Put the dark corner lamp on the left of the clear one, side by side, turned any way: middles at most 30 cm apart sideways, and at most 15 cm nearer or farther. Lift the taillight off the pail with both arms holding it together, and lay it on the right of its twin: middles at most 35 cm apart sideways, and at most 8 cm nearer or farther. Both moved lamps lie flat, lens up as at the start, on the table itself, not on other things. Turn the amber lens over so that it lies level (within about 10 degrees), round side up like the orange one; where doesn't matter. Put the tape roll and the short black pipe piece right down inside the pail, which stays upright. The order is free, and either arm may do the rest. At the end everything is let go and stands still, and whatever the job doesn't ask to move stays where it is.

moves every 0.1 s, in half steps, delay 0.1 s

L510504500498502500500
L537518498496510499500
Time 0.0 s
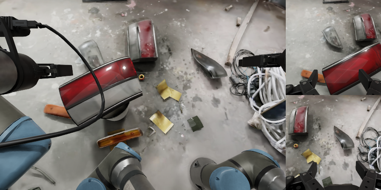C570 R590594313496588548600501507087 L438592301496586551600502506088

L576538494490520496500
L614558484487532496500
L645572471482540497500
L664584452480546499500
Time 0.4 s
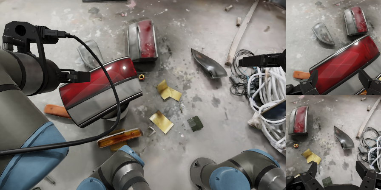C570 R590594313496588548600501507087 L452599300504589545600500492088

L672590431478550500500
L669592408476554500500
L658592392475556504500
L639590381477556506500
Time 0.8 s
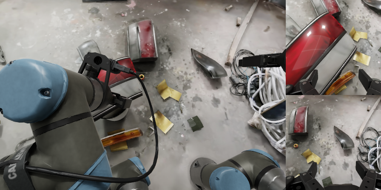C570 R590594313496588548600501507087 L482615287516594529592496462088

L618584378478552509500
L593574380481548507500
L568560394485540508500
L544546416489532506500
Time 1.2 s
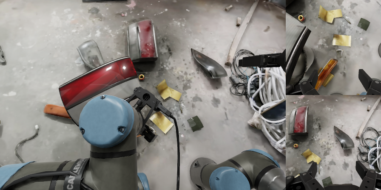C570 R590594313496588548600501507087 L503630265518598511576493435088

L525528447493520505500
L510512477497508504500
L501502494
hold
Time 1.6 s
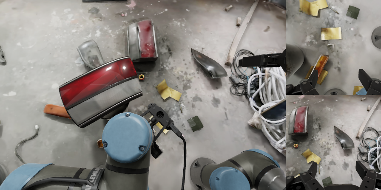C570 R590594313496588548600501507087 L507634256516599505568492427088

hold
hold
L492524509497506506500
L473578528493522519500
L450650544486542538500
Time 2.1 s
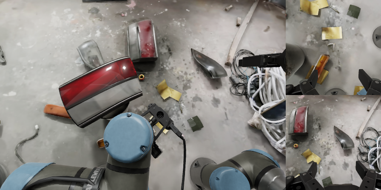C570 R590594313496588548600501507087 L506637257514599504567494426088

L431700539481556554500
L424710520478562557500
L429678498479558551500
L449618490484542536500
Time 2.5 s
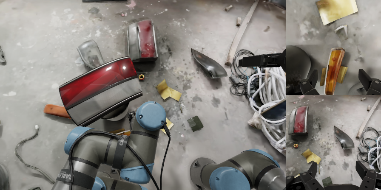C570 R590594313496588548600501507087 L494670263482598493540501408088

L475554492493520517500
L494512499499504504500
hold
hold
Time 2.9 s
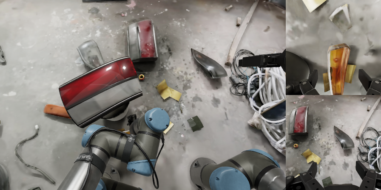C570 R590594313496588548600501507087 L489681262470595492527500404088

hold
L498510500
L494522499
L490532498
L488534498498498500500
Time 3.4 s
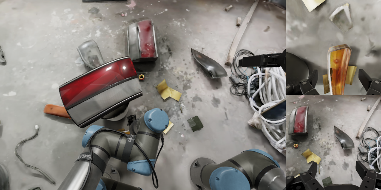C570 R590594313496588548600501507087 L489683262470595492527500404088

L490526498
L492518499
L496512499
L498508498500500500460
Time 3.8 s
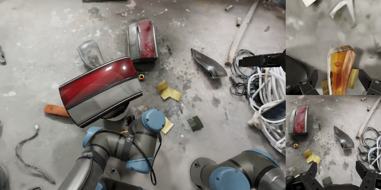C570 R590594313496588548600501507087 L488687262470595491528500404088

L498504498500500500460
L500500500500500500460
L498500500500500500460
L500500500500500500460
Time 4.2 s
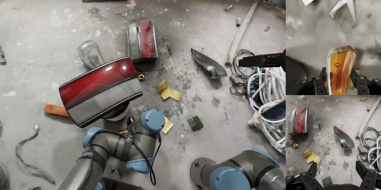C570 R590594313496588548600501507087 L487688262470595491528500404050

L500500500500500500460
L500500500500500500460
L500500500500500500460
hold
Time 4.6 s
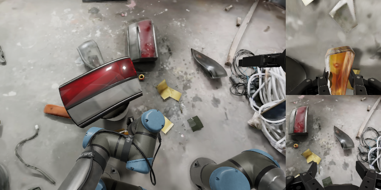C570 R590594313496588548600501507087 L487688262471595491528500404045

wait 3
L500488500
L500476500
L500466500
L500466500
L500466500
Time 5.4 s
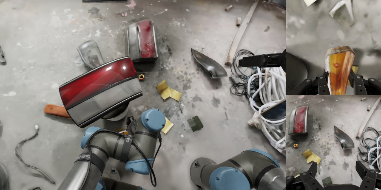C570 R590594313496588548600501507087 L487684261470595491528499404045

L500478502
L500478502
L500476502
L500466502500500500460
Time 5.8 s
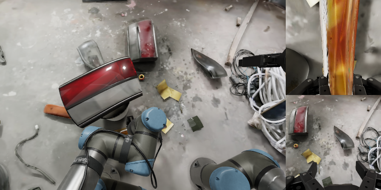C570 R590594313496588548600501507087 L487679261470595491528500404040

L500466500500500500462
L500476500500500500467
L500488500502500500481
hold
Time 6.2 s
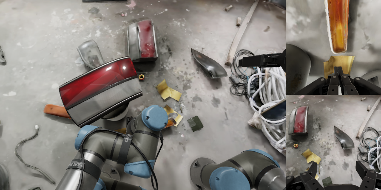C570 R590594313496588548600501507087 L487674261470595491528500404002

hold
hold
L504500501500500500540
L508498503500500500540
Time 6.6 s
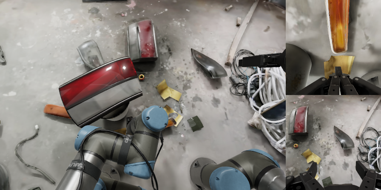C570 R590594313496588548600501507087 L487674261470595492528500404001

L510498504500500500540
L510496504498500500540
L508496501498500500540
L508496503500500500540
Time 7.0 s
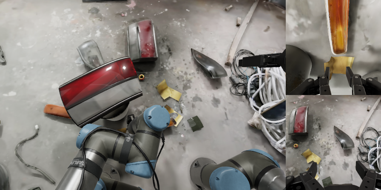C570 R590594313496588548600501507087 L489674262470595491528500404046

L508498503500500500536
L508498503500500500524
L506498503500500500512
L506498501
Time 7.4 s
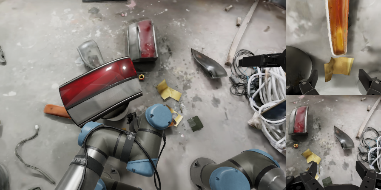C570 R590594313496588548600501507087 L490673262470595491528500404088

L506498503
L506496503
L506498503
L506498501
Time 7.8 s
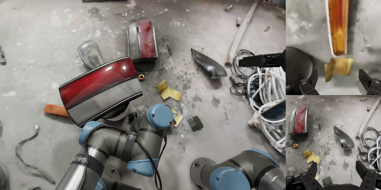C570 R590594313496588548600501507087 L491673262470595491528500404088

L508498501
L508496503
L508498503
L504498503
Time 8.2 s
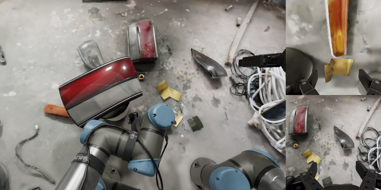C570 R590594313496588548600501507087 L492672263470595491528500404088

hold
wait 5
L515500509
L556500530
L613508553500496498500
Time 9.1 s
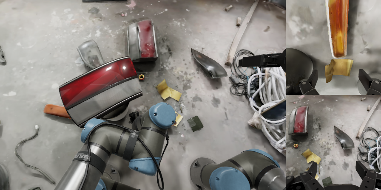C570 R590594313496588548600501507087 L494672264470595491528500404088

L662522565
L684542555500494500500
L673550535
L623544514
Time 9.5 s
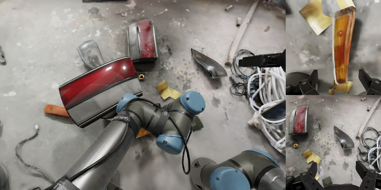C570 R590594313496588548600501507087 L521676274471595491531500405088

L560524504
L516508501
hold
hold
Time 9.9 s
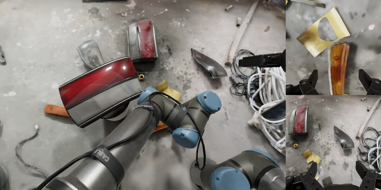C570 R590594313496588548600501507087 L532681275471595490531500405088

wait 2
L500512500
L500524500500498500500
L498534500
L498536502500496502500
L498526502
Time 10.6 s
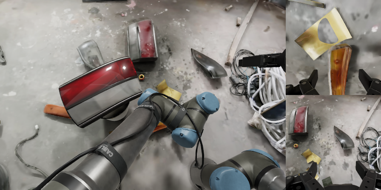C570 R590594313496588548600501507087 L533684276471595490532500405088

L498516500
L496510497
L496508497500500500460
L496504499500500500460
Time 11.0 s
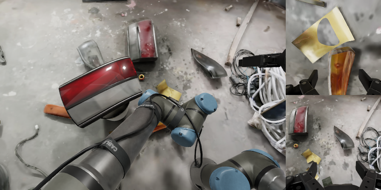C570 R590594313496588548600501507087 L533687276470595490533500406088

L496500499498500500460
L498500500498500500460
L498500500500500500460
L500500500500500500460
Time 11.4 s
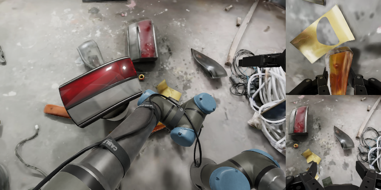C570 R590594313496588548600501507087 L532688276471595489533500406045

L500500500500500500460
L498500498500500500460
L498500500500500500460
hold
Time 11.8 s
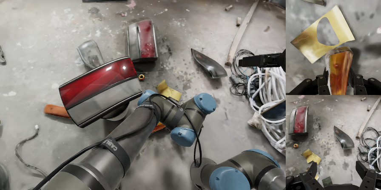C570 R590594313496588548600501507087 L532688276471595490533500406045

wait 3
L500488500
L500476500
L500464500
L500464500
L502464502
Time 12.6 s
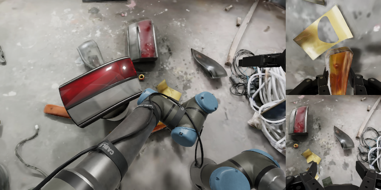C570 R590594313496588548600501507087 L532684275470595489533500406045

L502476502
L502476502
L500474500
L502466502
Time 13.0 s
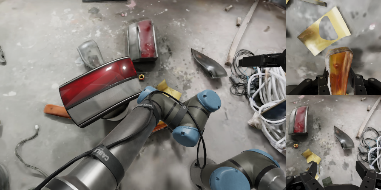C570 R590594313496588548600501507087 L532679275470595489533500406045

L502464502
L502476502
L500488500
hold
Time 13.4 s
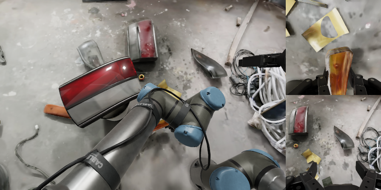C570 R590594313496588548600501507087 L532674275470595489533500406045

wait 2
L504496503503498496490
L511486510510494489490
L521472518519488481490
L530454525529482470490
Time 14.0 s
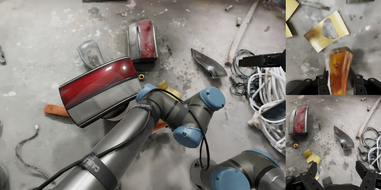C570 R590594313496588548600501507087 L533673277474596492535502406045

L539434533535478459490
L542412537543476450490
L544388540548474443490
L543366535551474437490
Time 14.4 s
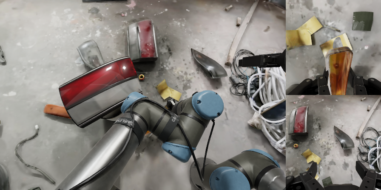C570 R590594313496588548600501507087 L540660282500599513549512414045

L538344527554474432490
L530330513554478430490
L519318495554482430490
L510314479554488432490
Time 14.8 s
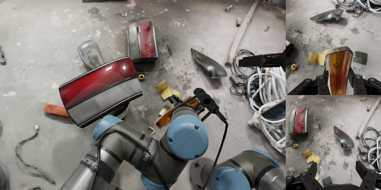C570 R590594313496588548600501507087 L547632287534582547567514427045

L501318460553492436490
L493332446550496441490
L486350435545500449490
L483372430540502456490
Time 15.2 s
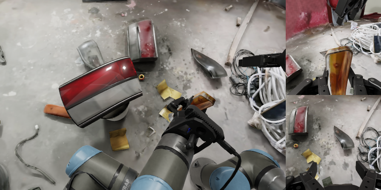C570 R590594313496588548600501507087 L547600280557544570575509434045

L483398432534504465490
L487428445525502474490
L492456464515502484490
L497482483505500493490
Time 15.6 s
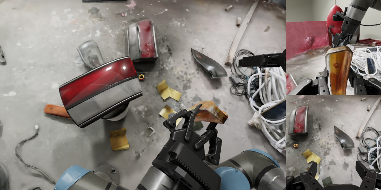C570 R590594313496588548600501507087 L544583269564516575575506434045

L499496496
hold
hold
hold
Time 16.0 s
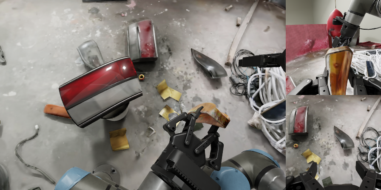C570 R590595312496588548600501507087 L543582267564514575575506435045

hold
R494504497496500501500
R482514485487502506500
R465528468471504514500
R446538448456508521500
R431540430441514527500
R421532414432520529500
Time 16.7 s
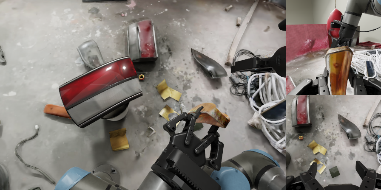C570 R583600306489595530599511503087 L543582267564514575575505435045

R417518403424526532500
R413498399418532531500
R413476401415538526500
R413456411415540522500
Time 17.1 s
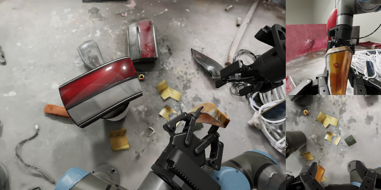C570 R568602288471595486594525477087 L543582267564514575575505435045

R419444428418540519500
R426438447427540514500
R439440466438534510500
R453450480452528506500
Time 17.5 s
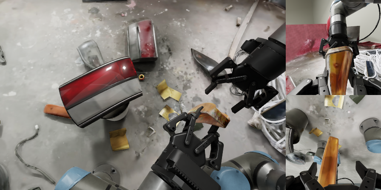C570 R554593276454575453582515444087 L543582267564514575575505435045

R471466491469516503500
R486484498486508502500
R498496500
hold
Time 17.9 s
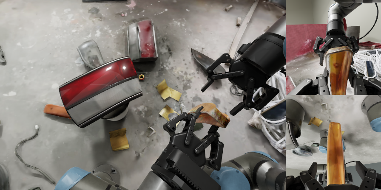C570 R549587274447565445575506434087 L543582267564514575575505435045

hold
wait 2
R488516488
R463542466
R453554454
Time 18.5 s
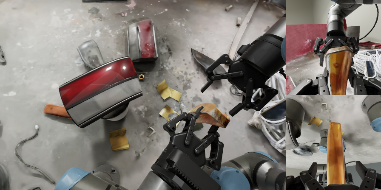C570 R548589273447564445575506434087 L543582267564514575575505435045

R469534467
R492510489
hold
hold
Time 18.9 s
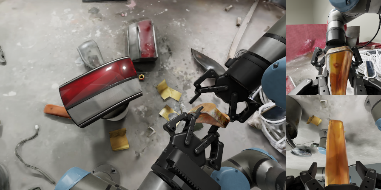C570 R543594268447564445575506434087 L543582267564514575575505435045

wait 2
R500500500502500498460
R500500500500500498460
R500500500500500500460
R500500500500500500460
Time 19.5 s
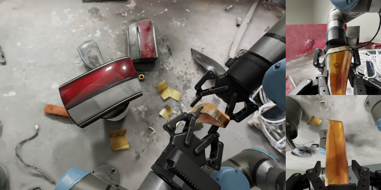C570 R543594268447565445575505434065 L543582267564514575575505435045

R498500502500500500460
R498500500500500500460
R498500500500500502460
R498500500500500502460
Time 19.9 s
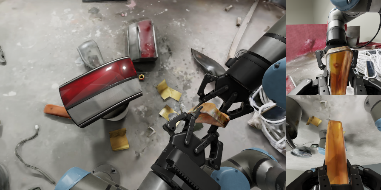C570 R543594268447565445575505434041 L543582267564514575576505435045

R498500500500500500460
hold
hold
hold
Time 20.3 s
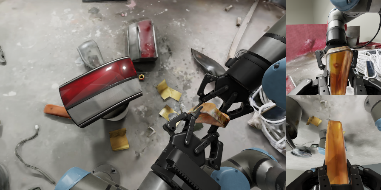C570 R543594268447565445575505434041 L543582267564514575576505435045

hold
L500498498500502500540
L500498498500502500540
L500498498502502500540
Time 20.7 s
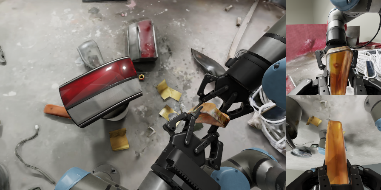C570 R543594268447565445575505434041 L543582267565514575575505434049

L500500502502498500535
L500500502502498500523
L500502502500498500510
hold
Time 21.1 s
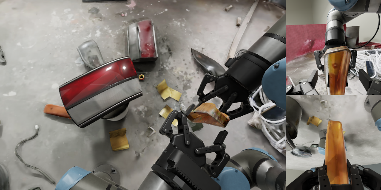C570 R543594268447565445575505434041 L544582267565514575575506434088

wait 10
R513518508497506493490
R537554522493518479490
R548570526490524472490
R532548517493516479490
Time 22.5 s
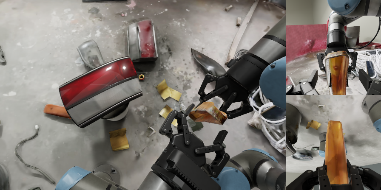C570 R546599270449567447571499430041 L544582267564514575575506434088

R511516506497506493490
hold
hold
hold
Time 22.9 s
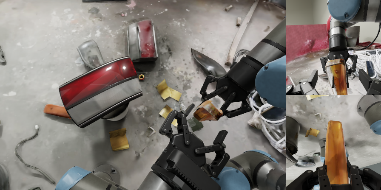C570 R549603271450569448567494426041 L544582267564514575575506434088

hold
R502506500498500498490
R507516505497504493490
R516530511496510487490
R528546517493516479490
R539562521492520472490
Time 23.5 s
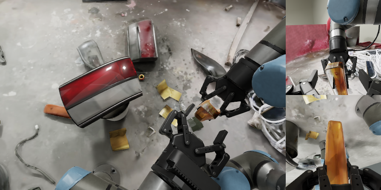C570 R551606273451571449564489424041 L544582267564514575575506434088

R548574526489524468490
R558586528488530464490
R566594529486534459490
R575602527487538453490
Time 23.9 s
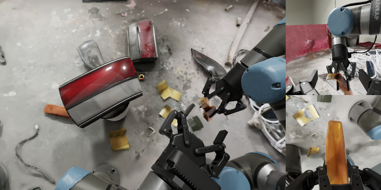C570 R560620277459577451547472416041 L544582267564514575575506434088

R583606526488542451490
R592610521488548449490
R598612518490550448490
R601612513490552448490
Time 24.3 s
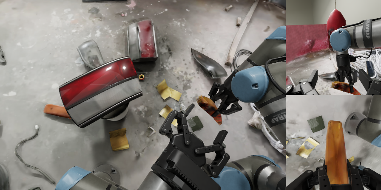C570 R575639282470584455513457411041 L544582267564514575575506434088

R604608507491554446490
R608604500492556448490
R608600494495556446490
R607594487496554449490
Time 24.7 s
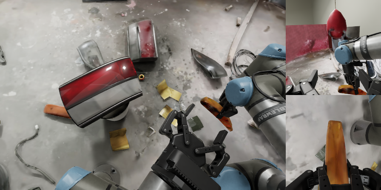C570 R593658283485589458468455417041 L544582267564514575575506434088

R604586483498554449490
R601578478500552453490
R593570475501550456490
R585562474503546460490
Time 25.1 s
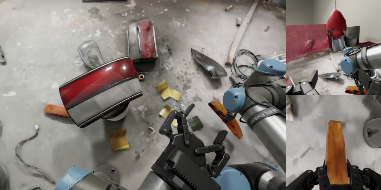C570 R612674280499592460431471434041 L544582267564514575575506434088

R578554472504542462490
R569546473504536466490
R559536473503532470490
R546528477502526476490
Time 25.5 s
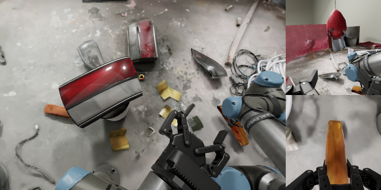C570 R625683275510591461412490454041 L544582267564514575575506434088

R534520481503518484490
R520512489502510490490
R509504495501504496490
hold
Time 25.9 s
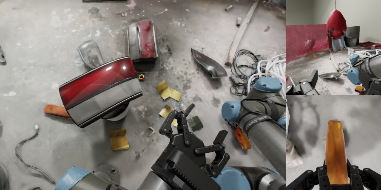C570 R631686272515591461407499464041 L544582267564514575575506434088

hold
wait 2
R500512500
R500524500
R500534500
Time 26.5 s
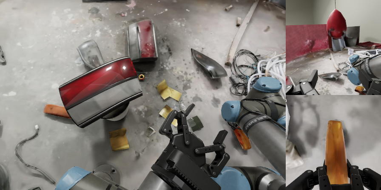C570 R631687272515591460407500464041 L544582267564514575575506434088

R500532498
R500520498
R500514498
R500510498
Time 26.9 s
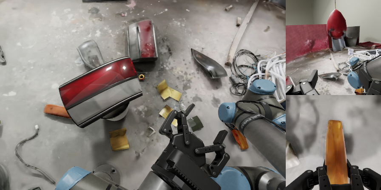C570 R631692272515591461407500464041 L544582267564514575575506434088

R500508498500500500540
R500504498500500500540
R500502498500500500540
R500502498500500500540
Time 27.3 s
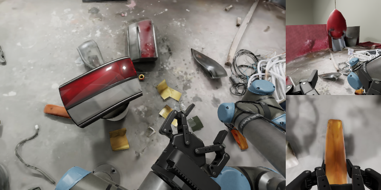C570 R631693272515591461407500464053 L544582267564514575575506434088

R500500498500500500528
R500500498500500500516
hold
hold
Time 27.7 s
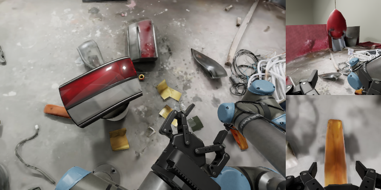C570 R631693272515591461407500464087 L544582267564514575575506434088

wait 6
R499490506
R496478510
R495470515
R494472513
R493472515
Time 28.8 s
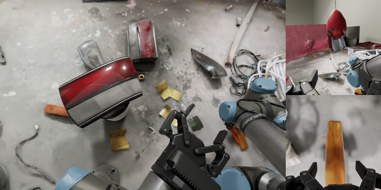C570 R631690273515591460407500464087 L544582267564514575575506434088

R493470515
R495468517
R496480510
R497490506
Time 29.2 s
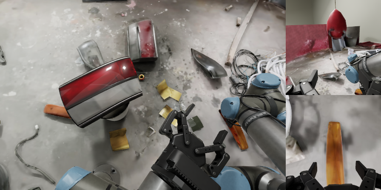C570 R630685275515591460407500464087 L544582267564514575575506434088

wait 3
L501498504500500502500
L504494515499500506500
L509486534500500514500
L515482555499500520500
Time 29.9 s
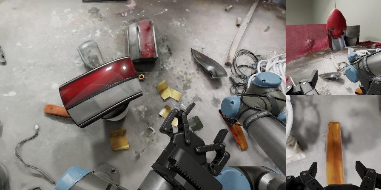C570 R630684276515591461407500464087 L544581269564515575575507434088

L524478575500502526500
L532480590501502533500
L537480607501504541500
L543488623498504546500
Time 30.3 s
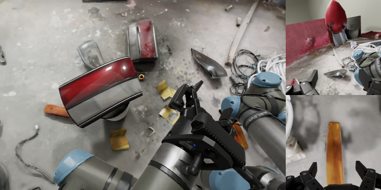C570 R630684276515591461407500464087 L548577282561526575572520434088

L551496636498508550500
L559510648497510554500
L564522654498516559500
L569540661496518562500
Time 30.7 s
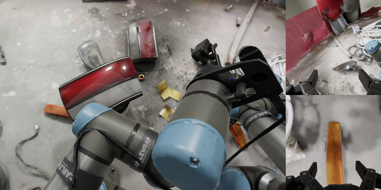C570 R630684276515591461407500464087 L557577307553545571559541430088

L572556664495524564500
L576578665494526564500
L577596661493532566500
L578616653491534565500
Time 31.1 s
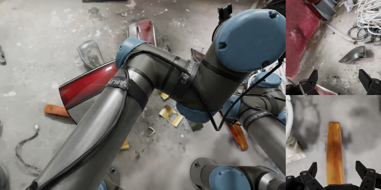C570 R630684276515591461407500464087 L570588336541566563528556422088

L574634642489538565500
L572646631488540563500
L566660616484542562500
L562668602484544560500
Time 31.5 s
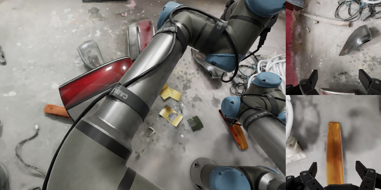C570 R630684276515591461407500464087 L583611362524583550487554417088

L553674586483544556500
L545674570482544550500
L537668557480542545500
L532662542481542543500
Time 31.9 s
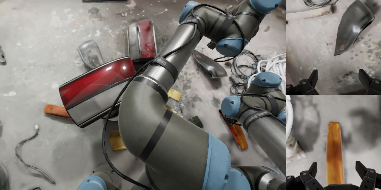C570 R630684276515591461407500464087 L592642377505593536449533421088

L523650530481538539500
L517632519482534534500
L512616512486528526500
L509594508489524520500
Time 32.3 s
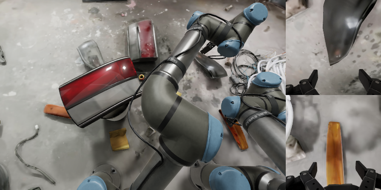C570 R630684276515591461407500464087 L596667383490596526427510433088

L506570503491518515500
L504544501494512511500
L502522498497504506500
L502508500
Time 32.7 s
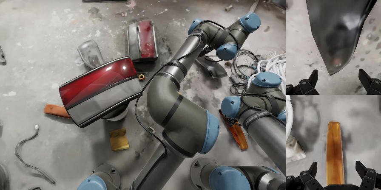C570 R630684276515591461407500464087 L596678383484596522420500441088

hold
hold
hold
hold
hold
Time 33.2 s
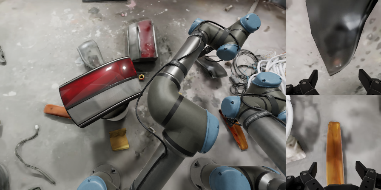C570 R630684276515591461407500464087 L596679383483596522420500440088

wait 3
L500512502
L497522504
L495532507
L492534509
L492536511
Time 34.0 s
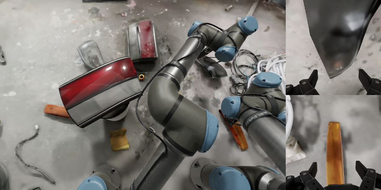C570 R630684276515591461407500464087 L596683384483596522420500440088

L492534509
L495526505
L495524505
L495528507
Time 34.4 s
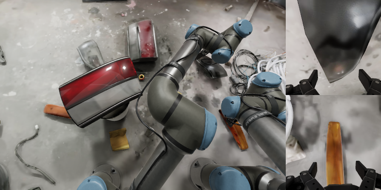C570 R630684276515591461407500464087 L595688385483596522420500440088

L492534509
L492534509
L493530507
L495526507
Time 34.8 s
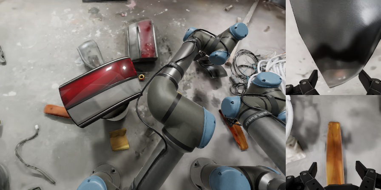C570 R630684276515591461407500464087 L595693387483596522420500440088

L495520505
L495514503
L497506504500502500460
L498504502500502500460
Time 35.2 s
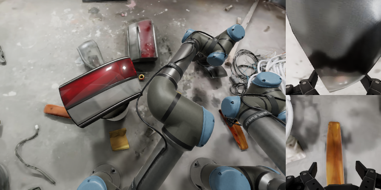C570 R630684276515591461407500464087 L594696387483596522420500440087

L500502502500500500460
L498502500500500498460
L498500500498500500460
L498500500498500500460
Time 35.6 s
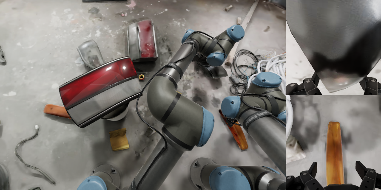C570 R630684276515591461407500464087 L594696388484596523419500441080

hold
hold
hold
hold
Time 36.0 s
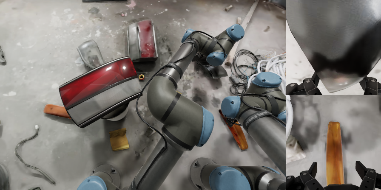C570 R630684276515591461407500464087 L594696387483596522419499441080

L498488502
L498476502
L500466500
L502466500
L502466500
L502464500
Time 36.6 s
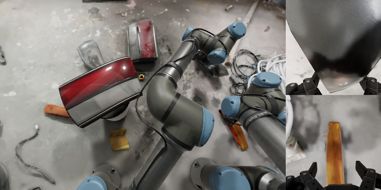C570 R630684276515591461407500464087 L593693387483596521420499441080

L504462503
L504474503
L502486500
L500494498
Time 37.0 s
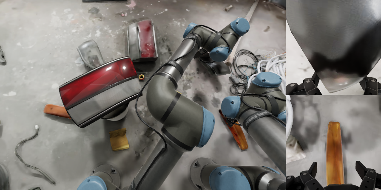C570 R630684276515591461407500464087 L594688388483596521420499441080

L502494498
L502492500
L502492500
L502494500
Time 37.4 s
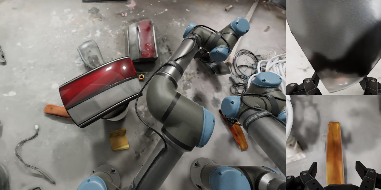C570 R630684276515591461407500464087 L594689388483596521420499441080

L502494500
L502494500
L502496500
L502494500
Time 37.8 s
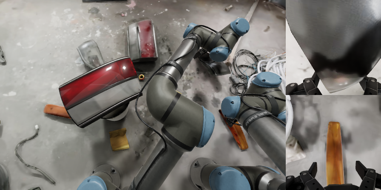C570 R630684276515591461407500464087 L594689388483596521420499441080

L502494500
hold
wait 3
L485490506502496498490
L442472523503482496490
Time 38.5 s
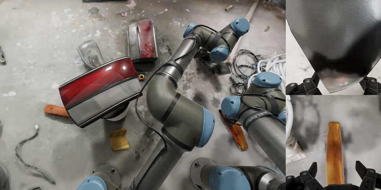C570 R630684276515591461407500464087 L594688388483596521420499441080

L377446547503462492490
L309418564506440489490
L253402559507424485490
L209388543509412483490
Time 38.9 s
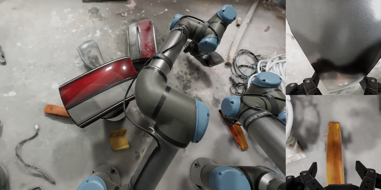C570 R630684276515591461407500464087 L570678395483597519437504422080

L302424522506440489490
L289424504508436489490
L264424479510426487490
L283432478508432487490
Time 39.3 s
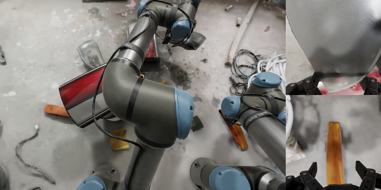C570 R630684276515591461407500464087 L529664399483597516477512403080

L294436458510434489490
L290444433510428489490
L308450438508436491490
L337454429510440491490
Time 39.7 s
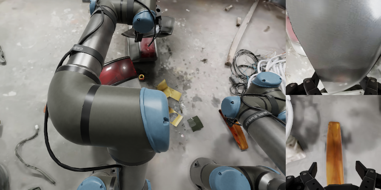C570 R630684276515591461407500464087 L488652390483598514523518404080

L351466419508442491490
L316462388510426489490
L371472412510444491490
L422486443507464495490
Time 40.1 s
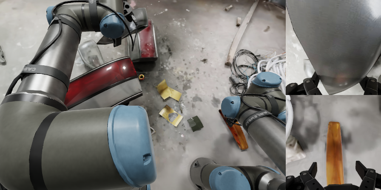C570 R630684276515591461407500464087 L460646374483598512558520421080

L466494474502484498490
L491498494
hold
hold
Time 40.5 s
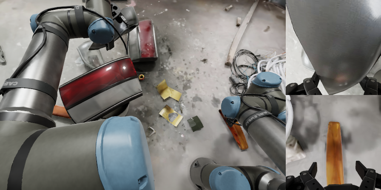C570 R630684276515591461407500464087 L453644369483598512567520428080

hold
L488506502500494500490
L457526505496480497490
L412554508491456492490
L367580506486436488490
L336602499482418485490
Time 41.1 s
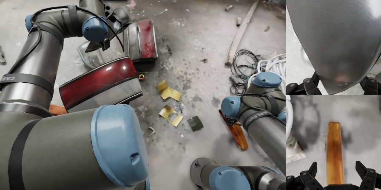C570 R630684276515591461407500464087 L443650370484599506578516440080

L314616485478408484490
L306624470476402486490
L311622455476404488490
L329614445477410490490
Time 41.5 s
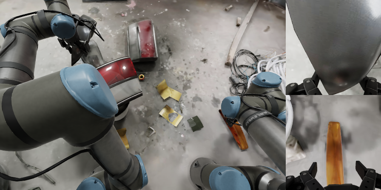C570 R630684276515591461407500464087 L411670367496599487600503491080

L353602443479420490490
L387580449483438493490
L431552464488460496490
L470524483494482499490
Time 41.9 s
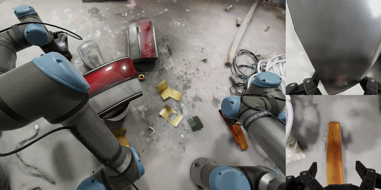C570 R630684276515591461407500464087 L386687357510597476593500536080

L494508497
hold
hold
hold
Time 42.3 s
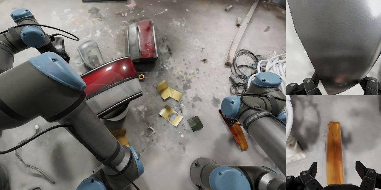C570 R630684276515591461407500464087 L383689356511596475591500541080

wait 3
L500512500
L500524500
L500534500
L500534498
L500522498
L500514498
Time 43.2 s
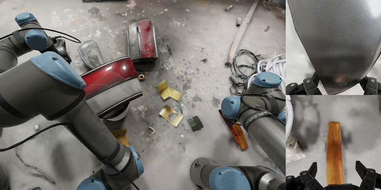C570 R630684276515591461407500464087 L383694356511596475591500541080

L500510498
L500510498500500498514
L500506498500500498508
L500504498500500500508
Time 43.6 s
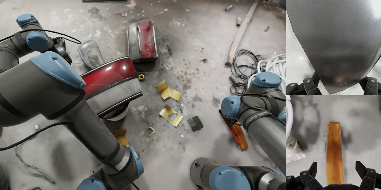C570 R630684276515591461407500464087 L383695356511596475591500541082

L500502498498500500505
hold
hold
hold
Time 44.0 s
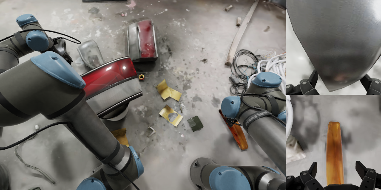C570 R630684276515591461407500464087 L383695356512596475591500541088

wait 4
L498490502
L497478506
L495468507
L494464509
L497472508
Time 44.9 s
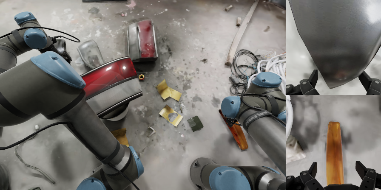C570 R630684276515591461407500464087 L383692357512596474591500541088

L496470510
L497470508
L494462511
L497470508
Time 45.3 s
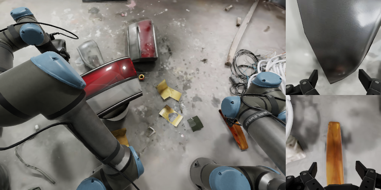C570 R630684276515591461407500464087 L383688358512596474591500541088

L497480506
L500492502
L500494502
L500494502
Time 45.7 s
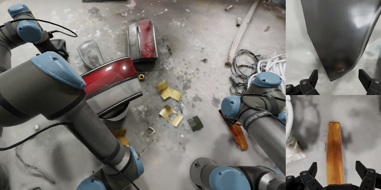C570 R630684276515591461407500464087 L382685359512596474591500541088

L500496502
L500496500
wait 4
R484498512508498501500
R440490535526488504500
R381480559549478510500
R339472567562470518500
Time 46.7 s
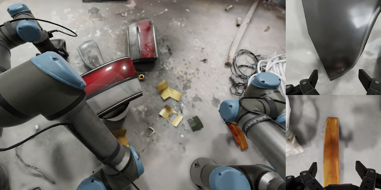C570 R624683279515594470408502460087 L382685359512596474591500541088

R339472553557472524500
R381478531539478521500
R443488511518490511500
R485496504506496503500
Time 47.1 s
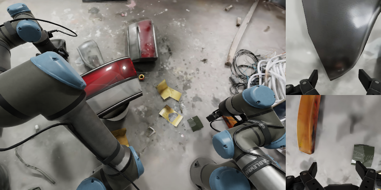C570 R599679288505600502415505448087 L382685359512596474591500541088

hold
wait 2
R487504504500498500500
R448510518500490502500
R395518531498480502500
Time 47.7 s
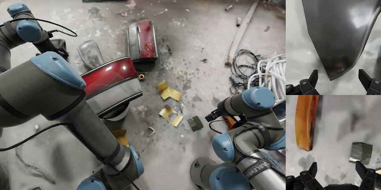C570 R596679289504600503416506446087 L382685359512596474591500541088

R344526537497470504500
R311530528497466504500
R298536507495466505500
R310536487495468503500
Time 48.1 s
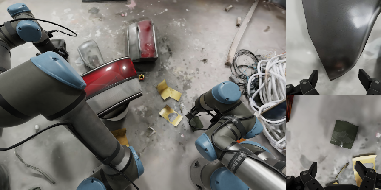C570 R569684294502600502427503432087 L382685359512596474591500541088

R344532474495472503500
R396520477498482502500
R451508488498492502500
R486500498
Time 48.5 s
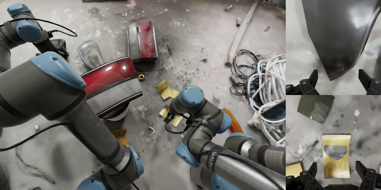C570 R544689290501600500438500421087 L382685359512596474591500541088

hold
hold
hold
R500508502
R500518502
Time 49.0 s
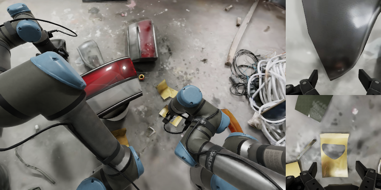C570 R543689290500600499439500421087 L382685359512596474591500541088

R502526502
R502524500
R502514500
R502514498
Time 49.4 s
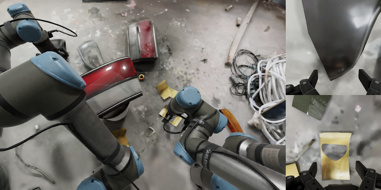C570 R543693291500600500438500421087 L382685359512596474591500541088

R502514498
R502518498
R502516500
R502516500
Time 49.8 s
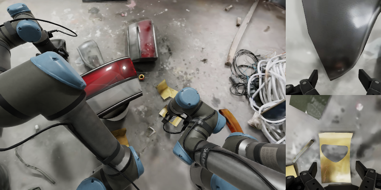C570 R543695291500600500439500421087 L382685359512596474591500541088

R502510498
R502508498
R502508498
R500508500
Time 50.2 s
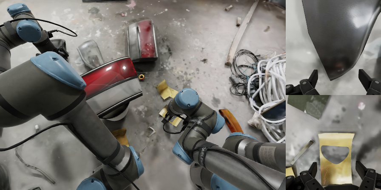C570 R543697291500600500438500421087 L382685359512596474591500541088

R502506498
R502504498
R502504498
hold
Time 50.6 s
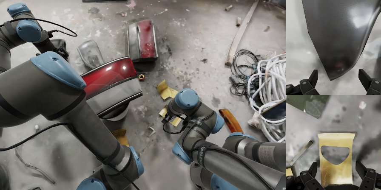C570 R543697291500600500439500421087 L382685359512596474591500541088

R502502498500500500474
R502502498500500500474
R500502498500500500474
R500500498500500500488
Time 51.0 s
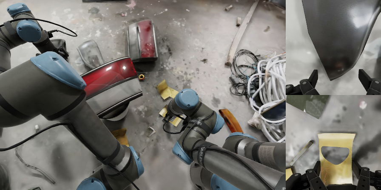C570 R544697291500600500438500421072 L382685359512596474591500541088

R500500500500500500490
R500500500500500500490
R502496500500500500490
hold
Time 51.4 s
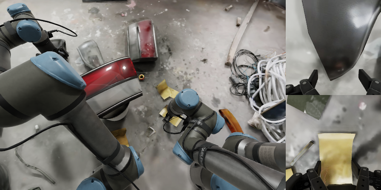C570 R544697291500600500439500421070 L382685359512596474591500541088

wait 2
R493492495
R484484489500502500490
R478478486
R480480489500504500490
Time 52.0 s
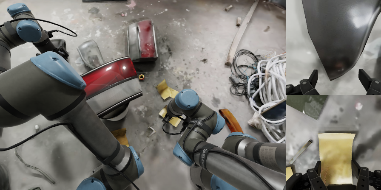C570 R542695289500600500438500421070 L382685359512596474591500541088

R478488486
R474496484500506500490
R471500481
R473500481500506500490
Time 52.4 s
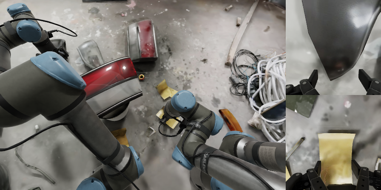C570 R538693287500600500436500423070 L382685359512596474591500541088

R473500481
R474500484500506500490
R478506486
R480510489
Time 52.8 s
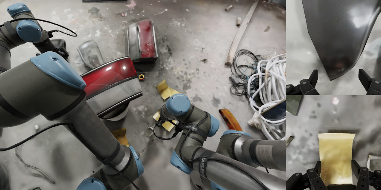C570 R533693284500600500434500425070 L382685359512596474591500541088

R482514489500502500490
R484514487
R491510490
R497508495
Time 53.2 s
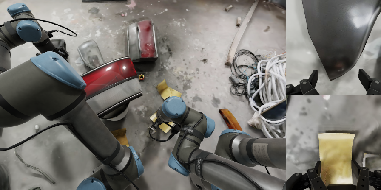C570 R530695282499600500433499426070 L382685359512596474591500541088

R502508498
R502508498500502498517
R502504498500502498517
R502502498500500498517
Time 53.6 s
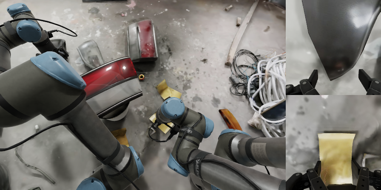C570 R529696282500600500432500426074 L382685359512596474591500541088

R502500500500500500509
R500500500
hold
hold
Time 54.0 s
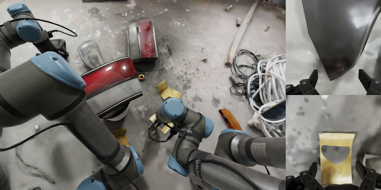C570 R530696282500600500432500427087 L382685359512596474591500541088

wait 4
R500488498
R500476498
R500468500
R500468502
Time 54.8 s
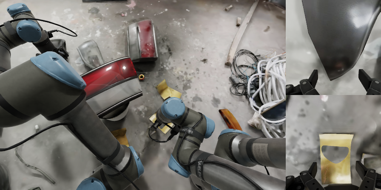C570 R530694281500600500432500427087 L382685359512596474591500541088

R500468502
R500474502
R498486502
R498496502
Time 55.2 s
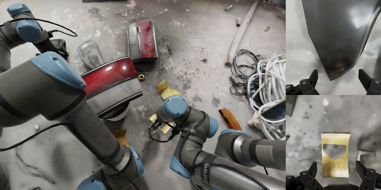C570 R530689281500600500432500427087 L382685359512596474591500541088

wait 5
R500496502504496499500
R496484512512488498500
R490466525525476496500
R484446538537464494500
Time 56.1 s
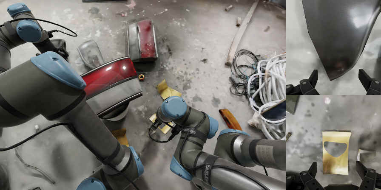C570 R529687283501600505435504424087 L382685359512596474591500541088

R474424546548456492500
R465404551556452491500
R459386550560452492500
R452372545560452494500
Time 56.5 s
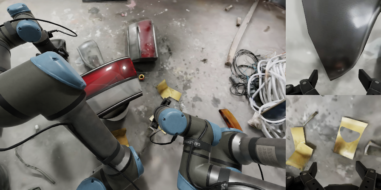C570 R524673291500594534458531415087 L382685359512596474591500541088

R451366537558456495500
R455370527553462499500
R463384518547468500500
R472408512536476500500
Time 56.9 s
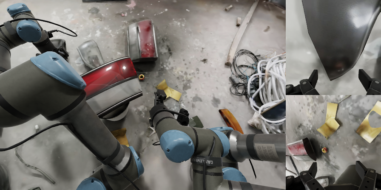C570 R516650297490577563481561423087 L382685359512596474591500541088

R483442505524486500500
R494474501510494500500
R500494500
hold
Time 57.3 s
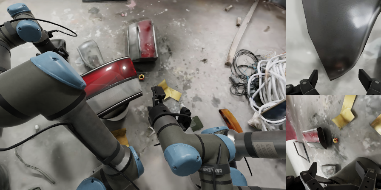C570 R513640298484567572488571431087 L382685359512596474591500541088

hold
hold
R479484494511490494500
R431444476534470481500
R384404453556452471500
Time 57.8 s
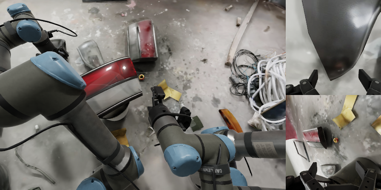C570 R511639298483565574492574433087 L382685359512596474591500541088

R389404445553456474500
R439446466531476487500
R484484489509492497500
hold
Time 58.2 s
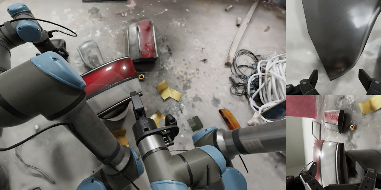C570 R495625291472547584515588455087 L382685359512596474591500541088

hold
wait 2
L502498498500502500500
L509492493499510496500
L521482485495518491500
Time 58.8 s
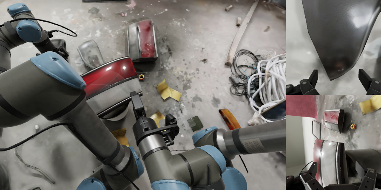C570 R495625291472547584515588456087 L382685359512596474592500540088

L533472475492528487500
L542460466491536482500
L552452458488544476500
L559442451486550471500
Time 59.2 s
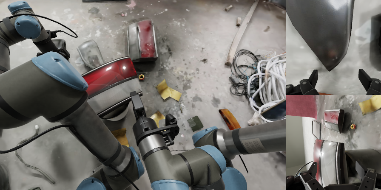C570 R495625291472547584515588456087 L388679354515593467597492524088

L564434446485554467500
L567424440486558461500
L570420434487558457500
L570414431487560455500
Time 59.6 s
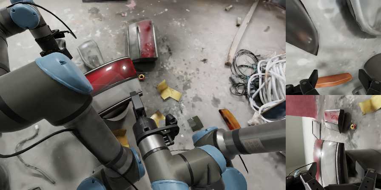C570 R495625291472547584515588456087 L400668343522585453596471492088

L571408429487558453500
L571404427486558449500
L567402428488554447500
L562404429488550447500
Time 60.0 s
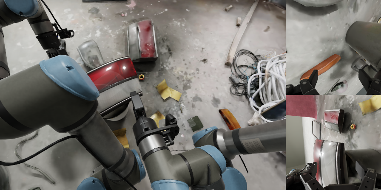C570 R495625291472547584515588456087 L413651330526573437574443464088

L556408432490546450500
L551412439490542452500
L544420444491536456500
L538428454492530462500
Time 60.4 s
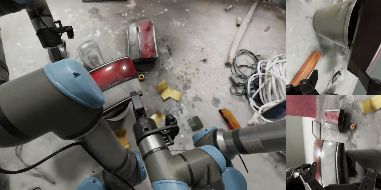C570 R495625291472547584515588456087 L423635318528560425541422452088

L529440460495524469500
L523454471496518477500
L513472482498510486500
L505488493499504494500
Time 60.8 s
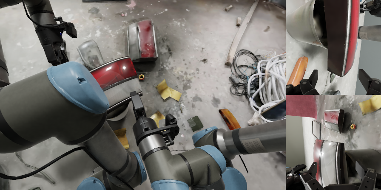C570 R495625291472547584515588456087 L428625311527552419518415451088

hold
hold
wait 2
R498506510 L504508490
R494510521 L507514481
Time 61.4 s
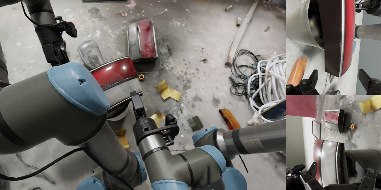C570 R495625291472547584515588455087 L428624311527551419516414451088

R495510519 L507512481
R493512519 L505510481
R492512521 L506512479
R491518529 L509516473
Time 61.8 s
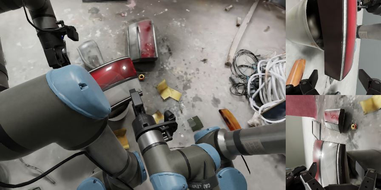C570 R494627294472547584515588455087 L429626308528551419516414451088

R495510517 L507510483
R495510515 L505510485
R493508515 L505510485
R492512521 L506512479
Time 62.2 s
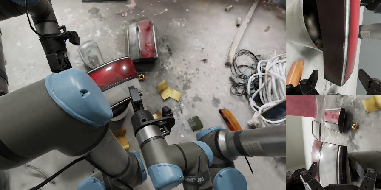C570 R493629298472547584515588455087 L431628304528551419516414451088

R493510515 L505508485
R496510513 L504508487
R494508513 L504508487
R496510513 L505508485
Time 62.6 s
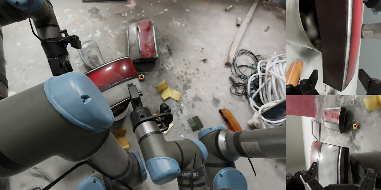C570 R492631301472547584515588455087 L432630301528551419516414451088

R496506510 L502504490
R497504508 L501502492
R497504508 L501504492
R497504506 L503504492
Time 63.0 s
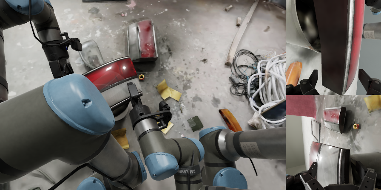C570 R492632303472547584515588455087 L432631300528551419516414451088

R497502504 L501502496
L500500498500502500460
L500500498500502500460
L500500498500502500460
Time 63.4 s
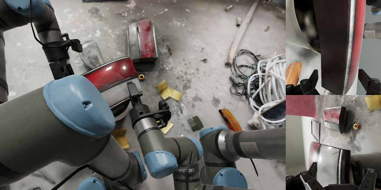C570 R492632303472547584515588455087 L432631299527551419516414451079

L502500500500500500460
L502500500500500500460
L502500500500500500460
hold
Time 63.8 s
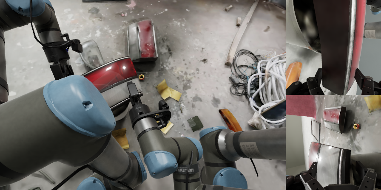C570 R491632303472547584515588455087 L432631299527551418516414451072

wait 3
R500500500500502500460
R500500500500502500460
R500500500500502500460
R500500500500500500460
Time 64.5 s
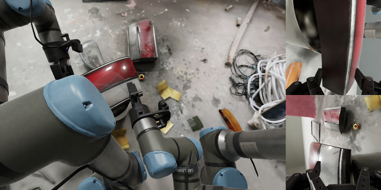C570 R491632303473547584515588455071 L432631299527551418516414451072

R498500500500500500460
R498498500500500500460
R498498500500500500460
hold
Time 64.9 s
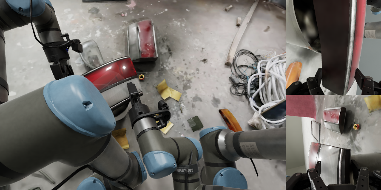C570 R491632304473547584515588455069 L432631299527551418516414451072

hold
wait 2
R498488498 L502488500
R498476498 L502476500
R498464498 L502464500
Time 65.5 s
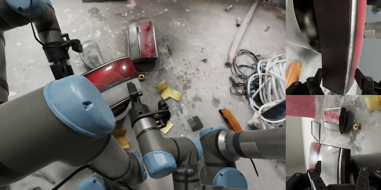C570 R491632304473547584515588455069 L432631299527551418516414451072

R498472500 L502472500
R498484500 L502484500
R498494500 L502494500
R498496498
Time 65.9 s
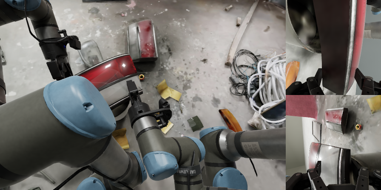C570 R491628304473547584515588455069 L432627299527551418516414451072

hold
hold
hold
hold
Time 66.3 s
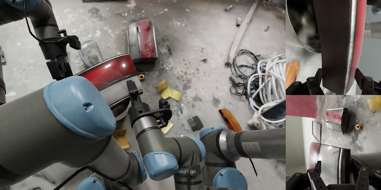C570 R491627304473547584515588455069 L432627299527551418516414451072

R507498507500496500490 L510496502500496500490
R516496515500492500490 L520496501500492500490
R523496522500490502490 L528494503500490500490
R523496522500490502490 L530494503500490500490
R523496522500490502490 L528496505500490500490
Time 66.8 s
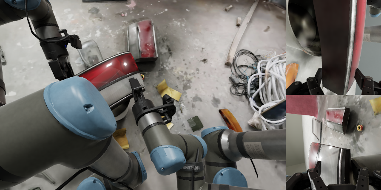C570 R494627306469547583517588456069 L435626299530551419518414452072

R523494522500490500490 L530494503500490500490
R523494522500490500490 L530496503500490500490
R516496515500494500490 L520496501500492500490
R516498513500492500490 L522496502500492500490
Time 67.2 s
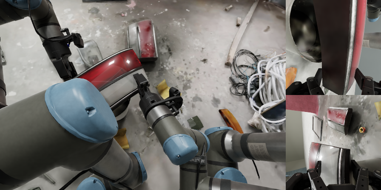C570 R498626310465547581519588457069 L440625300534551421521414453072

R516498515500492500490 L524496502500492500490
R523496522500490500490 L530496505500490500490
R521498522500490500490 L530496505500490500490
R523498522500490502490 L530496505500490500490
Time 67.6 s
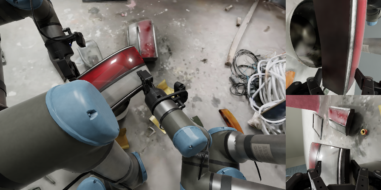C570 R502625314461547579522588458069 L444625300538551423523414455072

R523498522500490502490 L530496503500488500490
R523498522498490500490 L530496503500490498490
R514498514498492500490 L522496502500492500490
R514498514500492500490 L522498504500494500490
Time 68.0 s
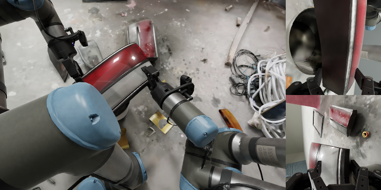C570 R506625318456547576524588459068 L449624301543551426526414456072

R515500517500492500490 L524498504500492500490
R521500522500490500490 L531498507500490500490
R521500522498490500490 L531498507500490500490
R519500521500490500490 L529498507502490500490
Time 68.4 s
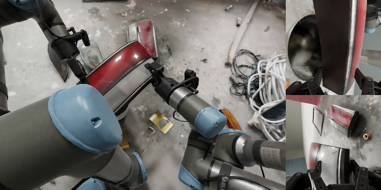C570 R509625321452547574526588460068 L453624301547551428528414458072

R518498523500490500490 L529498507502490500490
R518498523500490500490 L529498507502490500490
R514500514500494500490 L521498506500494500490
R514500514500494500490 L521500506500494500490
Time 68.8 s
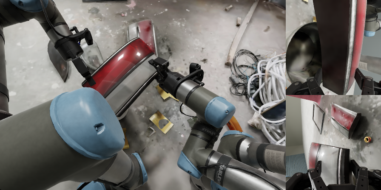C570 R513625325448547571528588462068 L458624303551551431530414459072

R514502516500492500490 L523500506500494500490
R520502524500490500490 L533500509500490500490
R518502523500490500490 L531500509500490500490
R518502523500490500490 L531500509500490500490
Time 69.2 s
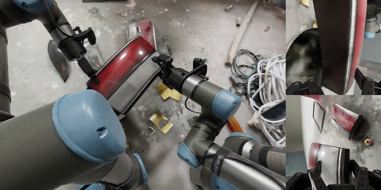C570 R516625329445547569530588463068 L462624304554551433532414460072

R518502523498490500490 L531500509500490500490
R520502524500490500490 L533500509500490500490
R514502514500494500490 L523500506500494500490
R512502516500494500490 L521502508502494500490
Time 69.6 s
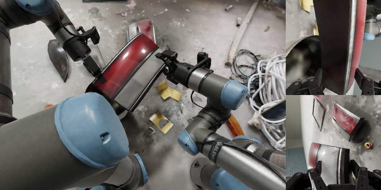C570 R520625333441548566532588465068 L467624305557551436534414463071

R512504516500494500490 L523502508500494500490
R518504523498492500490 L531504511500492498490
R518506523500490500490 L533504511500492498490
R518504523498490500490 L531504511500492498490
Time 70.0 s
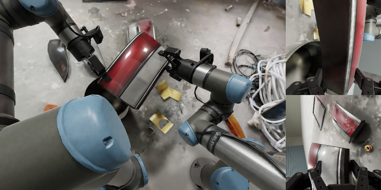C570 R523626337439548563533588466068 L471625306560551438535414464071

R518506523500490500490 L530504513500492500490
R518506523500492500490 L530504513500492500490
R512504516 L523504510502494500490
R512504516500494500490 L521504510502494500490
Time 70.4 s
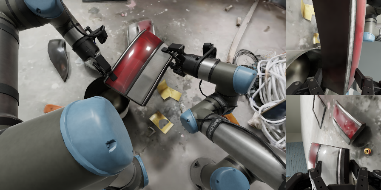C570 R526627341436548560535588468067 L476626309563550441537414466071

R512504516498494502490 L523504510500494500490
R518508523498492502490 L530506515500492500490
R516508523500492500490 L530506513500492500490
R518508523500492500490 L530508515500492500490
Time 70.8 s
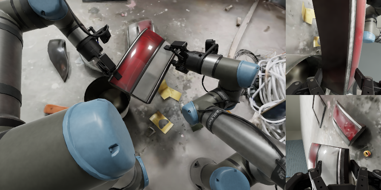C570 R529628345434548558536588468067 L480627310565550443538414467071

R516508523500492500490 L530508515500492500490
R518510523498492500490 L530508515500492500490
R510506514 L520506511
R510506514500496500490 L520506511
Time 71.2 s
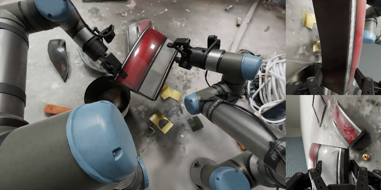C570 R533629349431548555537588470067 L485628312568550446540414469071

R512508516500496502490 L520508513502496500490
R516512523500494502490 L527510519502494500490
R516512523500492500490 L528510517500492500490
R516510523500492500490 L528510517500494500490
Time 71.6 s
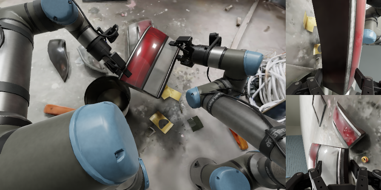C570 R535630353430547553538588471067 L489630315569551448541414470071

R516512523500492500490 L530512517500494500490
R516512523498494500490 L529512519500494500490
R510508514 L520508513
R510510514500496500490 L518510513500496500490
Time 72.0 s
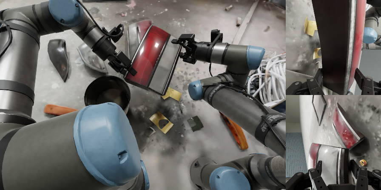C570 R539632357428548550539588473066 L494631317571551451542414472071

R510512516 L518512515502496500490
R515514523500494500490 L525516520502494498490
R515514523498494500490 L525514520500494498490
R516514523498494500490 L527514519
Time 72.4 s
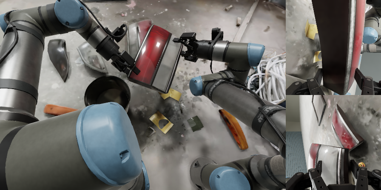C570 R541634361427548549540588474066 L497633320572551453543414472071

R515516523500494502490 L527514519500496500490
R515514523 L527514521500494500490
R510510514 L518510515
R510510514500496500490 L518510515
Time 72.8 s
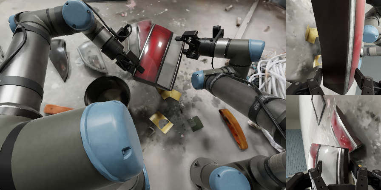C570 R544637365425547547540588475066 L502636323573551455543414474071

R510510516 L517514517500496500490
R515514523500494500490 L523516522
R515516521 L523516522500494500490
R515516521498494500490 L525516520
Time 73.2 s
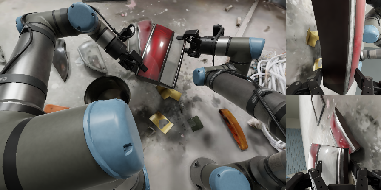C570 R547639368424548545541588476066 L505638325574551456544414475071

R515516523 L525516522500494500490
R515514523500494500490 L525516522
R508510513 L515512517
R508510513500494502490 L516512515502498500490
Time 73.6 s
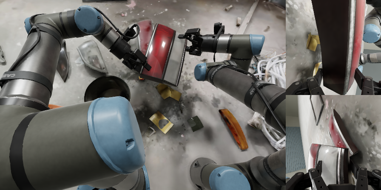C570 R550642373424548543542588477066 L509641328575551458545414476071

R510512516 L517512517502496500490
R515516523500494502490 L525516522502494500490
R515516521 L525516522
R515514523500494500490 L525516522500496498490
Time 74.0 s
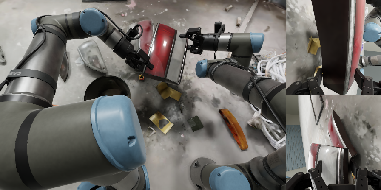C570 R552644376422547541542588478066 L512643331576551460545414476071

R515516523 L525516522500496498490
R513516522498494500490 L525516522500494500490
R508512513 L518510515
R508510513 L518510515
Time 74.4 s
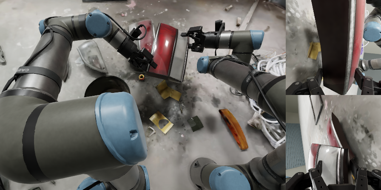C570 R555647380421548539543588479065 L516646334577551461546414478071

R510510516500496500490 L517512517500496498490
R515516523 L525516522
R515516523500494502490 L525516522502494498490
R515518521 L525516522
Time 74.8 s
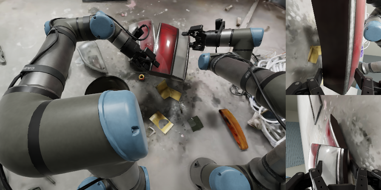C570 R557649384421548538543588480065 L520648337578550463546414479071

R515516521500494502490 L525514522502494500490
R515516521 L525516520
R508510515 L517510517
R508512513500496500490 L517510517500496500490
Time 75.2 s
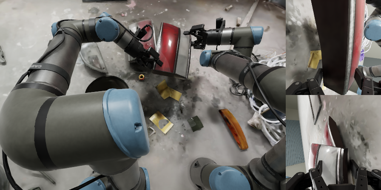C570 R560652388419547536543588481065 L524651340579551465547414480071

R510510516 L519510517
R515516523500494500490 L525514522500494500490
R513516522 L525516522
R513514522498494500490 L524516524500496500490
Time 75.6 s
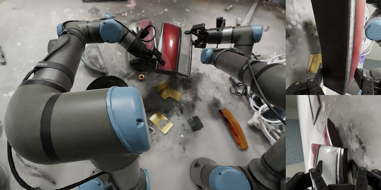C570 R563654391419548534544588482064 L527653343579551467547414481071

R515516521 L525516522500496498490
R513514520498494502490 L525516522
R508510513 L515510517502496500490
R508510513 L517510517
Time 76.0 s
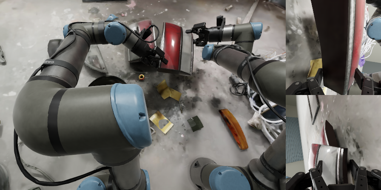C570 R566657395418548532545588482064 L531656346580550468547414482071

R510512516500498500490 L517510519502496500490
R513514520500496500490 L525514522500496498490
R513516522 L525514522500494498490
R513516522500494500490 L527514523
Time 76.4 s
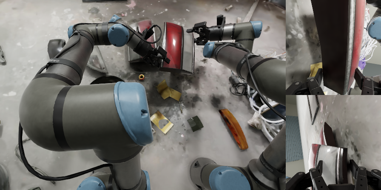C570 R568659398418548530545588483064 L535658349581551470548414483071

R513516522 L524514524502494500490
R515516521500494500490 L525514522
R508512513 L515508517
R508512513 L515510517500498500490
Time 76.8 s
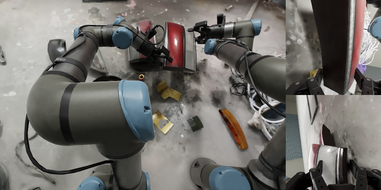C570 R571661403417548528545588485064 L539661352581551472548414484070

R510512516500496502490 L519510519500496500490
R515516521 L524514524
R513514522500494502490 L524514524502494498490
R513516520 L524514524
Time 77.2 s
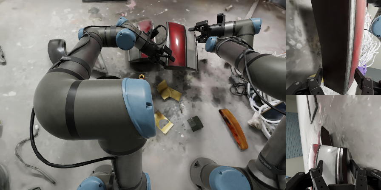C570 R573664406416548527545588486063 L542663355582551473549414485070

R513516522498494500490 L524514524502494498490
R515516521 L525514522
R508510515 L517508517
R508512513500498502490 L518510515500498500490
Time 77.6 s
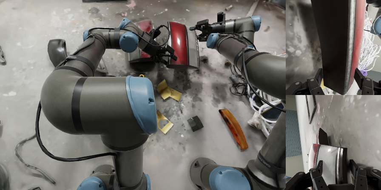C570 R576666410416548524546588487063 L546665358583551476549414486070

R508512515 L519510517500496500490
R513516520500496502490 L525514522
R513516520498494500490 L524514524502496500490
R513516520498494500490 L524514524502496500490
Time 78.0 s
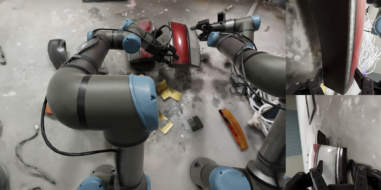C570 R578668413415548523546588488063 L550668360583551477549414488070

R513516522 L524512524502494500490
R513516520500496500490 L524514524
R508510513 L517508517
R508510513 L517508517502496498490
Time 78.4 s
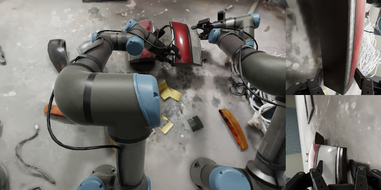C570 R581671417415548521547588489063 L554670364583551479550414489070

R510512516498496502490 L517508519
R513518522 L522514524500494498490
R513518520500494502490 L524514524
R513518520 L525514522500496500490
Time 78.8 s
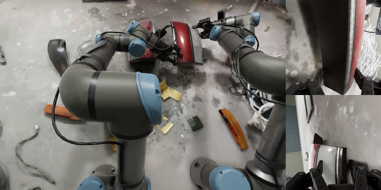C570 R583673420414548518547588490063 L557673367584551481550414490070

R515514521500496500490 L524512524
R513516522 L522512524502494500490
R510512514498496500490 L517508517
R506518511 L516512515
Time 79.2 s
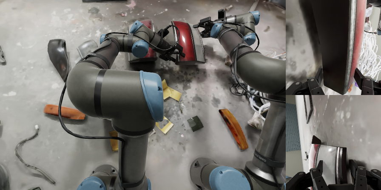C570 R586675424414548517547588491062 L561675370584551483550414491070

R508520511 L516516515500498498490
R511524518500496500490 L519520521
R511524518 L521520520502496498490
R511524518 L521520520
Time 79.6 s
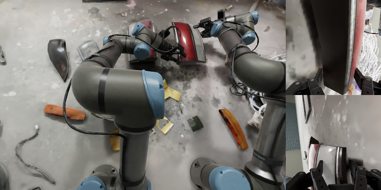C570 R588679427413548515547588492062 L564678372585551484550414492070

R512526516498498500490 L519520519502496500490
R510524516498496500490 L519518519
R505518509 L512514512
R501514504 L505510509
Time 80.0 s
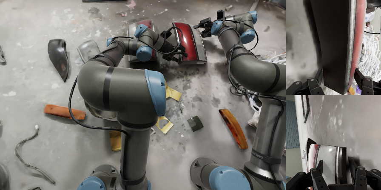C570 R590682430413548514547588493062 L567682375585551486550414493070

R498512498 L501506504
R498512498 L501506504
R498508498500500502520 L499502504502498498515
R496506497498500502520 L499500504502498500515
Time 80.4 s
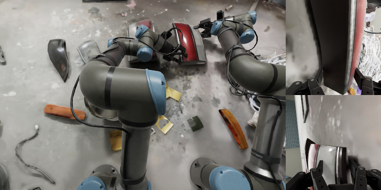C570 R591684431413548513547588493062 L568684375585551486550414493070

R496504497498500502520 L499498504500498500515
R498502500498500500516 L499496504500500500509
hold
hold
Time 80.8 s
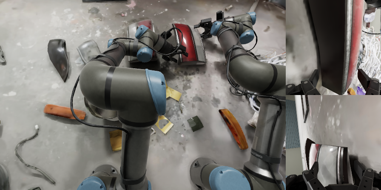C570 R591684430413547513547588493082 L568683375585551487550414493085

R498504498
R498504498
R498504498
hold
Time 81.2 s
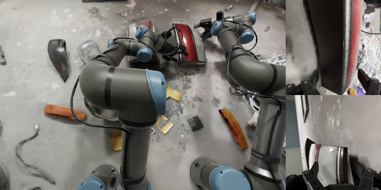C570 R590684430413547513547588493082 L568683376585551487550414493085

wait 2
R509496497 L488496502
R519490497 L479490503
R527484496 L473486504
R527482498 L477484502
R523484498 L479486503
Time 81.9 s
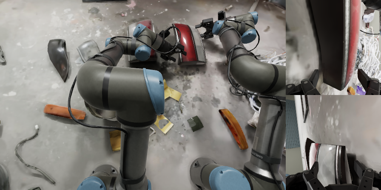C570 R593683430413547513547588492082 L565682376585551487550414493085

R516474499 L486478502
R512466500 L490472500
R510460500 L492464501
R510468502 L494472501
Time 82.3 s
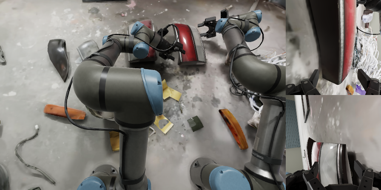C570 R596680429413547513547588492082 L562678376585551487550414493085

R510468500 L493470503
R510466500 L493470503
R510466500 L491468503
R506476501 L496480501
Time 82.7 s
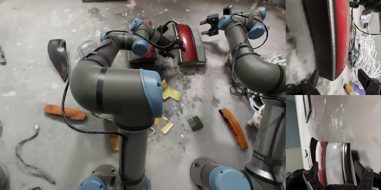C570 R597675429413547513547588492082 L561673377585551487550414493085

R504486501 L498490500
R502492500 L500496500
R502494500
R502496500
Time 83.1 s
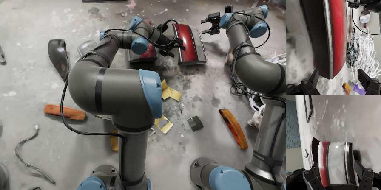C570 R598673429413547513547588492082 L561672377585551487550414493085

R502496500
R502496500
R502496500
R502496500
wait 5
L494500489505502505500
L476504464515510517500
L455506432529520533500
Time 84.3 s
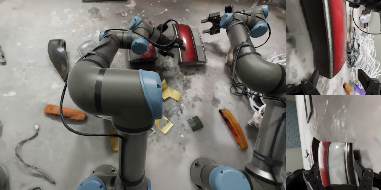C570 R598673429413547513547588492082 L560672376584553487552415491085

L435506414538526543500
L432504418538526541500
L447504443526518529500
L474502471512510514500
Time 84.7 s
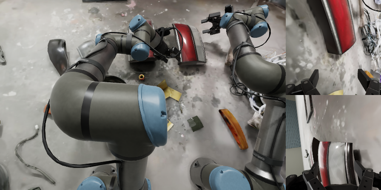C570 R598673429413547513547588492082 L549673362568573489567433466085

L493500493
hold
hold
hold
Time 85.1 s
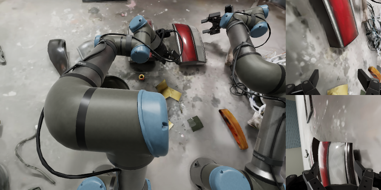C570 R598673429413547513547588492082 L547673360564576490568437462085

L492506497503502505500
L469524489510508516500
L433544477517516531500
L398558469523524544500
L370560464525530555500
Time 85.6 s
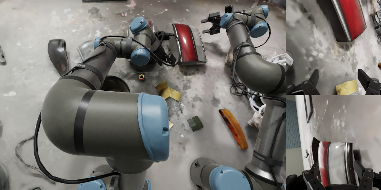C570 R598673429413547513547588492082 L540678357554584492573449454085

L352554463525534559500
L348540465522532560500
L359524469517530556500
L385512475513524547500
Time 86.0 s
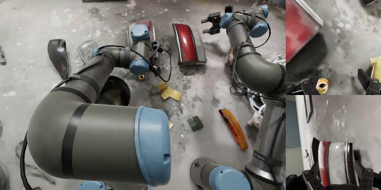C570 R598673429413547513547588492082 L514687351519598498573484434085

L426504484507516530500
L467502491504506513500
L492500497
hold
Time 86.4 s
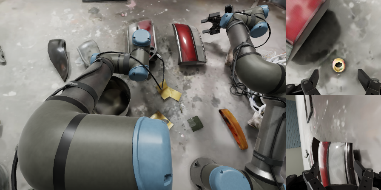C570 R598673429413547513547588492082 L502688348502600502569500427085

hold
hold
L502512500500500500475
L504522501500500500475
L506532499500500500477
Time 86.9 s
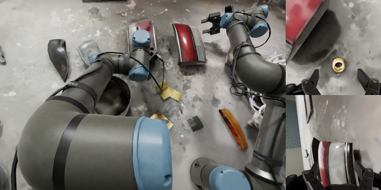C570 R598673429413547513547588492082 L502688348502600502569500427076

L507530497500500500493
L507528497
L504522499
L502518498
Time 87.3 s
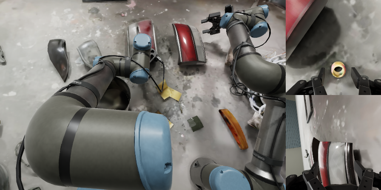C570 R598673429413547513547588492082 L503693348502600502569500427060

L502514498
L502510498498500500460
L502508498498500500460
L500504500498500500460
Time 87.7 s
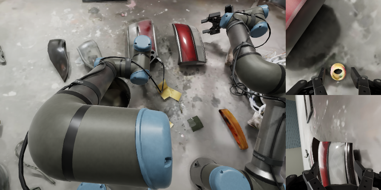C570 R598673429413547513547588492082 L503695348502600502569500427051

L500502500500500500460
L500502500500500500469
L500502500500500500469
L500502500500500500469
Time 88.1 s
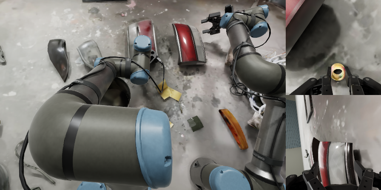C570 R598673429413547513547588492082 L503695348502600502569500427032

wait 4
L500490500
L500478500
L500468500
L500464502
L500464502
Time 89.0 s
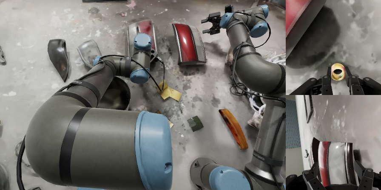C570 R598673429413547513547588492082 L503692348502600501569500427032

L500472502
L500484502
L500494502
L500496502
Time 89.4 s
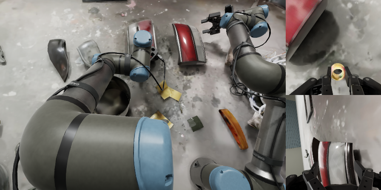C570 R598673429413547513547588492082 L503688348502600502569500427032

L500496502
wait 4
L492482501502494500490
L468438497508478499490
L435378487516454499490
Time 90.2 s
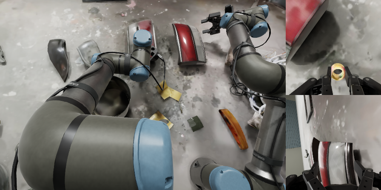C570 R598673429413547513547588492082 L502686348502600503570501429032

L406332470525434496490
L392310452529422495490
L393314434532420493490
L407338424530426493490
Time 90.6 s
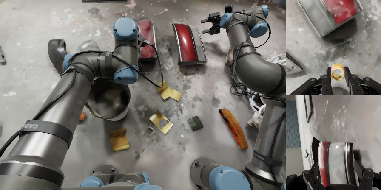C570 R598673429413547513547588492082 L486657343500598519592507463032

L427374429525438494490
L452422449515458494490
L478468476507480497490
L495496493
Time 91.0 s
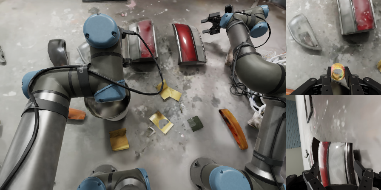C570 R598673429413547513547588492082 L474635332495595532600506498032

L502504498
L502504498
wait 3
L492492489502494500490
L470464459506476499490
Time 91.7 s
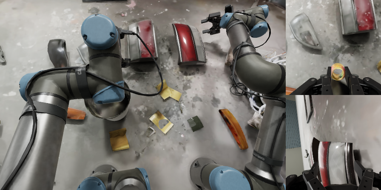C570 R598673429413547513547588492082 L473635331495595532600506499032

L444434422513454496490
L432420396517438495490
L438430397519440495490
L458454422513456496490
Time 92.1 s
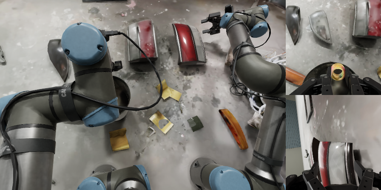C570 R598673429413547513547588492082 L464624318487592537596503527032

L480480462507480497490
L496496489
hold
hold
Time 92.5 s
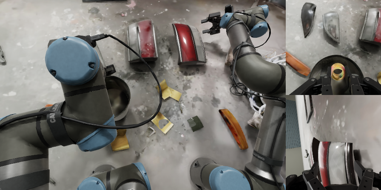C570 R598673429413547513547588492082 L461620310483591539592500540032

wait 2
L499516506
L495556515498500500490
L494612523494500499490
L494664521492500497490
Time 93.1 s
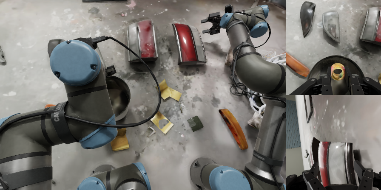C570 R598673429413547513547588492082 L460626312484591538592500540032

L498694510490500496490
L504704490490500496490
L509696469490500496490
L514670454492500497490
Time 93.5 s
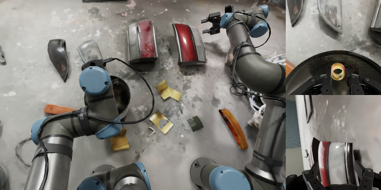C570 R598673429413547513547588492082 L460659313485593533592500540032

L514632452492500497490
L510582465
L505536483
L501508496
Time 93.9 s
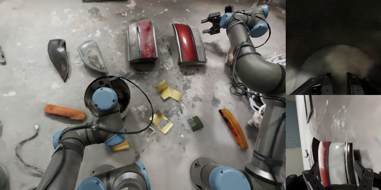C570 R598673429413547513547588492082 L462681305487595529592500540032

hold
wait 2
L500510502
L500518502
L500524502
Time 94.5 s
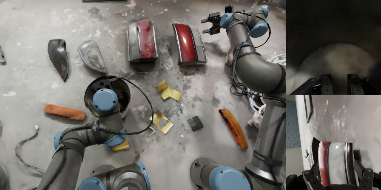C570 R598673429413547513547588492082 L462682305487595529592500540032

L500522500
L500520502
L500518500
L500514500
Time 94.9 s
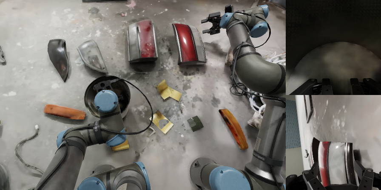C570 R598673429413547513547588492082 L462686306487595530592500540032

L500508500500500500515
L500502500500500500515
L500500500500500500515
L500500500500500500509
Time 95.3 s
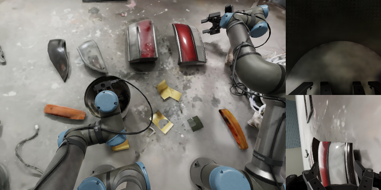C570 R598673429413547513547588492082 L462687306487595529592500540042

hold
hold
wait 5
L500488498
L500476498
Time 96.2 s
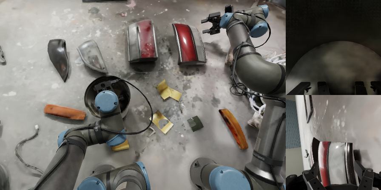C570 R598673429413547513547588492082 L462687306487595529592500540046

L500466498
L500466500
L500478500
L500490500
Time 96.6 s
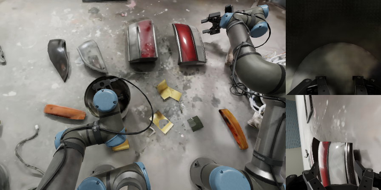C570 R598673429413547513547588492082 L462682305487595529592500540046

hold
hold
L499488506
L494456521502500500500
L489408541506500501500
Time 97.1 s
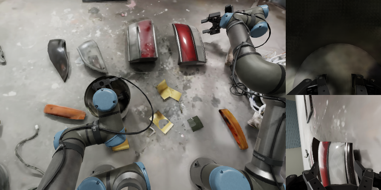C570 R598673429413547513547588492082 L462680306487595529592500540046

L486358550508500503500
L487322544510500504500
L490298527509500506500
L497294504510498504500
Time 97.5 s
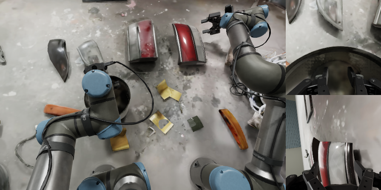C570 R598673429413547513547588492082 L460655313486593534592500540046

L502308486510498504500
L506342477508500503500
L506398479
L502452488
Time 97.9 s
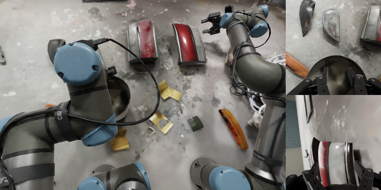C570 R598673429413547513547588492082 L460624311483591538592500540046

L501488496
hold
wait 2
L485500508496496497500
L441500525483484493500
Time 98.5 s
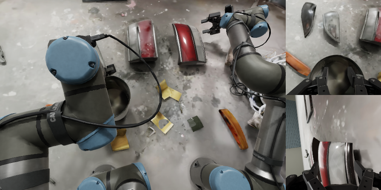C570 R598673429413547513547588492082 L460620311483591538592500540046

L383504544466472484500
L335510552455462476500
L315518542454458470500
L329520527460462471500
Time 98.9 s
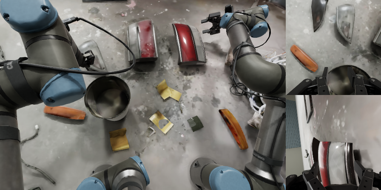C570 R598673429413547513547588492082 L439621317488598516583501555046

L378516512473474479500
L442508505487488490500
L488504500
L502500500
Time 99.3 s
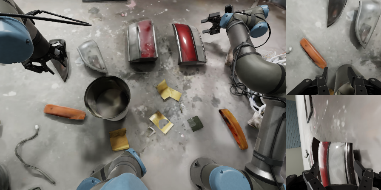C570 R598673429413547513547588492082 L420623320498600500574501567046

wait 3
R501502494501498496500
R505504481500496490500
R513508460502492478500
R523512437502488466500
R534514414503484456500
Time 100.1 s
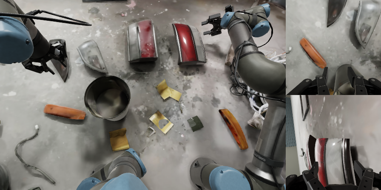C570 R599674425417555510554584494082 L420623320498600500574501567046

R548512394500480449500
R559510374501476445500
R572506360500474441500
R580502349500472441500
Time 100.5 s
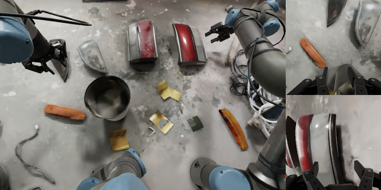C570 R608677405437578501578563503082 L420623320498600500574501567046

R586496350497472443500
R585492354497472447500
R581490365496476453500
R570490382496478461500
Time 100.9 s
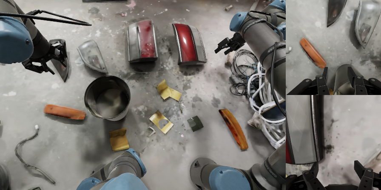C570 R623676378469595491593533517082 L420623320498600500574501567046

R555490410497484471500
R535492445499488482500
R516496476499496492500
R503500494
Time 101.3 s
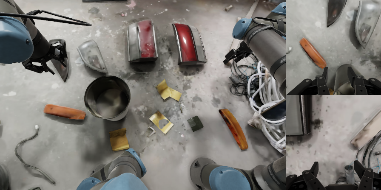C570 R633675363486598488595517526082 L420623320498600500574501567046

hold
hold
hold
R517518481495494491500
R557554434486484475500
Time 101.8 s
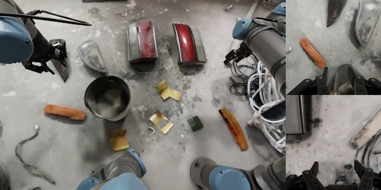C570 R633675363487598487595516526082 L420623320498600500574501567046

R595582394476474460500
R590570399476476462500
R549534447487486480500
R512506486497496495500
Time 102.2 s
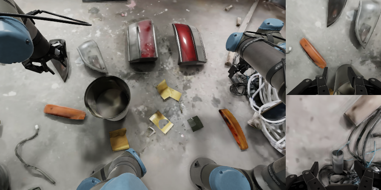C570 R646686347509596475593501537082 L420623320498600500574501567046

hold
hold
hold
hold
R507506497500498500468
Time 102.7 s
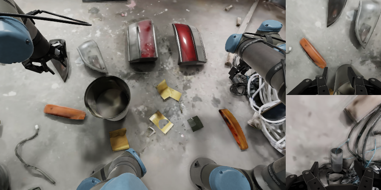C570 R647687347510596474592501538082 L420623320498600500574501567046

R509514493500494500468
R510526491500494498468
R506532491498498500483
R505534493
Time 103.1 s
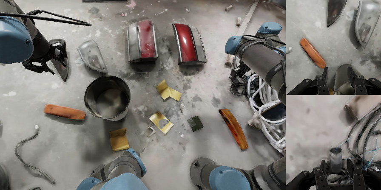C570 R648689345511596475592500540051 L420623320498600500574501567046

R503524494
R503516496
R501514496
R500510498500500500460
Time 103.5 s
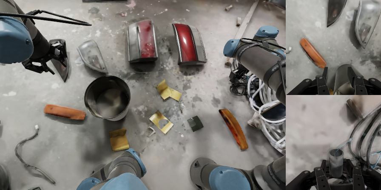C570 R649693344511596474592501540050 L420623320498600500574501567046

R500508500500498500460
R500504500500500500460
R502502500500500500465
R500502500500500500468
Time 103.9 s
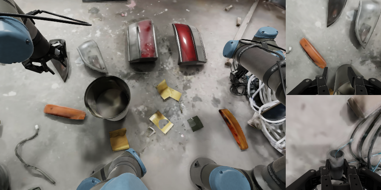C570 R649694344511596474592500540032 L420623320498600500574501567046

R500502500500500500468
R500502500500500500468
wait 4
R500490502
R500478502
R498466502
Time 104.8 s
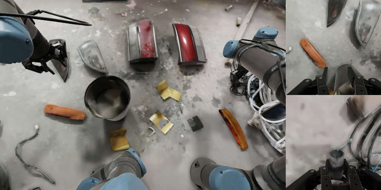C570 R649693344511596474592501540032 L420623320498600500574501567046

R499466504
R499466504
R499466506
R497464506
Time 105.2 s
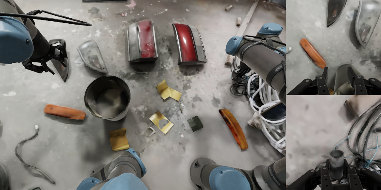C570 R649688344511596474592501540032 L420623320498600500574501567046

R497476504
R497488504
R500496502
hold
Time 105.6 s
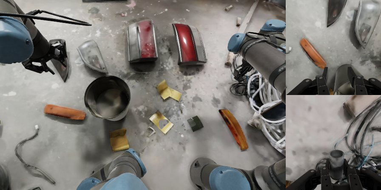C570 R649684345511596474592501540032 L420623320498600500574501567046

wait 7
R482488513500492500490
R430454543502476502490
R355406581503452507490
R279360599504430511490
R337400566503448509490
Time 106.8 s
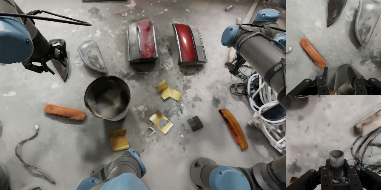C570 R632673354513597478583502556032 L420623320498600500574501567047

R309384550502442511490
R278364530502432511490
R297376525502440511490
R310382499503442509490
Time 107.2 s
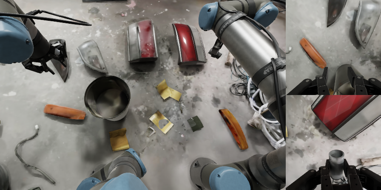C570 R594650364514598485553505584032 L420623320498600500574501567047

R317386478501444508490
R281362466500432510490
R364412465501456506490
R440460482499480504490
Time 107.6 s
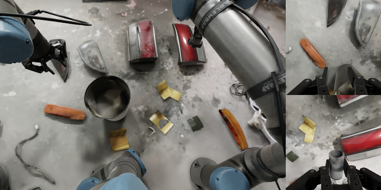C570 R561629360513599490520507598032 L420623320498600500574501567047

R487490496
hold
R502504500
R502504500
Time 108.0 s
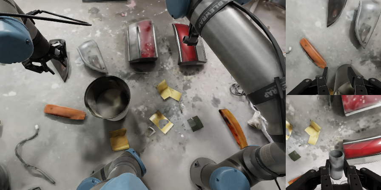C570 R557626358512599491515507599032 L420623320498600500574501567047

R502504500
R502504500
R502504500
R500504500
R500504500
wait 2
R479502494500492500490
R420506479501470504490
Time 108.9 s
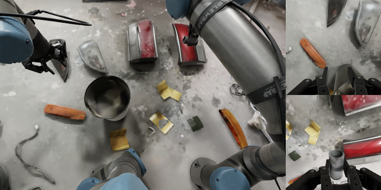C570 R556626358512599491515507599032 L420623320498600500574501567047

R342512450501440508490
R277512413502412512490
R241516374502394514490
R236516341501386516490
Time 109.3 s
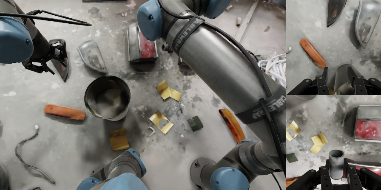C570 R528629348510599496476507597032 L420623320498600500574501567047

R330510387500424510490
R352508376498428510490
R366510368501428508490
R345512336500416510490
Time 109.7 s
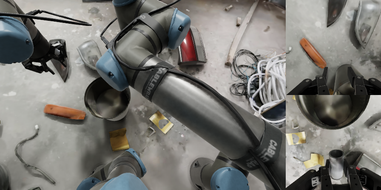C570 R494632325504600499429504571032 L420623320498600500574501567047

R407506389501446506490
R460500449499476504490
R490498486500494502490
hold
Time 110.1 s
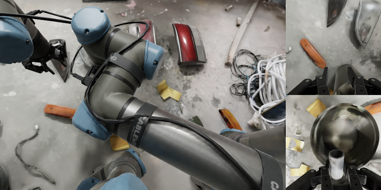C570 R478633307501600500411501545032 L420623320498600500574501567047

R500496500
R500496500
R500496500
R500496500
R500496500
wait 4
R488522496496500501490
R462582484485500508490
R435662465471500514490
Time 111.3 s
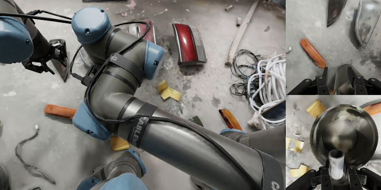C570 R476635306499600498411500545032 L420623320498600500574501567047

R426718445461500518490
R438726435458500519490
R458694436463500518490
R480630452474500512490
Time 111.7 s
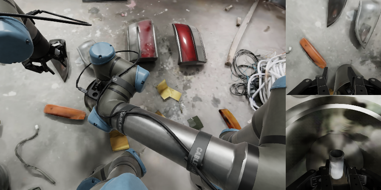C570 R464670297488596476411500545032 L420623320498600500574501567047

R494562475487498506490
R501520492
R504506499
R502504500
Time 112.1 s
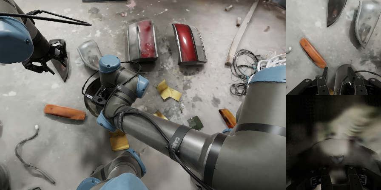C570 R462681293484593468410500545032 L420623320498600500574501567047

R502504500
R502504500
R502504500
R502504500
R500504498
R500504498
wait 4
R500506498
R500510498
R500512498
R500510498
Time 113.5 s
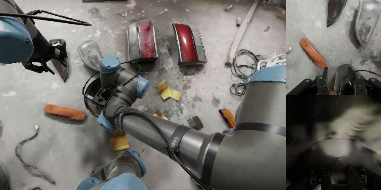C570 R462682292484593468410500544032 L420623320498600500574501567047

R500510498
R500508500
R500508500
R500504500500500500514
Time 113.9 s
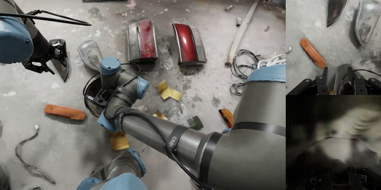C570 R462684292484593468410500544032 L420623320498600500574501567047

R500502500500502500514
R500500500500500500514
R500500500500500500510
hold
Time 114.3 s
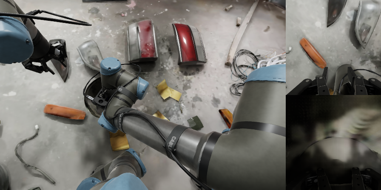C570 R462685292484593468411500545046 L420623320498600500574501567047

hold
hold
hold
hold
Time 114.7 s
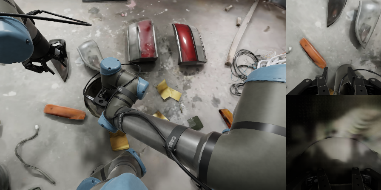C570 R462685292484593468411500545045 L420623320498600500574501567047

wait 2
R500488502
R501476504
R501478504
R502488502
hold
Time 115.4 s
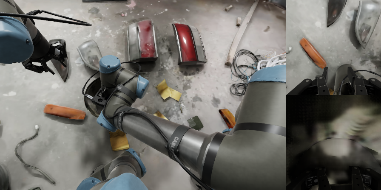C570 R463682292484593468411500545045 L420623320498600500574501567047

hold
R499482504
R496442512
R496384522
R502332527
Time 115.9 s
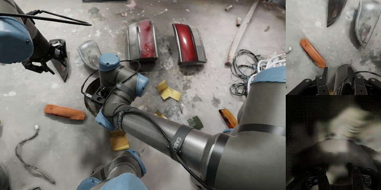C570 R462676293484593468410501545045 L420623320498600500574501567047

R516300523
R530286513
R544296505
R545330499
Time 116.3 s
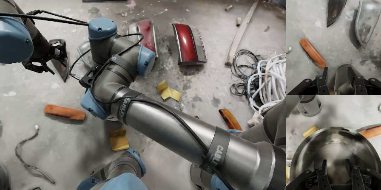C570 R465642297484593468411500545045 L420623320498600500574501567047

R537388498
R518448499
R506486499
hold
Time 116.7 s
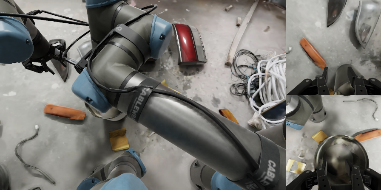C570 R471623296484593468411500545045 L420623320498600500574501567047

hold
hold
R500494500500500500540 L500500500500500500540
R500492500500500500540 L500502500500500500540
R500490500500500500540 L500500500500500500540
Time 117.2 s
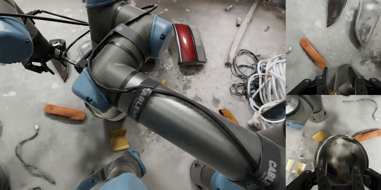C570 R471623296484593468411500545051 L420623320498600500574501567054

R500490500500500500530 L500500500500500500527
R500490502500500500518 L500500500500500500515
R500490502500500500506
R500492500
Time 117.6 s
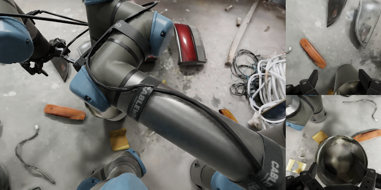C570 R471621296484593468411500545087 L420623320498600500574501567088

R500494500
R500494500
R500494500
R500494500
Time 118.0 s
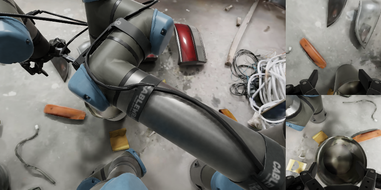C570 R471620296484593468411500545087 L420623320498600500574501567088

R500494500
R500492500
R500492500
R500492500
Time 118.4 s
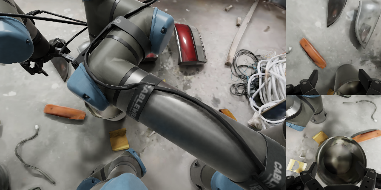C570 R471619296484593468411500545087 L420623320498600500574501567088

R500492500
R500494500
R500496500
hold
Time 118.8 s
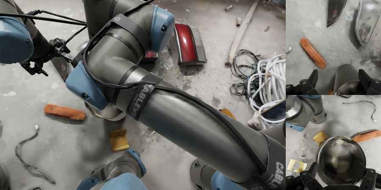C570 R471618296484593468411500545087 L420623320498600500574501567088

hold
hold
hold
hold
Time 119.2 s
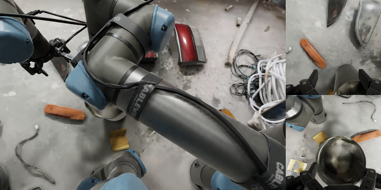C570 R471618296484593468411500545087 L420623320498600500574501567088

hold
hold
hold
hold
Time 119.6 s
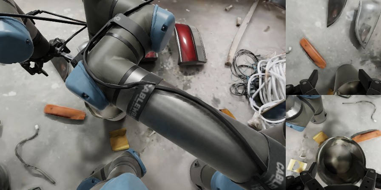C570 R471618296484593468411500545087 L420623320498600500574501567088

hold
hold
hold
hold
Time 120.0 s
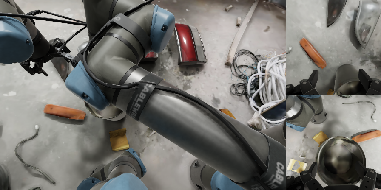C570 R471618296484593468411500545087 L420623320498600500574501567088

done
